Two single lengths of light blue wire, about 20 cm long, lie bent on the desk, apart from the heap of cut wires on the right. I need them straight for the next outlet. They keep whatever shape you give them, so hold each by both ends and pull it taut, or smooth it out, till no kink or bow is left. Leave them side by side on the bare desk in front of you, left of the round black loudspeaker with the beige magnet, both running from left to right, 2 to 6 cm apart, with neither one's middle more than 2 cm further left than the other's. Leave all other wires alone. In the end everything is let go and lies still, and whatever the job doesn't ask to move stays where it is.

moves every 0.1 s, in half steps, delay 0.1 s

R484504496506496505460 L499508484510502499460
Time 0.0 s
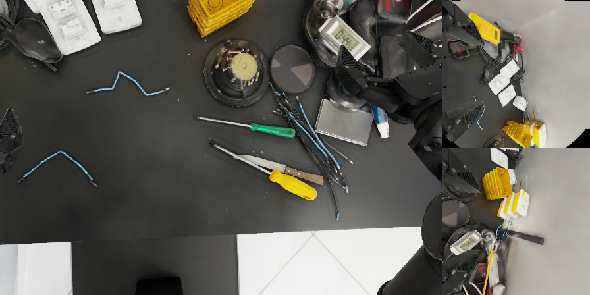C580 R580621297478559578596500527108e584612175 L439624269509560580599503486108e417610149

R466508492512494511460 L498516465520504496460
R448520480513490517460 L502544430519508494460
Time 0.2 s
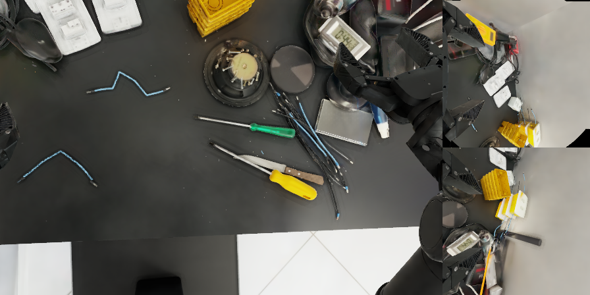C580 R576621297475554580596501529088e581613172 L438622269510551585599503486089e413602138

R439524477516488518460 L502554418521510494460
R456524480510492514460 L502550430513508496460e495402409
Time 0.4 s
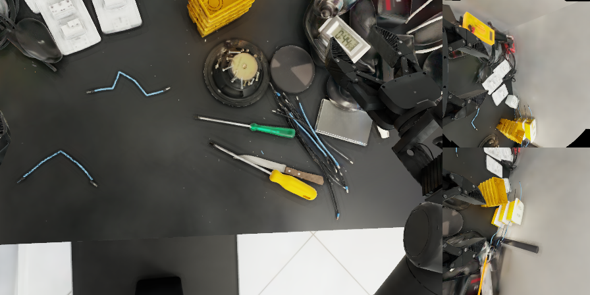C580 R570622296468546583594504534062e577614166 L438625263514542590599502483063e410591125

R456526478509494516470e489494443 L501552429513508496469e506424438
R444518480513492517483e497488440 L502542430522512496482
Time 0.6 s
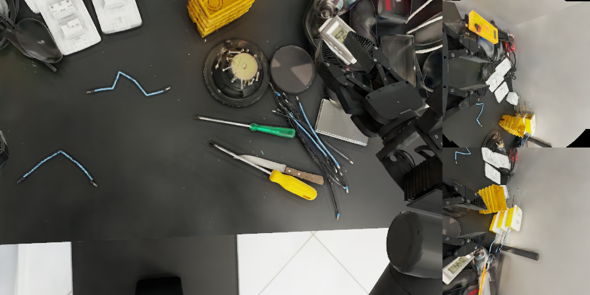C580 R565622295463541584593508537037e574614160 L439627257517535592598503480038e411583117

R451528475508492514495 L497548430516510497494
R442528474507492515500 L499546434512512505500
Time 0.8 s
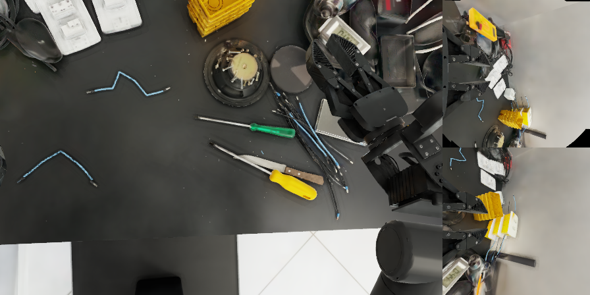C580 R561624293460536584592510539033e574613156 L439631252521530593597503477034e412579114

R434524474507492517500 L505540434514516510500
R438522475505492515500e511484461 L505538440511514509500
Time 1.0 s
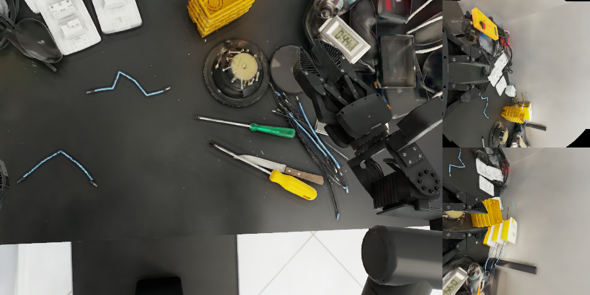C580 R554626290455530584589514543033e572612151 L439635244526524594595508471033e413577113

R440520474503494516500e525482465 L507532454505514515500
R437522471502492512500 L510524464501516523500
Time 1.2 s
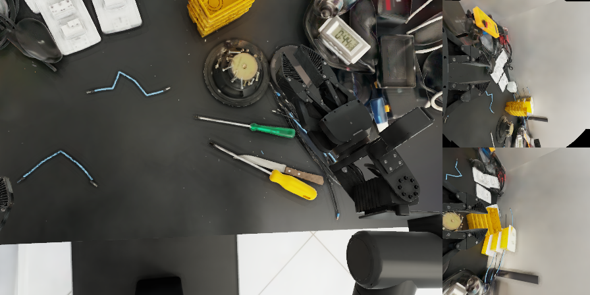C580 R549627289453527584588518544033e572612149 L439637240529523593594512468033e413576112

R437522473500494513500 L508516472500514521500
R439514472495496512500e511488480 L508512479498512521500
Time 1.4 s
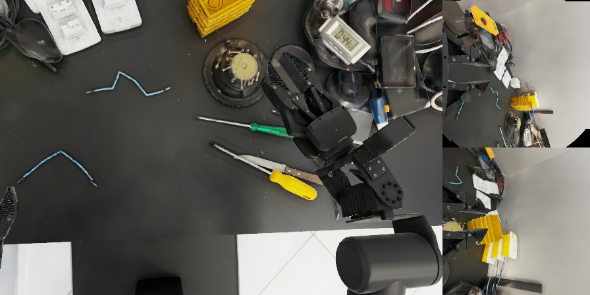C580 R543628286449524583586521546033e572610146 L441639237532525591591520463033e412575112

R434512470493496511500e524486482 L511510482497510526500
R439508471494494508500 L510508484499508523500
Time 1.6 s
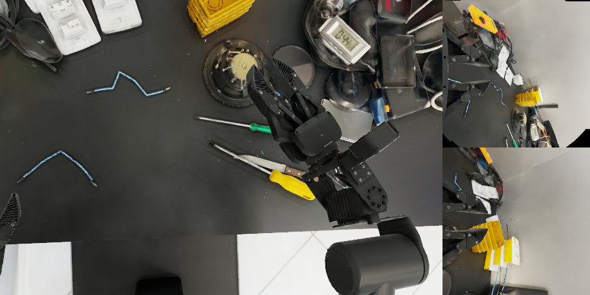C580 R536630283448523582584526547033e573609144 L442641235534529590586529458033e411573111

R437506471490494507500 L510506486497508524500
R434502470485496507500e517492495 L509508489495508526500
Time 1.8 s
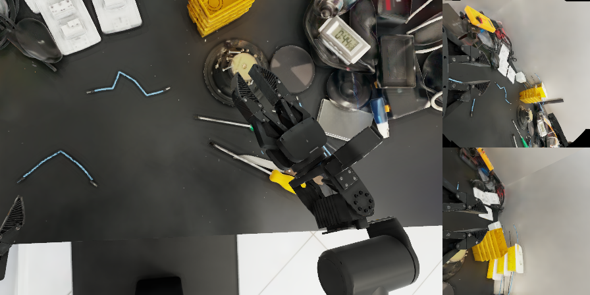C580 R532631281446524580583529547033e574609143 L443641234534532589583534456033e411572111

R439496472487496506500e527492500 L510502491497506524500
R438500469484494501500 L510504493497504524500
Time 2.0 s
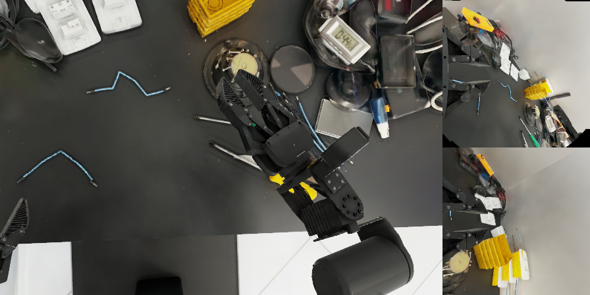C580 R526631279445527579582533546033e575608143 L444642233533536587578541453033e411570110

R435500465477496501500 L511504495498504528500
R441490472482496501500 L511502497499504523500
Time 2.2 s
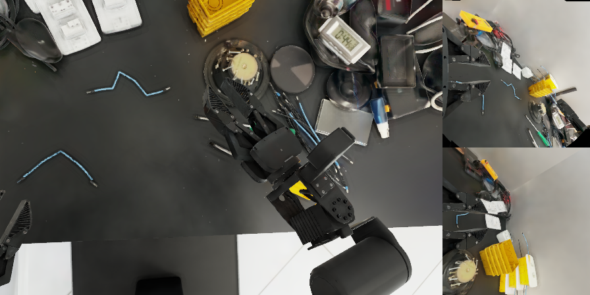C580 R520632275444533576582537545033e576608143 L445643232531540586573548452033e412569109

R442490474481494499500e509510531 L511504497497502524500
R438496469478492496500e507516544 L511508497496502528500
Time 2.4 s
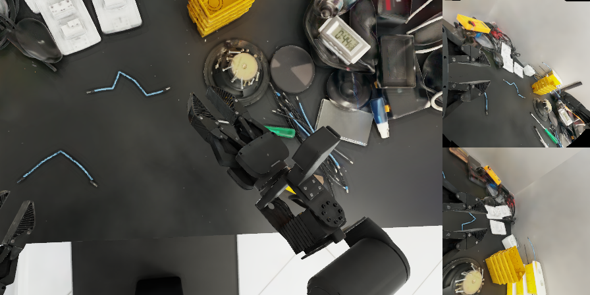C580 R514632272443538572581541542033e575609145 L446643232528543586567554450033e413568108

R451494475484490496500 L512504498496500522500
R451498475484492495500 L513508500494500523500
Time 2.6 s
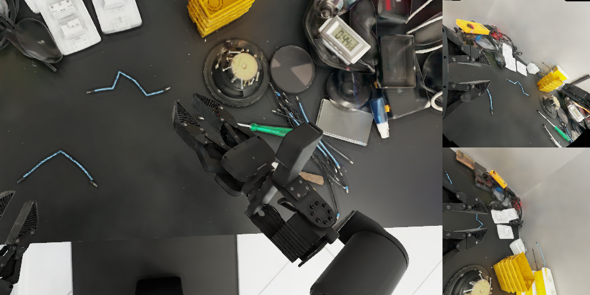C580 R507632268441546566580543542033e574611150 L447644232523548585560561449033e415568107

R445506469481490491500 L513514502494500527500e511514501
R447496476486490496500e488516550 L512508505496498520500e506516505
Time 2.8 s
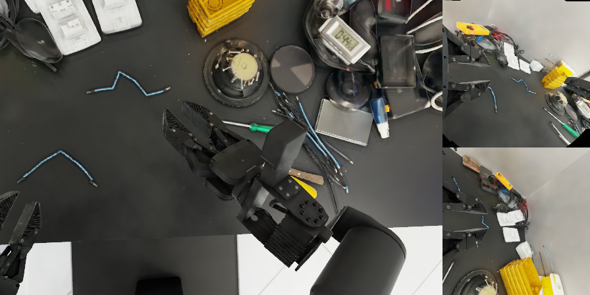C580 R502634264441554560580543541033e571613154 L447646232518552584553566447033e416569107

R452504479489490493500e500512548 L511518507487498512500
R453526470487486485500 L505530509478498511500
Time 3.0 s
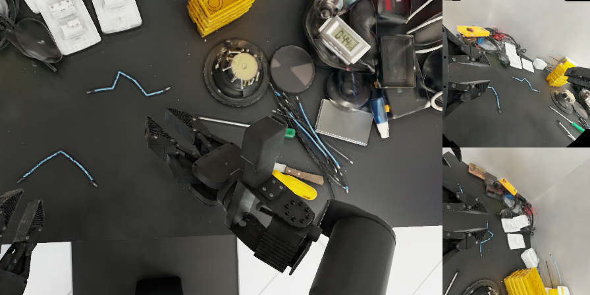C580 R499634262440556557580544541033e570614157 L448647232515555582551567446033e417570108

R449522470488486489500 L500522515482498510500
R450522473494488487500 L496522514480498502500
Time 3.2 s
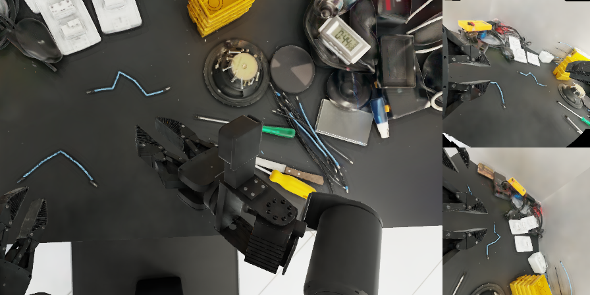C580 R493637258441563550580541543033e567616162 L448651233512563577548564440033e419575109

R449534470495486483500e499504538 L491528513475498495500e485546532
R451530469494484487500e512502540 L490520516479498494500e479542534
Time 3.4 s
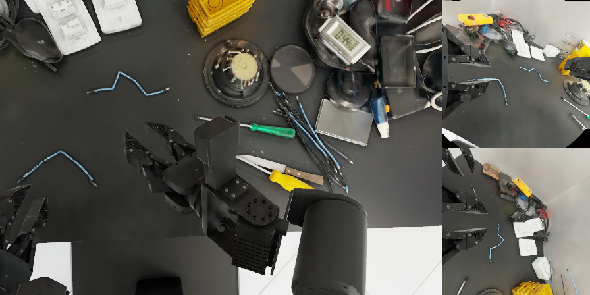C580 R488640255442567547581537546033e565617165 L447655233512570570549557434033e418579112

R458538471498484486500 L490518516479502492500
R457544469502484480500 L490522514476502489500
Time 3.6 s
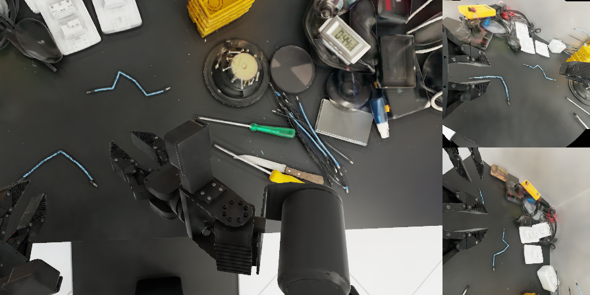C580 R485643253443569544580535549033e566617168 L447657234514574565550552431033e417583114

R459540467501484483500 L484516515481500493500
R459540469504484484500e519498540 L484518515479500492500
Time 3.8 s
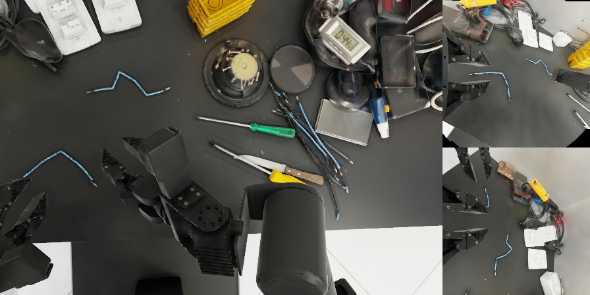C580 R480648249446574540579528554033e566617171 L445659235518580558552542426033e415588119

R460548470505484482500e525496549 L485524513474500489500
R466548471505482482500 L481516518481500491500
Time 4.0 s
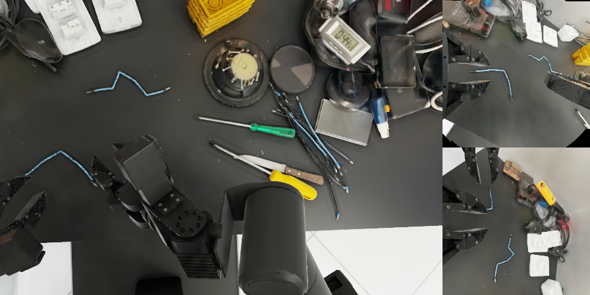C580 R477651248448575540578524557033e567617174 L445662235521584551553534422033e414590122

R467544474507484483500 L484516517481500491500
R470542478508486485500 L483520513478500490500
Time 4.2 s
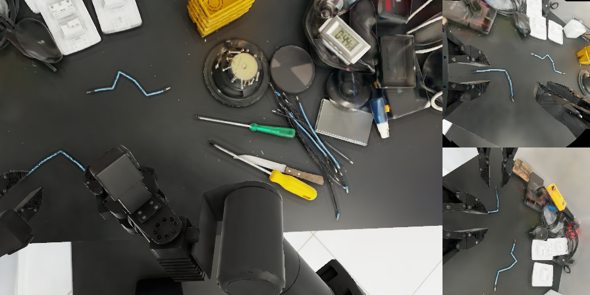C580 R474657245451578539576516563033e568617178 L443664236525587542554524419033e411595128

R471540473506486486500e505496536 L484516515481500491500
R483524484503490491500e509494535 L487508512488500495500
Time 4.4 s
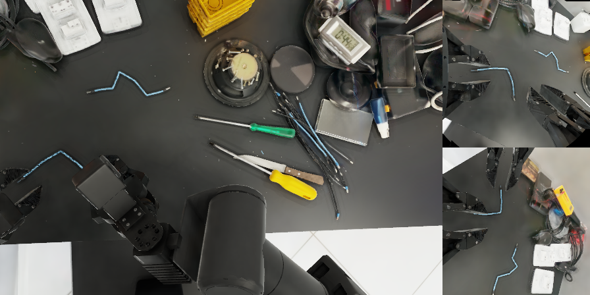C580 R470661242453580538574511566033e568616180 L442666237528589535554515418033e410598133

R489522491504492493500 L491508511491500497500
R489522493506494492500 L494510506490500495500
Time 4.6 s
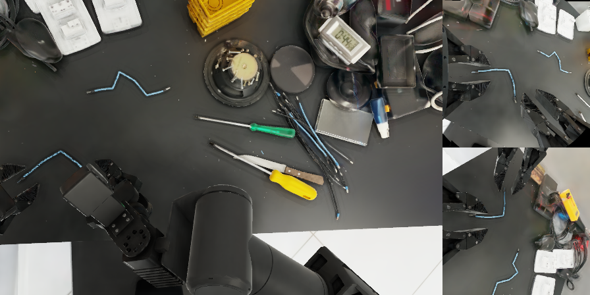C580 R469663241454580538572509569033e568616183 L441667238529590532555512417033e408599136

R488522487504492493500 L492508507491500497500
R488516489503494495500e501496523 L492506507491500497500
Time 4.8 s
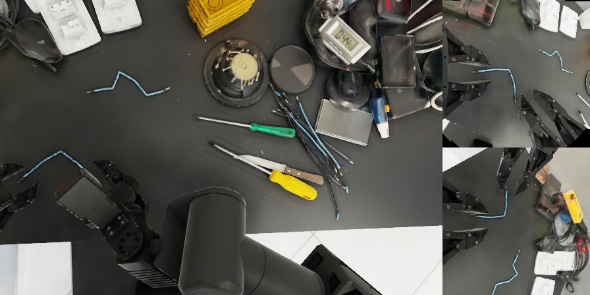C580 R469665240455581538571506570033e568616184 L441667238531590530555509417033e408600138

R492512494503496495500e503496522 L495506506493500496500
R494514495503496495500 L495506504493500498500
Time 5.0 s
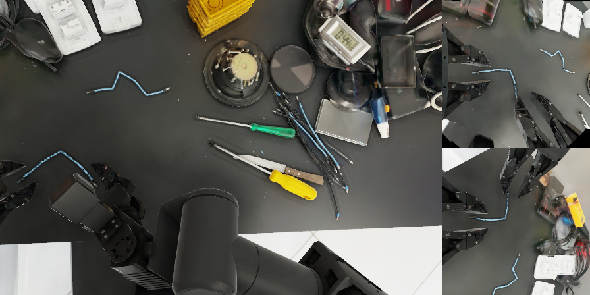C580 R468667239456581538570504572033e568616186 L440668239532591526555505416033e407601141

R493512496503496495500 L494506502493500498500
R492512494503496495500 L497506503495500497500
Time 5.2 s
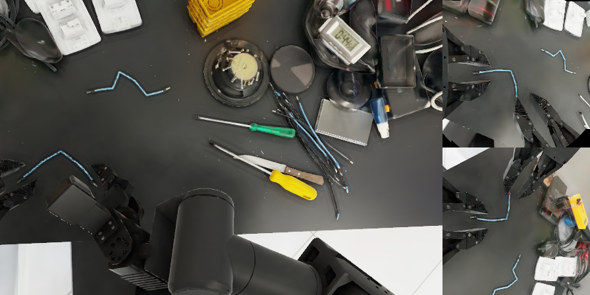C580 R467668239457582538569502572033e568615187 L439669239533591525555503416033e406601142

R494510495503496495500 L497506503495500497500
R497506497 L497502503
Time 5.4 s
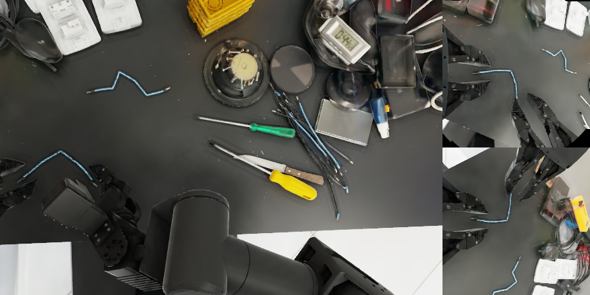C580 R466669238458582539568501573033e567616187 L439669239534591523554501416033e406602143

Re505498511
Re507498510
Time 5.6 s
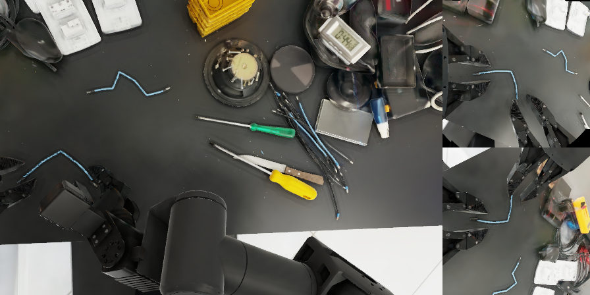C580 R466669238458582539568500574033e567615188 L439669239534591523554501416033e406602144

R501502504
hold
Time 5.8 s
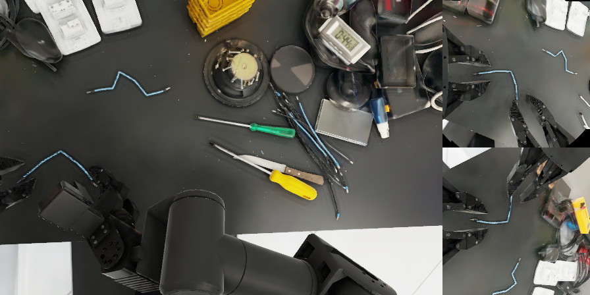C580 R466669238458582539568500574033e567615189 L439669239534591523554500416033e406602144

hold
hold
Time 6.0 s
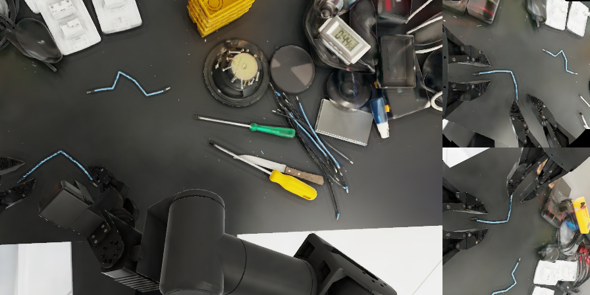C580 R466669238458582539568500574033e567615189 L439669239534591522555500416033e406602144

hold
R500506500500504500500 L500506500500498500500
R500512500501508502500 L500512500
R497516497500510500500 L500516500500496500500
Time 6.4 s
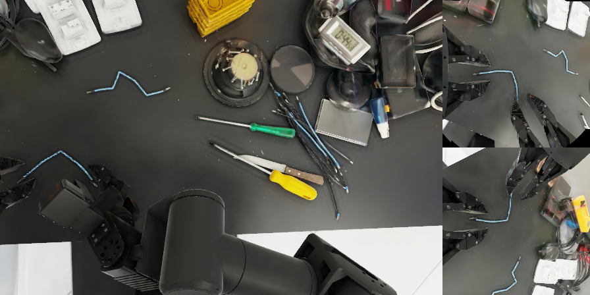C580 R466670239459582540569500572033e567615188 L439670239534591522555500417033e406602144

R498516494498510501500 L501516502
R494514495498510501500 L501514502500496500500
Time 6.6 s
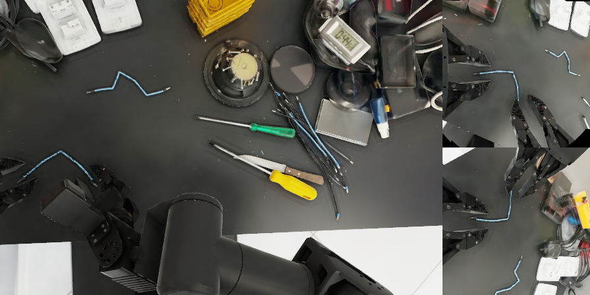C580 R466672238460582542572500569033e566616186 L438672239533592523556500417033e407603144

R499512496500506500500 L501510502
R497512497e503498510 L502510501
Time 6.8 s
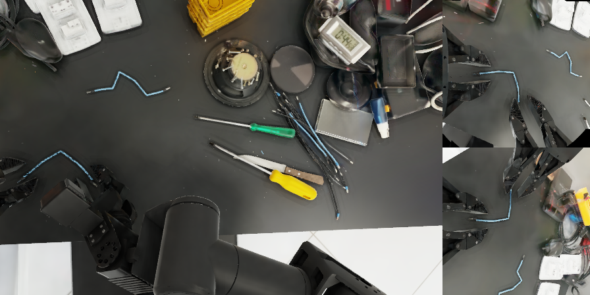C580 R466673238462582543574500567033e566616186 L439673239533592523557500418033e407603144

R499514498e507496515 L501512502
R502510501 L502508501
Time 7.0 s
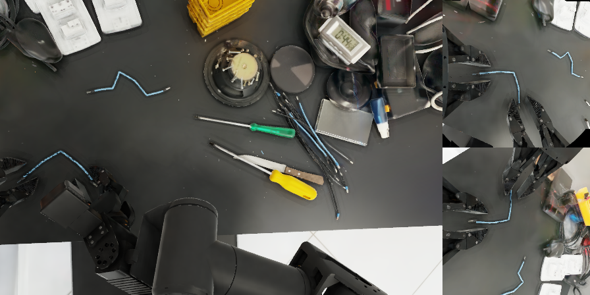C580 R465674238461582542574500567033e566616186 L438674239533592523557500418033e408603144

R501508502 L502510501
R500512500 L503512503
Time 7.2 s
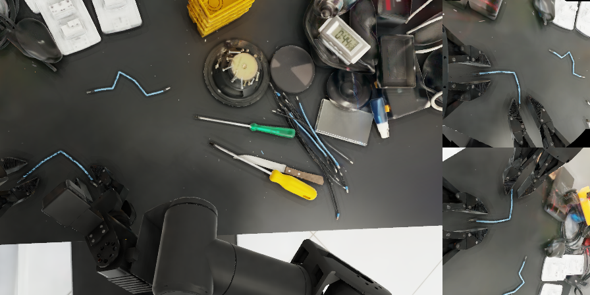C580 R466675238461582543574500567033e566616187 L438675239533592523557500418033e408603144

R500510500 L502510501
R500500500 L500500500
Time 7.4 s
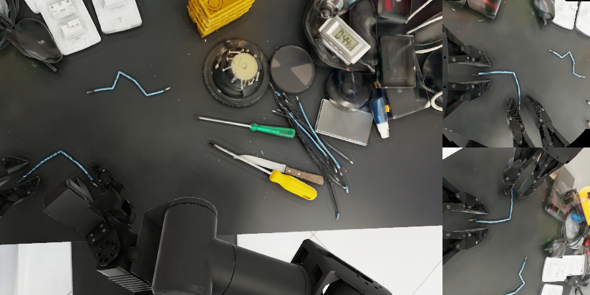C580 R465675238461581543574500567033e566616187 L439675240533591523557500418033e408603144

R500500500 L500500500
hold
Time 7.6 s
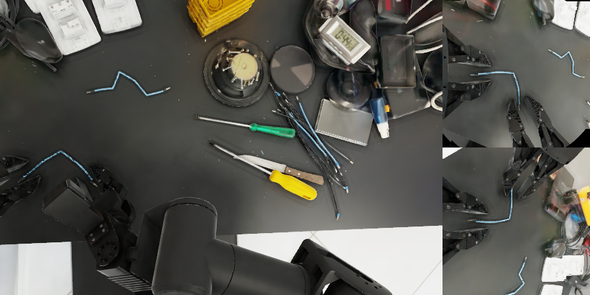C580 R465675238461582543574500567033e566616187 L439675240533591523557500418033e408604144

hold
R500502500500500500467 L500502500500500500466
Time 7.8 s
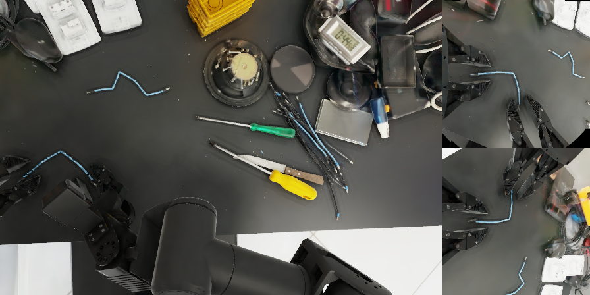C580 R465675238461582543574500567033e566616187 L439675240533591523557500418033e408604144

R500504500500500500467 L500504500500500500466
R502504501500500500476 L498504501501500502475
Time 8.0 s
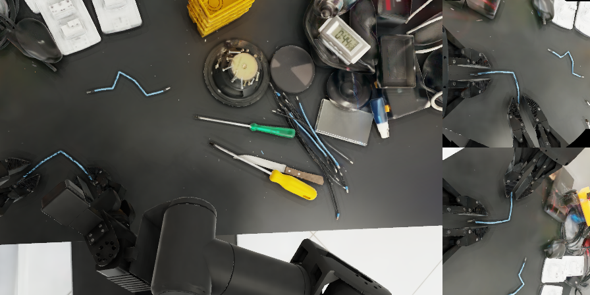C580 R465675238461581543574501567005e566616187 L439675240534591523557500418006e408604144

R504504501500500500495 L498500499501500502493
R504502501
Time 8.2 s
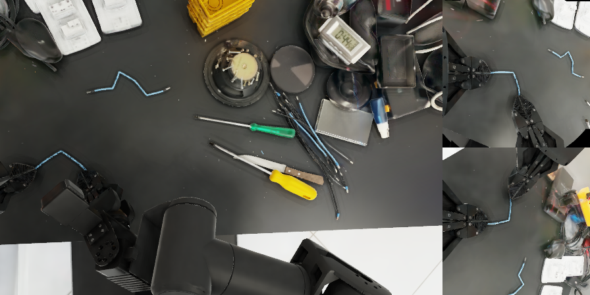C580 R465675238460581543574501567002e566616187 L439675240533591523557500418002e408604144

R504502499
R504502499
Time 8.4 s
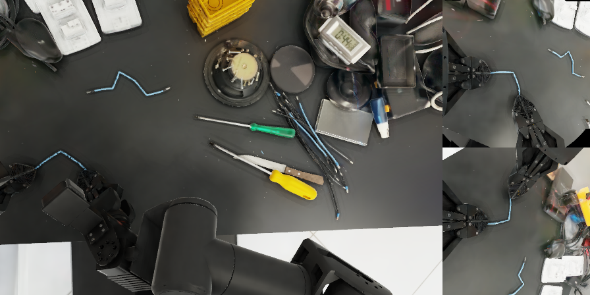C580 R465675238460581543574501567002e566616187 L439675239533592523557500418002e408603144

R502502499
R502502499
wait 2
L500500500500500500514
L500500500500500500514
L500500500500500500511
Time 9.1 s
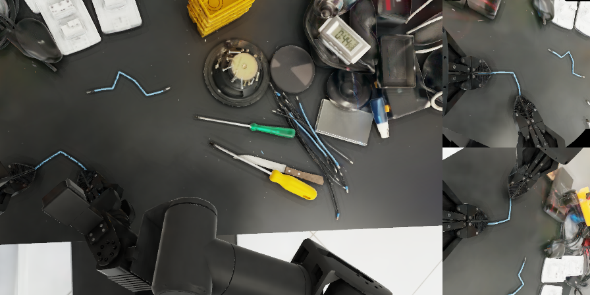C580 R465675238460581543574501567002e566616187 L439675239533592523557500418010e408603144

L500500500500500500505
hold
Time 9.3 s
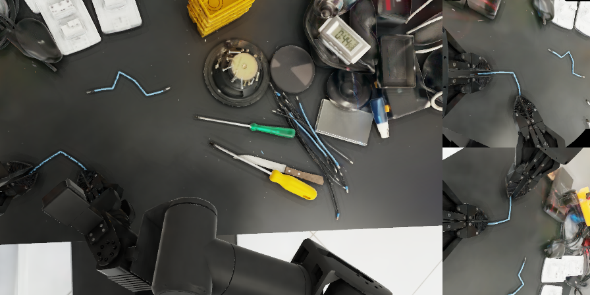C580 R465675238460581543574501567002e566616187 L439675239533592523557500418014e408603144

hold
hold
L500502500500500500485
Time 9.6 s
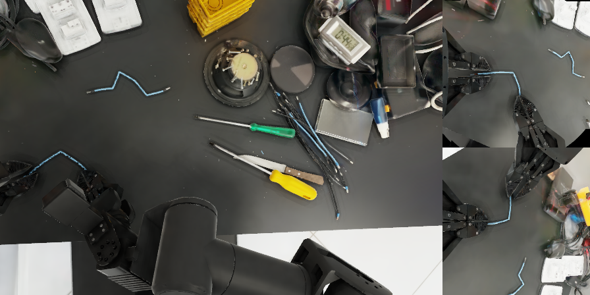C580 R465675238460581543574501567002e566616187 L439675239533592523557500418014e408603144

L500504500500500500485
L500504500500500500490
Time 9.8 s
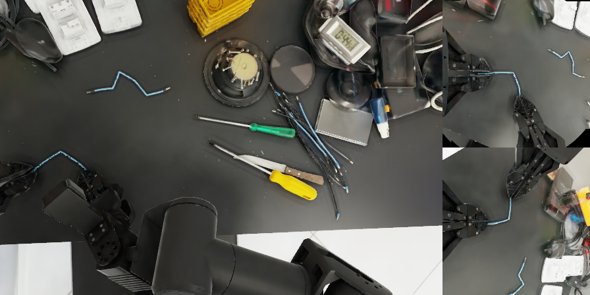C580 R465675238460581543574501567002e566616187 L439675239533592523557500418002e408603144

hold
hold
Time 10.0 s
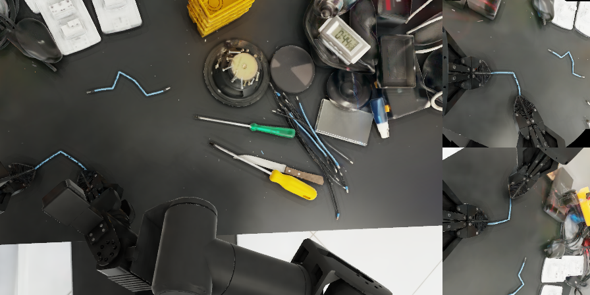C580 R465675238460581543574501567002e567616187 L439675240533592523557501418002e408603144

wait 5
R507492504499494498499 L503494503500506500499
R511484507499488498499 L506484506500510500499
R518478519500476500499 L515478516500518500499
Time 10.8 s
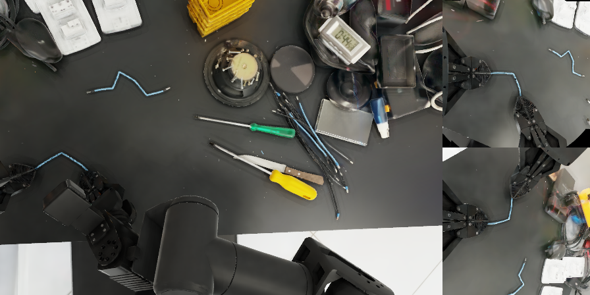C580 R466675238460582541572500569002e568615188 L439675240533592522555500417002e407603145

R523474528500468500499 L522478525500524500499
R534474544501466498499 L527482534500526500499
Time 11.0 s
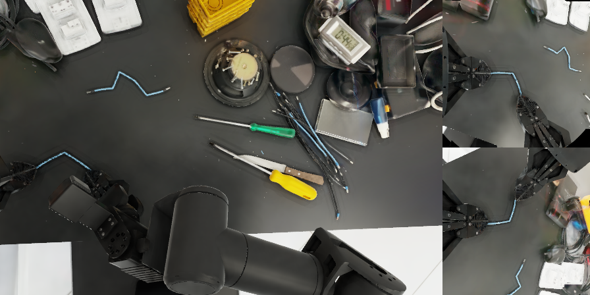C580 R468674239457583536565501576002e571613193 L441672241535592520550500413002e405603148

R537476545502466499499 L533484538501526502499
R543480552502466499499 L538488543501526502499
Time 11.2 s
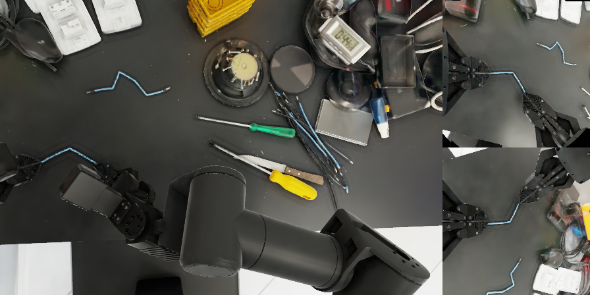C580 R473672243452583528552501585002e578608202 L444671245536592515540500408002e402604155

R547484553501466498499 L541490546502528499499
R548486556503466497499 L542494548502528499499
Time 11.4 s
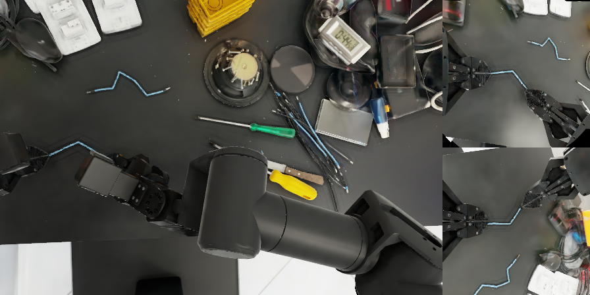C580 R477671246450584523544502590002e582603208 L447670248537592513533500406002e401605160

R550490556503466497499 L544496547501526502499
R552496553503466497499 L544498547501526502499
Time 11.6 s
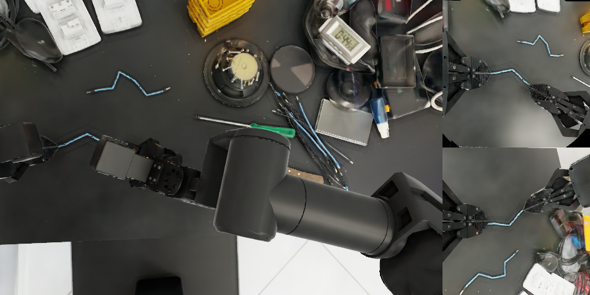C580 R483670252448584515530501595002e589595215 L452670253538592509522500402002e401606169

R551498551501464498499 L544498547500526500499
R549504546501466498499 L536502543500526500499e504500570
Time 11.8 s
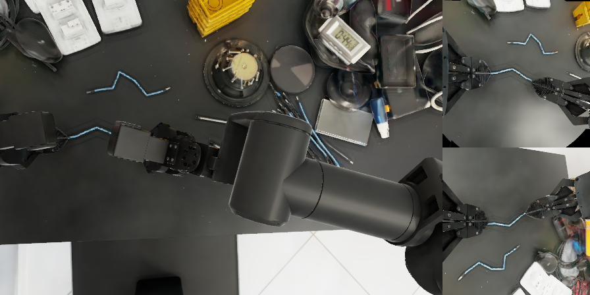C580 R488670257447584508517501599002e593588220 L456670257538592505513500401002e402606176

R544504541503472497499 L530504537500522500499e503496560
R530504524501480498499 L516504526501516502499
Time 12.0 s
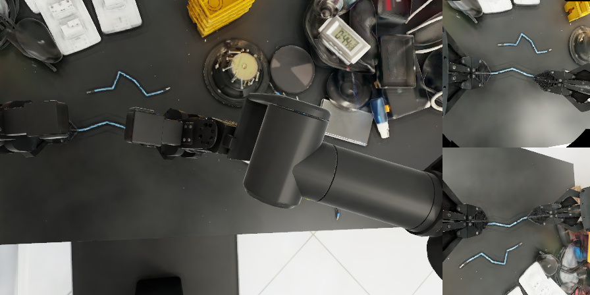C580 R492671261447585504507500600002e595584222 L459670261538592502505500400002e402606181

R522506516499488498499 L510506518501508502499
R523510514 L504508513
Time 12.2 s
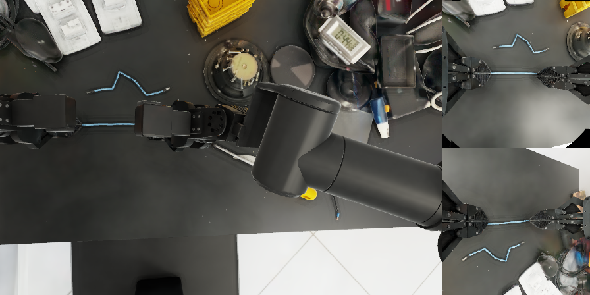C580 R494671262447585502503500600002e595582223 L460671262538593501502500400002e402606184

R522512512e508502491 L500510513
R522512510 L496510514500502500499
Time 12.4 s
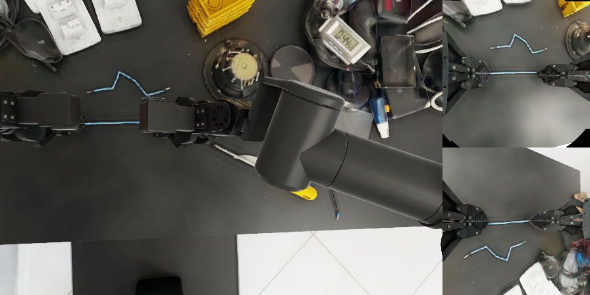C580 R495672264447585501501500600002e596582223 L462671263538592500501500400002e403606185

R521512508499500498499 L493510512
R524512509 L491508511
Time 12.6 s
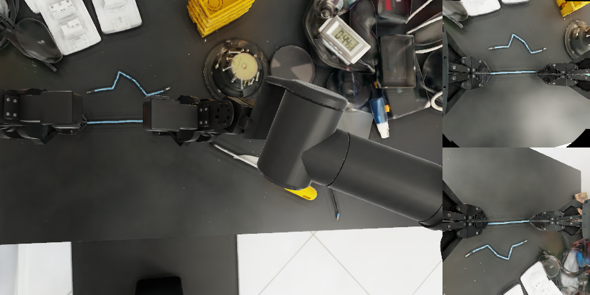C580 R496672264447585500500500600002e596582222 L462672264539592500499500400002e404607186

R526514509 L489508512
R528516510 L487508512
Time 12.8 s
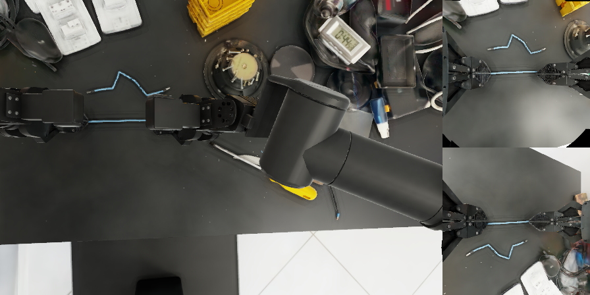C580 R496672265446584500500500600002e596582222 L463672264539592500499500400002e404607186

R528516508 L485508513
R525514507 L484508509
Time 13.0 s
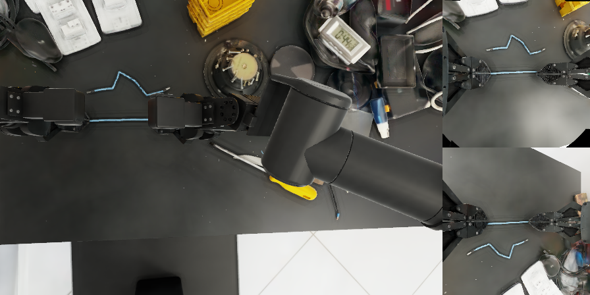C580 R497673265446584500500500600002e597582222 L464673265540592499499500400002e404607187

R523512506 L481506508
R523512506 L481506506
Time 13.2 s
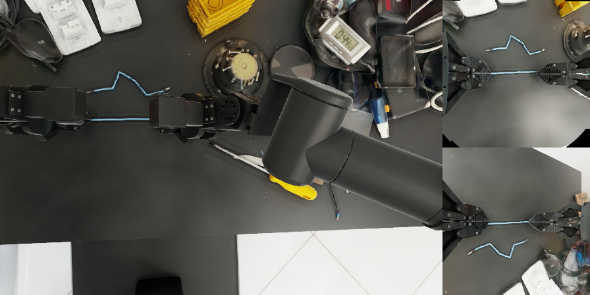C580 R497673265446584500500500600002e597582222 L464673265540592500499500400002e405607187

R523512506 L481506506
R523512506 L481506506
R523512506 L481506506
R523512506 L481506506
R523512506 L481506506
R510516505501496496499 L492508507
R501518504501490496499 L502512506
R499514504499494496516 L500510506501498504516
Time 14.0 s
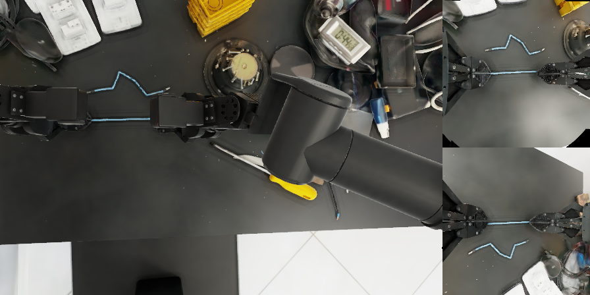C580 R498675266447585499496499600002e596582223 L464674265539592500499500400002e405607187

R501504502499498498516 L497504505501498502516
R500500500500500500513 L497500505501498502513
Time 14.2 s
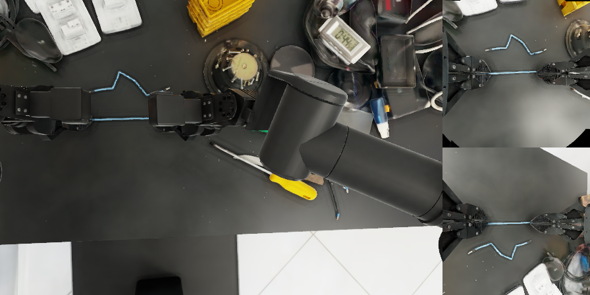C580 R498675267448585499496499600012e595582223 L464675265538592500500500400011e406607188

R496500495500500500505 L499498502500500500506
R496500493
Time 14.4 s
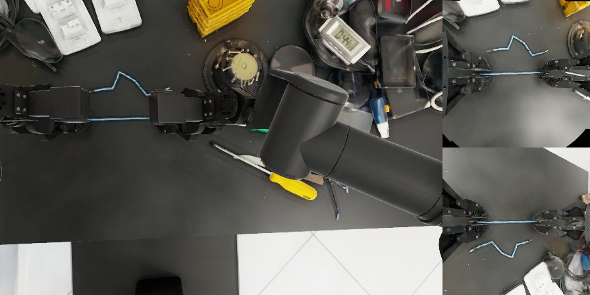C580 R498675267448585499496499600016e595582223 L463675266537593500500500400016e406607188

R496500493
R496500493
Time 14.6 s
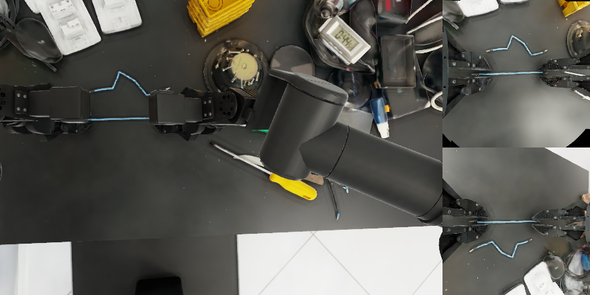C580 R498675267448586499496499600016e595582223 L464675266538593500500500400016e406607188

R496500495
R496480501498496499500 L504480507
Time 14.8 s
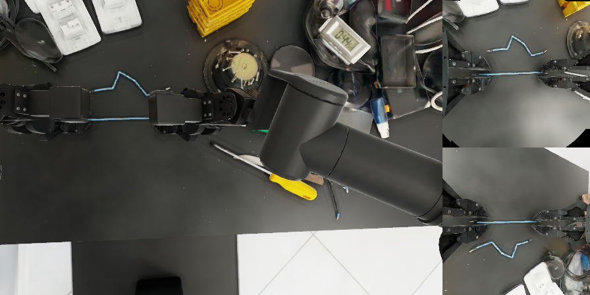C580 R498675266448585499496499600016e595582223 L464675266538593500500500400016e406607188

R498462509499494498500 L508460512500498500500
R496452537503492495516 L516456533502494499516
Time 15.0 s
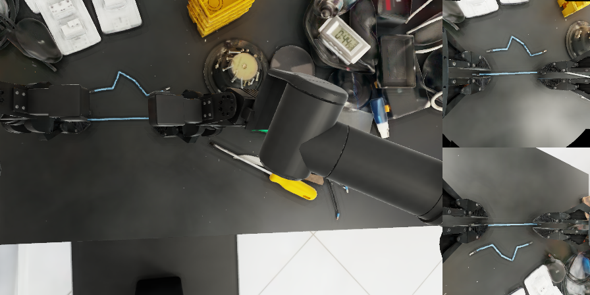C580 R498674265449586496495501600016e595581224 L464672266538593500500500400016e406607189

R498462549504490493516 L523468541501494498516
R497470551504490493512 L523476541501496498512
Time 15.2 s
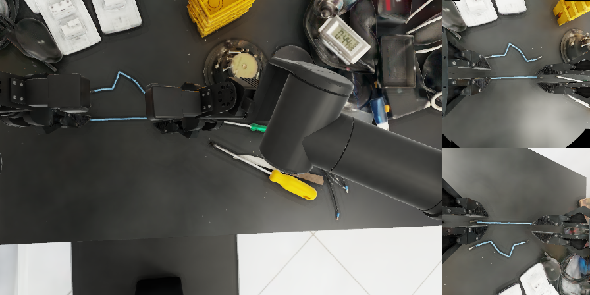C580 R498669270452587495490501600028e594578227 L466668271539592501503500400028e408607192

R498480536503494495500 L515484529
R499490532505494494500 L513496523499496498500
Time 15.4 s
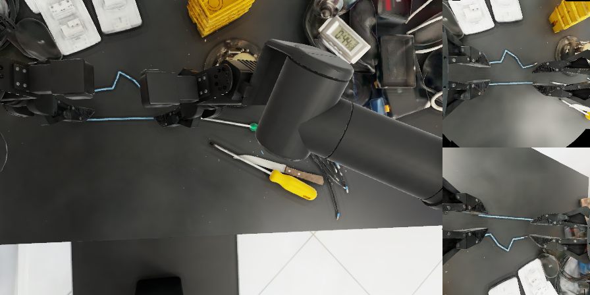C580 R498668272453588494488501599031e592577229 L467666273539592502503500400031e409607194

R500498527505492494500 L512504519e506496519
R497500526503494495500 L512506517499496498500e503496518
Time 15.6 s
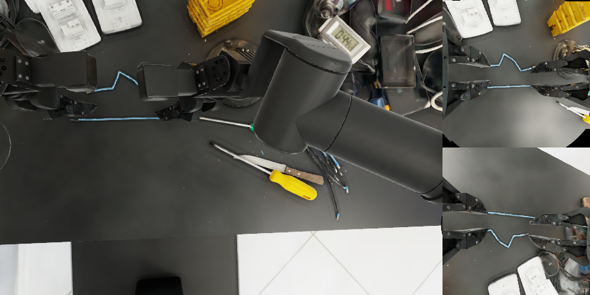C580 R498668274455589493486500599031e590576231 L469666275539592502505500400031e410607196

R499500523503496495500 L507504517
R498500520503494497500 L507506515500496500500
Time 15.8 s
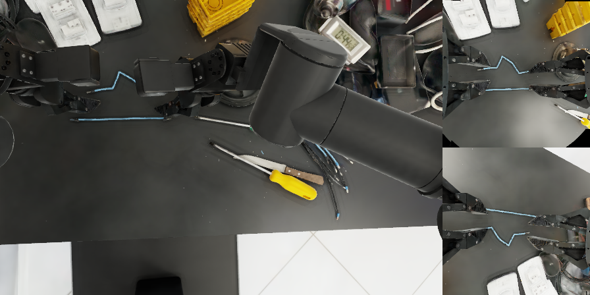C580 R499668277458590493484500599031e588576232 L469667277540592502506500400031e411607198

R497500518501494498500 L510504514
R499500519501496498500 L510504512502496499500
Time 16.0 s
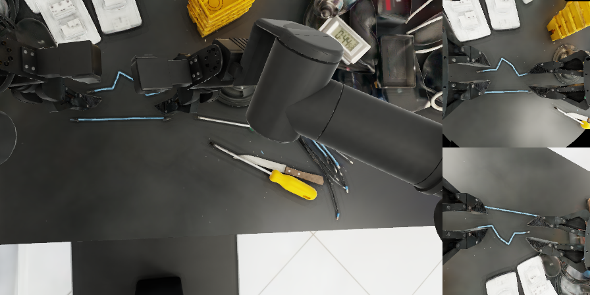C580 R498669277459591492482501598031e587576233 L470667279540592502507500400031e412607199

R498498520503496497500 L507504515
R498498515 L504504507
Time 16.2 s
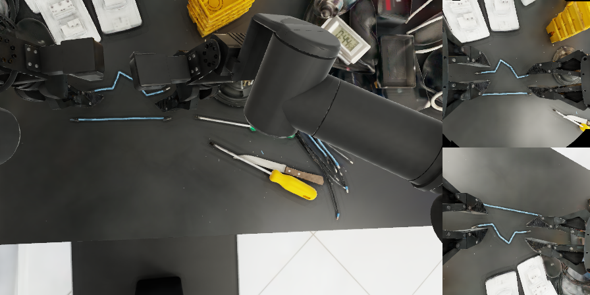C580 R498669279459591492481500598031e586575234 L471667280540592504508500400031e412607200

R497496509
R500496506
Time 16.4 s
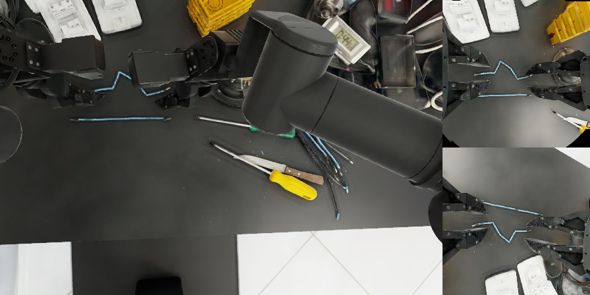C580 R498669279460591492480500598031e585575234 L471667280540592504508500400031e413607200

R499496504
R499496504
R497496505
R499496504
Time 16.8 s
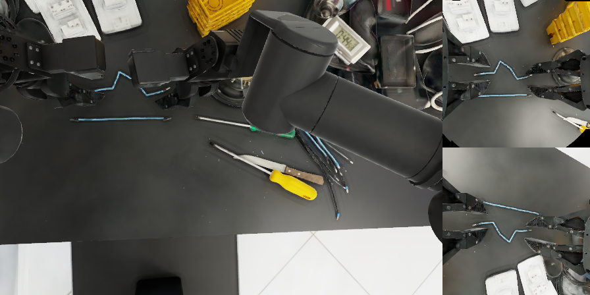C580 R498669280460591492480500598031e585575234 L471667280540592504508501400031e413607200

R499496502
hold
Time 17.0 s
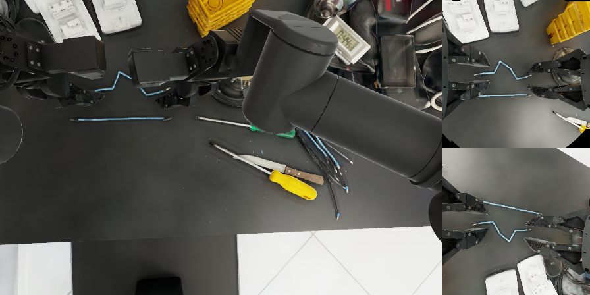C580 R498669280460591492480499598031e585575234 L471667280540592504508501400031e413607200

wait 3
R502510499 L502512499
R503520497 L502522499
R504526493 L501526498
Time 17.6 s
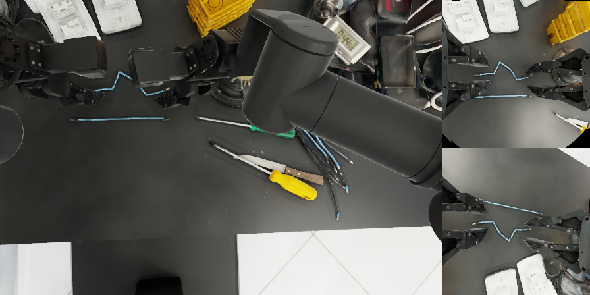C580 R498670280460591493480499598031e585575234 L471669281540592505508501400031e413607200

R503522491 L501520498
R502518493 L501516498
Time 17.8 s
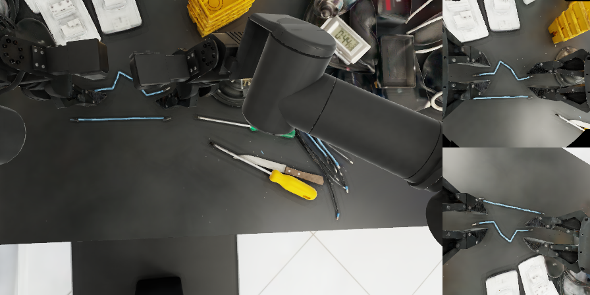C580 R499672279460591493480499598031e585576234 L471671281540592504508501400031e414608200

R501518498 L501516498
R499518496 L501514496
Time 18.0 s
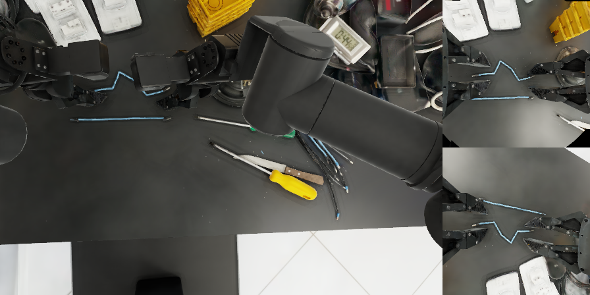C580 R499673280460591493480499598031e585577234 L471673281540592505508501400031e414608200

R501516496 L501512496
R501516496 L501512498
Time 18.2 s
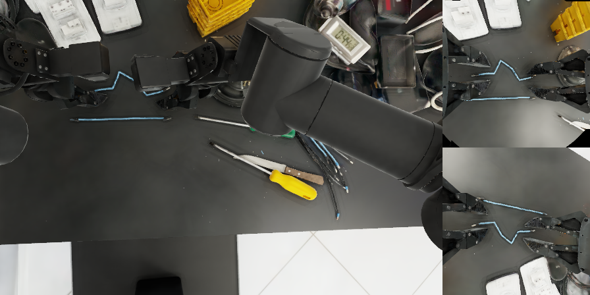C580 R499674279460591493480499598031e584577234 L471674281540592504508501400031e414608200

R501514498498500499468 L501512498498500499468
R499512496498500499468 L501508498498500499468
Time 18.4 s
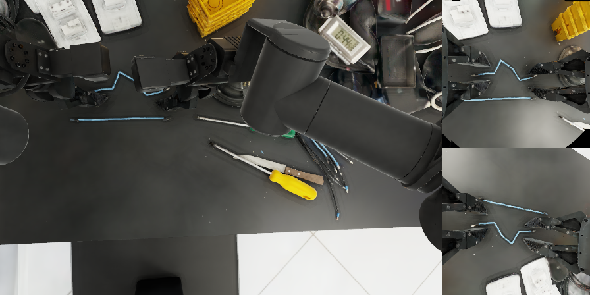C580 R499675280460591493480499598027e584578234 L472675281540592504508501400027e415608200

R499506496500500500477 L500504500500500500477
R501504496500500500495 L498504499500500500495
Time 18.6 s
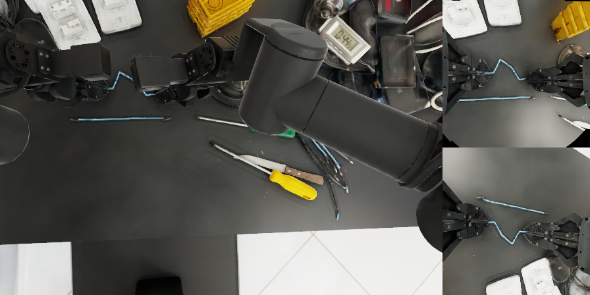C580 R499675280460591492480500598003e583578234 L472675280541591504508500400003e415608200

R501504496 L498504499
R501504496 L498504499
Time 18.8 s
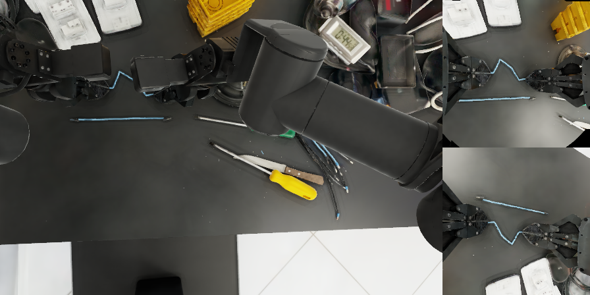C580 R499675280460591493480499598002e584578234 L472675281541591504508501400002e415608200

R501504498 L497504497
R501504498 L497504497
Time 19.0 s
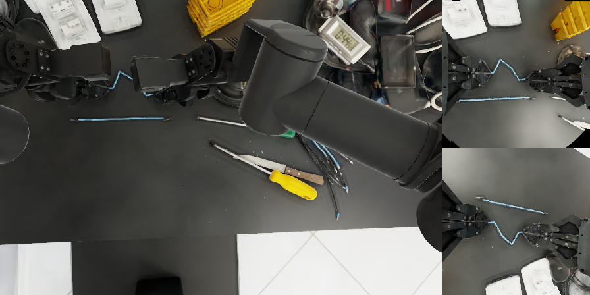C580 R499676279460591492480499598002e584578234 L472675281541591504508501400002e415608200

R501504498 L498504499
L498504499
L497504497
R501492498500502500499 L495494497
R501484498499504498499 L493484496
R501476498501510496499 L486476494499504502499
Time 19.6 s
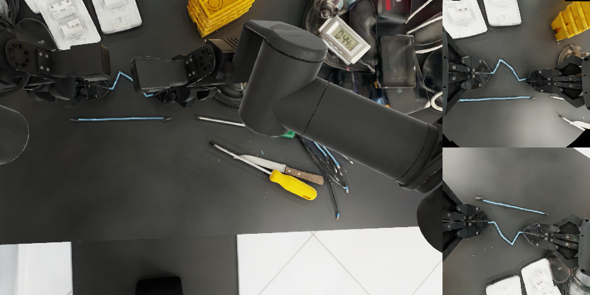C580 R499675278461592492481501598002e584578233 L472674280541591503508500400002e414608200

R499470502503516497499 L481476493501506502499
R496474499503516497499 L477482492501506504499
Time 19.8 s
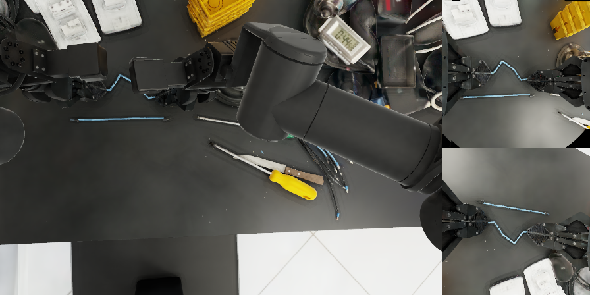C580 R500674278462592494485500599002e585577233 L470672279540592502506500400002e413607199

R495482497501516498499 L478490488501506502499
R496494493501516496499 L475500487501508502499
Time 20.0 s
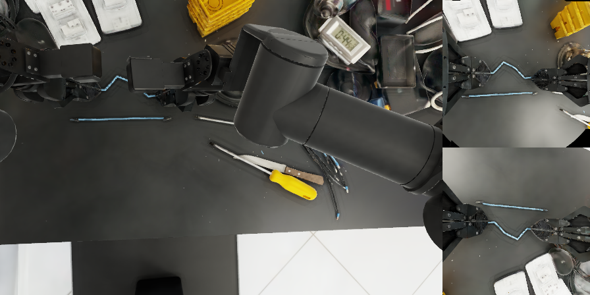C580 R500672277464593497493500600002e585577233 L468671278539592502504501400002e410606199

R499500496501514498499 L476506489499506502499
R495500497500508500499 L481506493
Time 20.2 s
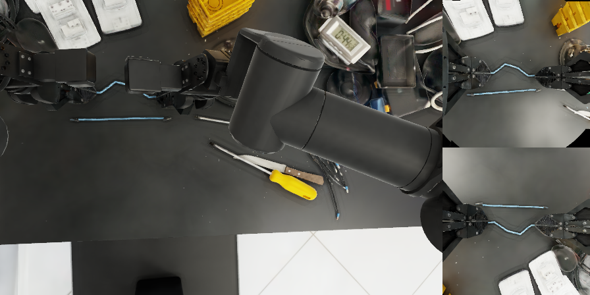C580 R500673277465594499498500600002e585578233 L466671277538592501501501400002e409606198

R500502500 L486508496
R503502503 L486508496
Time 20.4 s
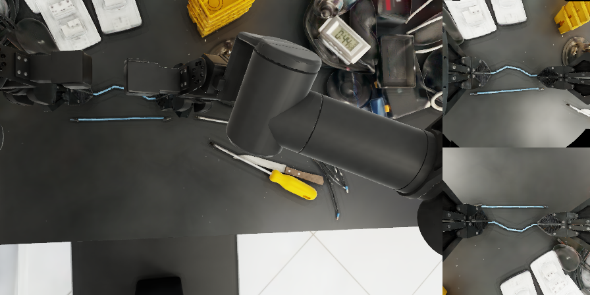C580 R500673276466594499499500600002e585579232 L465672277538592501501500400002e408606198

R507504504 L485510498
R510506505 L487510498
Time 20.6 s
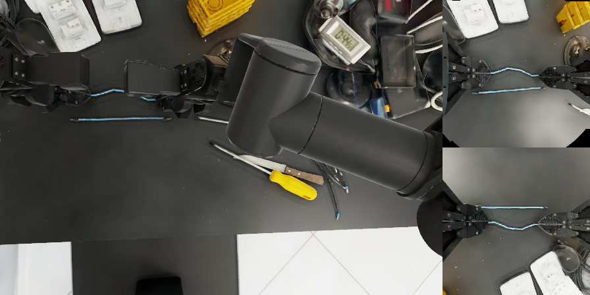C580 R500673276465594499499500600002e585579232 L464673277538592501501500400002e408606197

R510508505 L485510498
R510506505501502498499 L485508498
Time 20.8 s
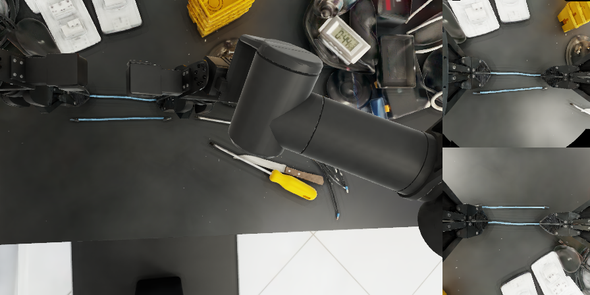C580 R500674276465594499499500600002e585579232 L463674276539592500500500400002e408606197

R510504505 L488504502
R510502505 L486502502
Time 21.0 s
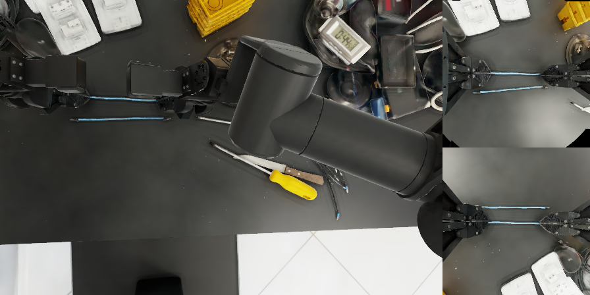C580 R500675276465594500499500600002e585580232 L463674276539592500500500400002e407606197

R510502505 L487502504
R510502505 L487502504
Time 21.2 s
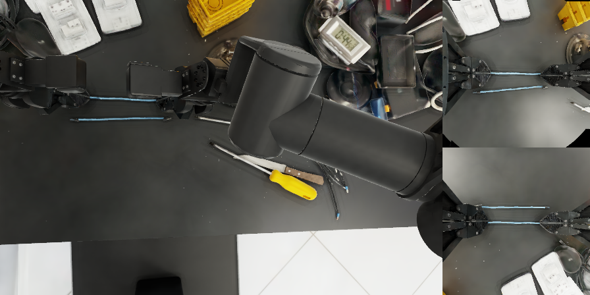C580 R500675276465594500499500600002e585580232 L463674276539592500500500400002e407606197

R510502505 L487502504
R510500505 L487500504
R510500505 L487500504
R510500505 L487500504
R511502507 L489500503
R514502506 L486500502
R517502507 L482500503
R517502507 L482502503
R516502505 L482502503
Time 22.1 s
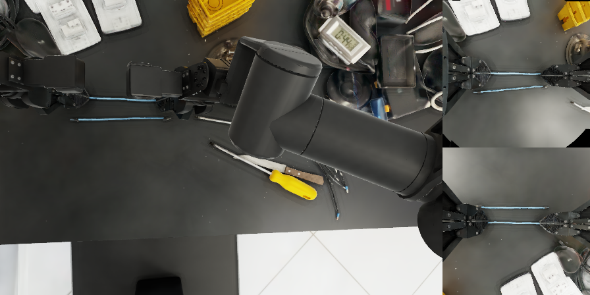C580 R500674276464593500499500600002e585580232 L463674276539592500500500400002e407606197

R516502505 L482502503
R517504507 L483502505
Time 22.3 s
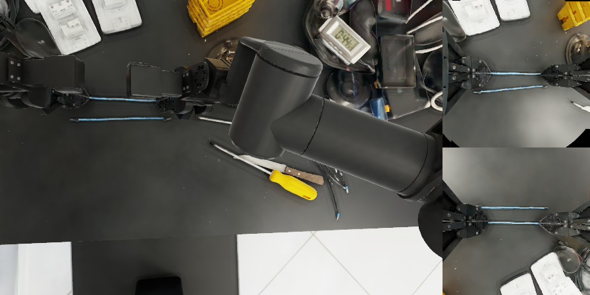C580 R500674275464593500498500600002e586580232 L463674276539592500500500400002e407606196

R517504507 L485502505
R517504507 L485502505
R517504507 L485502505
R517504507 L485502505
R509506508 L493506504
R502510508 L501508504
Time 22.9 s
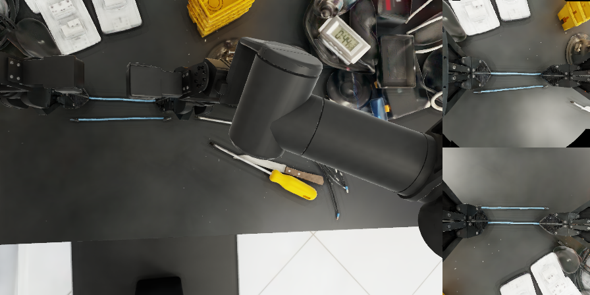C580 R500674276464593500498500600002e585580232 L463674276539592500500500400002e407606197

R502508508501504498516 L499506504501500502516
R504504505500502500516 L499502502500500500516
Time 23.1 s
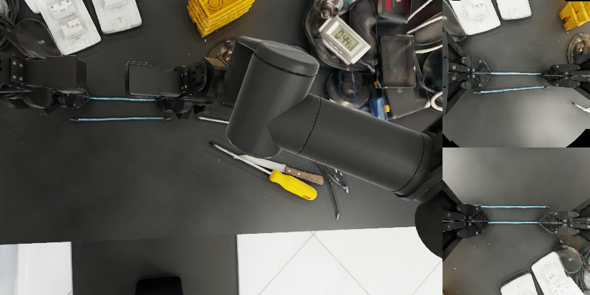C580 R500675276465594500499500600003e585580232 L463675276538592500500500400002e408606197

R503500503500500500513 L499500502500500500513
R500498500500500500505 L502500499500500500506
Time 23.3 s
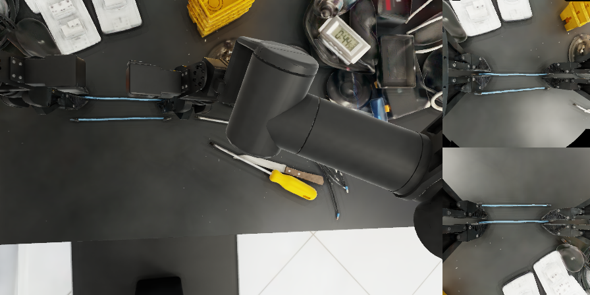C580 R501676277466594500500500600015e585580232 L462675277538592501500500400015e408606197

hold
hold
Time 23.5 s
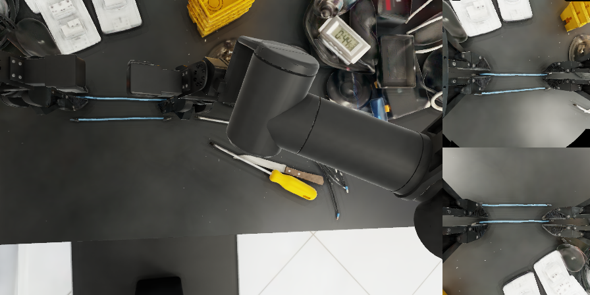C580 R501676277466594500500500600016e585580232 L462675277538592501500500400016e408606197

hold
hold
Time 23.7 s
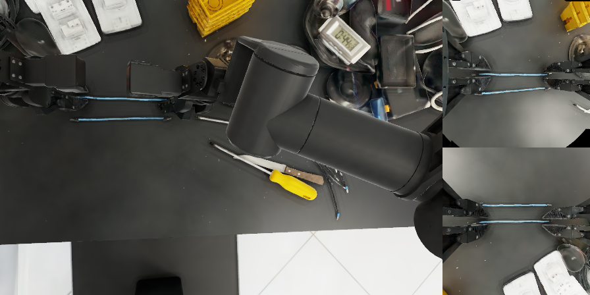C580 R501676277466594500500500600016e585580232 L462675277538592501500500400016e408606197

R498482501 L502482499
R500464500 L500466500
R504442505502500501537 L500444506500500500537
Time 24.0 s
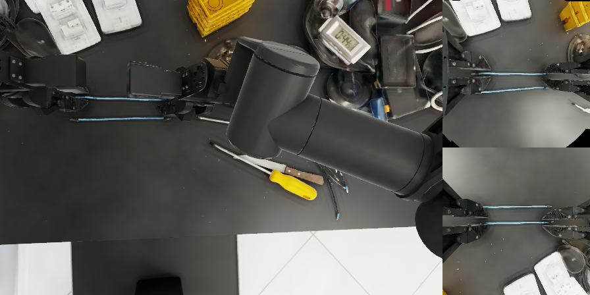C580 R501673275466594500500501600016e586579232 L463672276538592500500500400016e407605197

R509428508502500501537 L498432513502500499537
R519426509502500501529 L499428525504500499529
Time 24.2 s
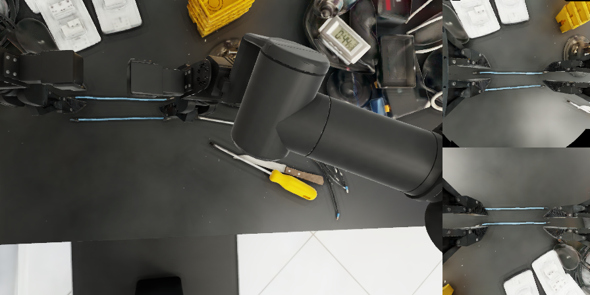C580 R502669275466594500500500600033e587577232 L463668276538592499500499400033e406605198

R526428509502500501511 L499432530502500501511
R519456509 L498456521e489480526
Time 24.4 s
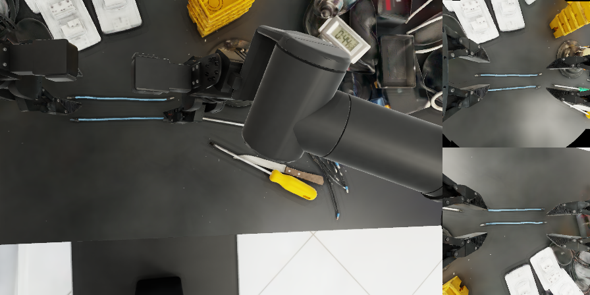C580 R504662275466594500500500600052e590574232 L462662278538592500500500400051e406603200

R504480507 L501482510e490486514
R497494503
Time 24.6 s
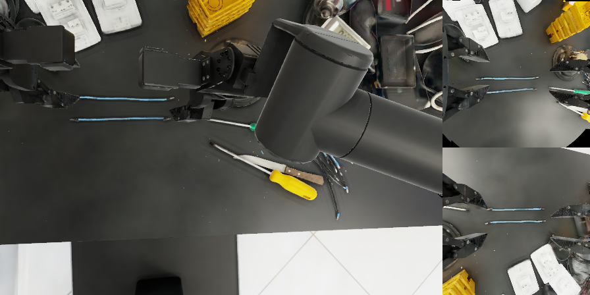C580 R506659276466594500500500600053e592572232 L462658280538593500500500400052e405602202

R499496502
R499498502 L501496504
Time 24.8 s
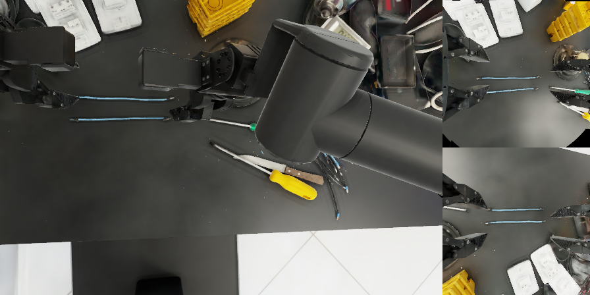C580 R506659276466594500500500600053e592572232 L462658280538593500500500400052e404602202

R499498502 L499496504
R499498502 L501498502
R499498502
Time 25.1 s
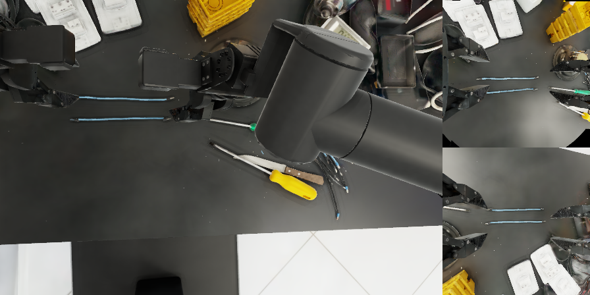C580 R506659276466594500500500600053e592572232 L462658280538593500500500400052e404601202

hold
hold
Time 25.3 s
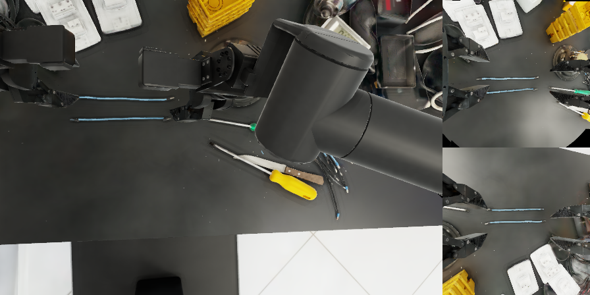C580 R506658276466594500500500600053e592572232 L462658280538593500500500400052e404601202

hold
hold
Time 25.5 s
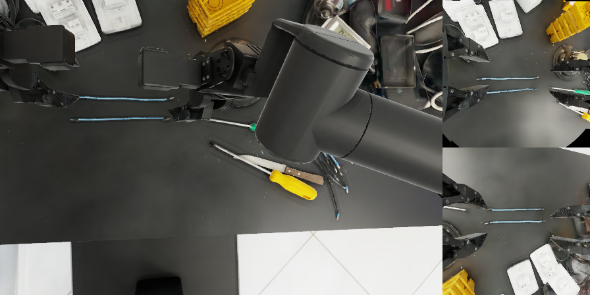C580 R506658276466594500500500600053e592572232 L462658280538593500500500400052e404601202

hold
hold
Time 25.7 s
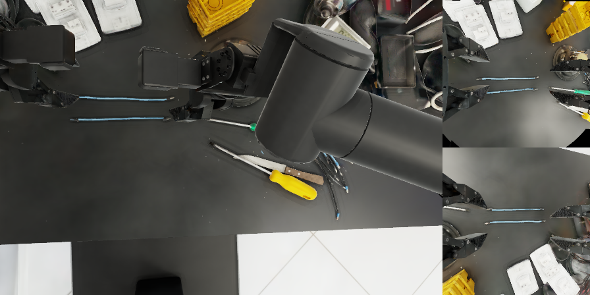C580 R506658276466594501500500600053e592572232 L462658280538593500500500400052e404601202

hold
hold
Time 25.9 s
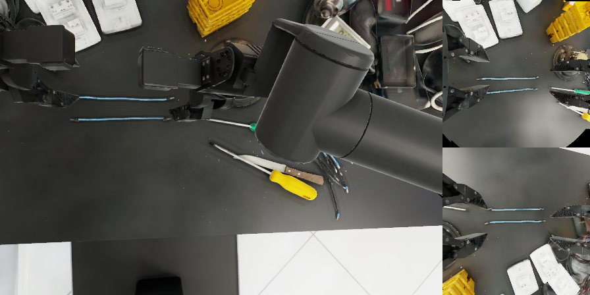C580 R506658276466594501500500600053e592572232 L462658280538593500500500400052e404601202

hold
hold
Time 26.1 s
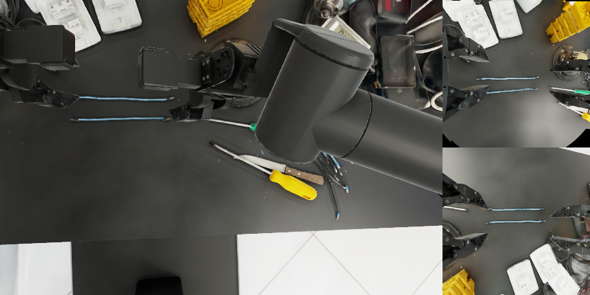C580 R506658276466594501500500600053e592572232 L462658280538593500500500400052e404601202

done
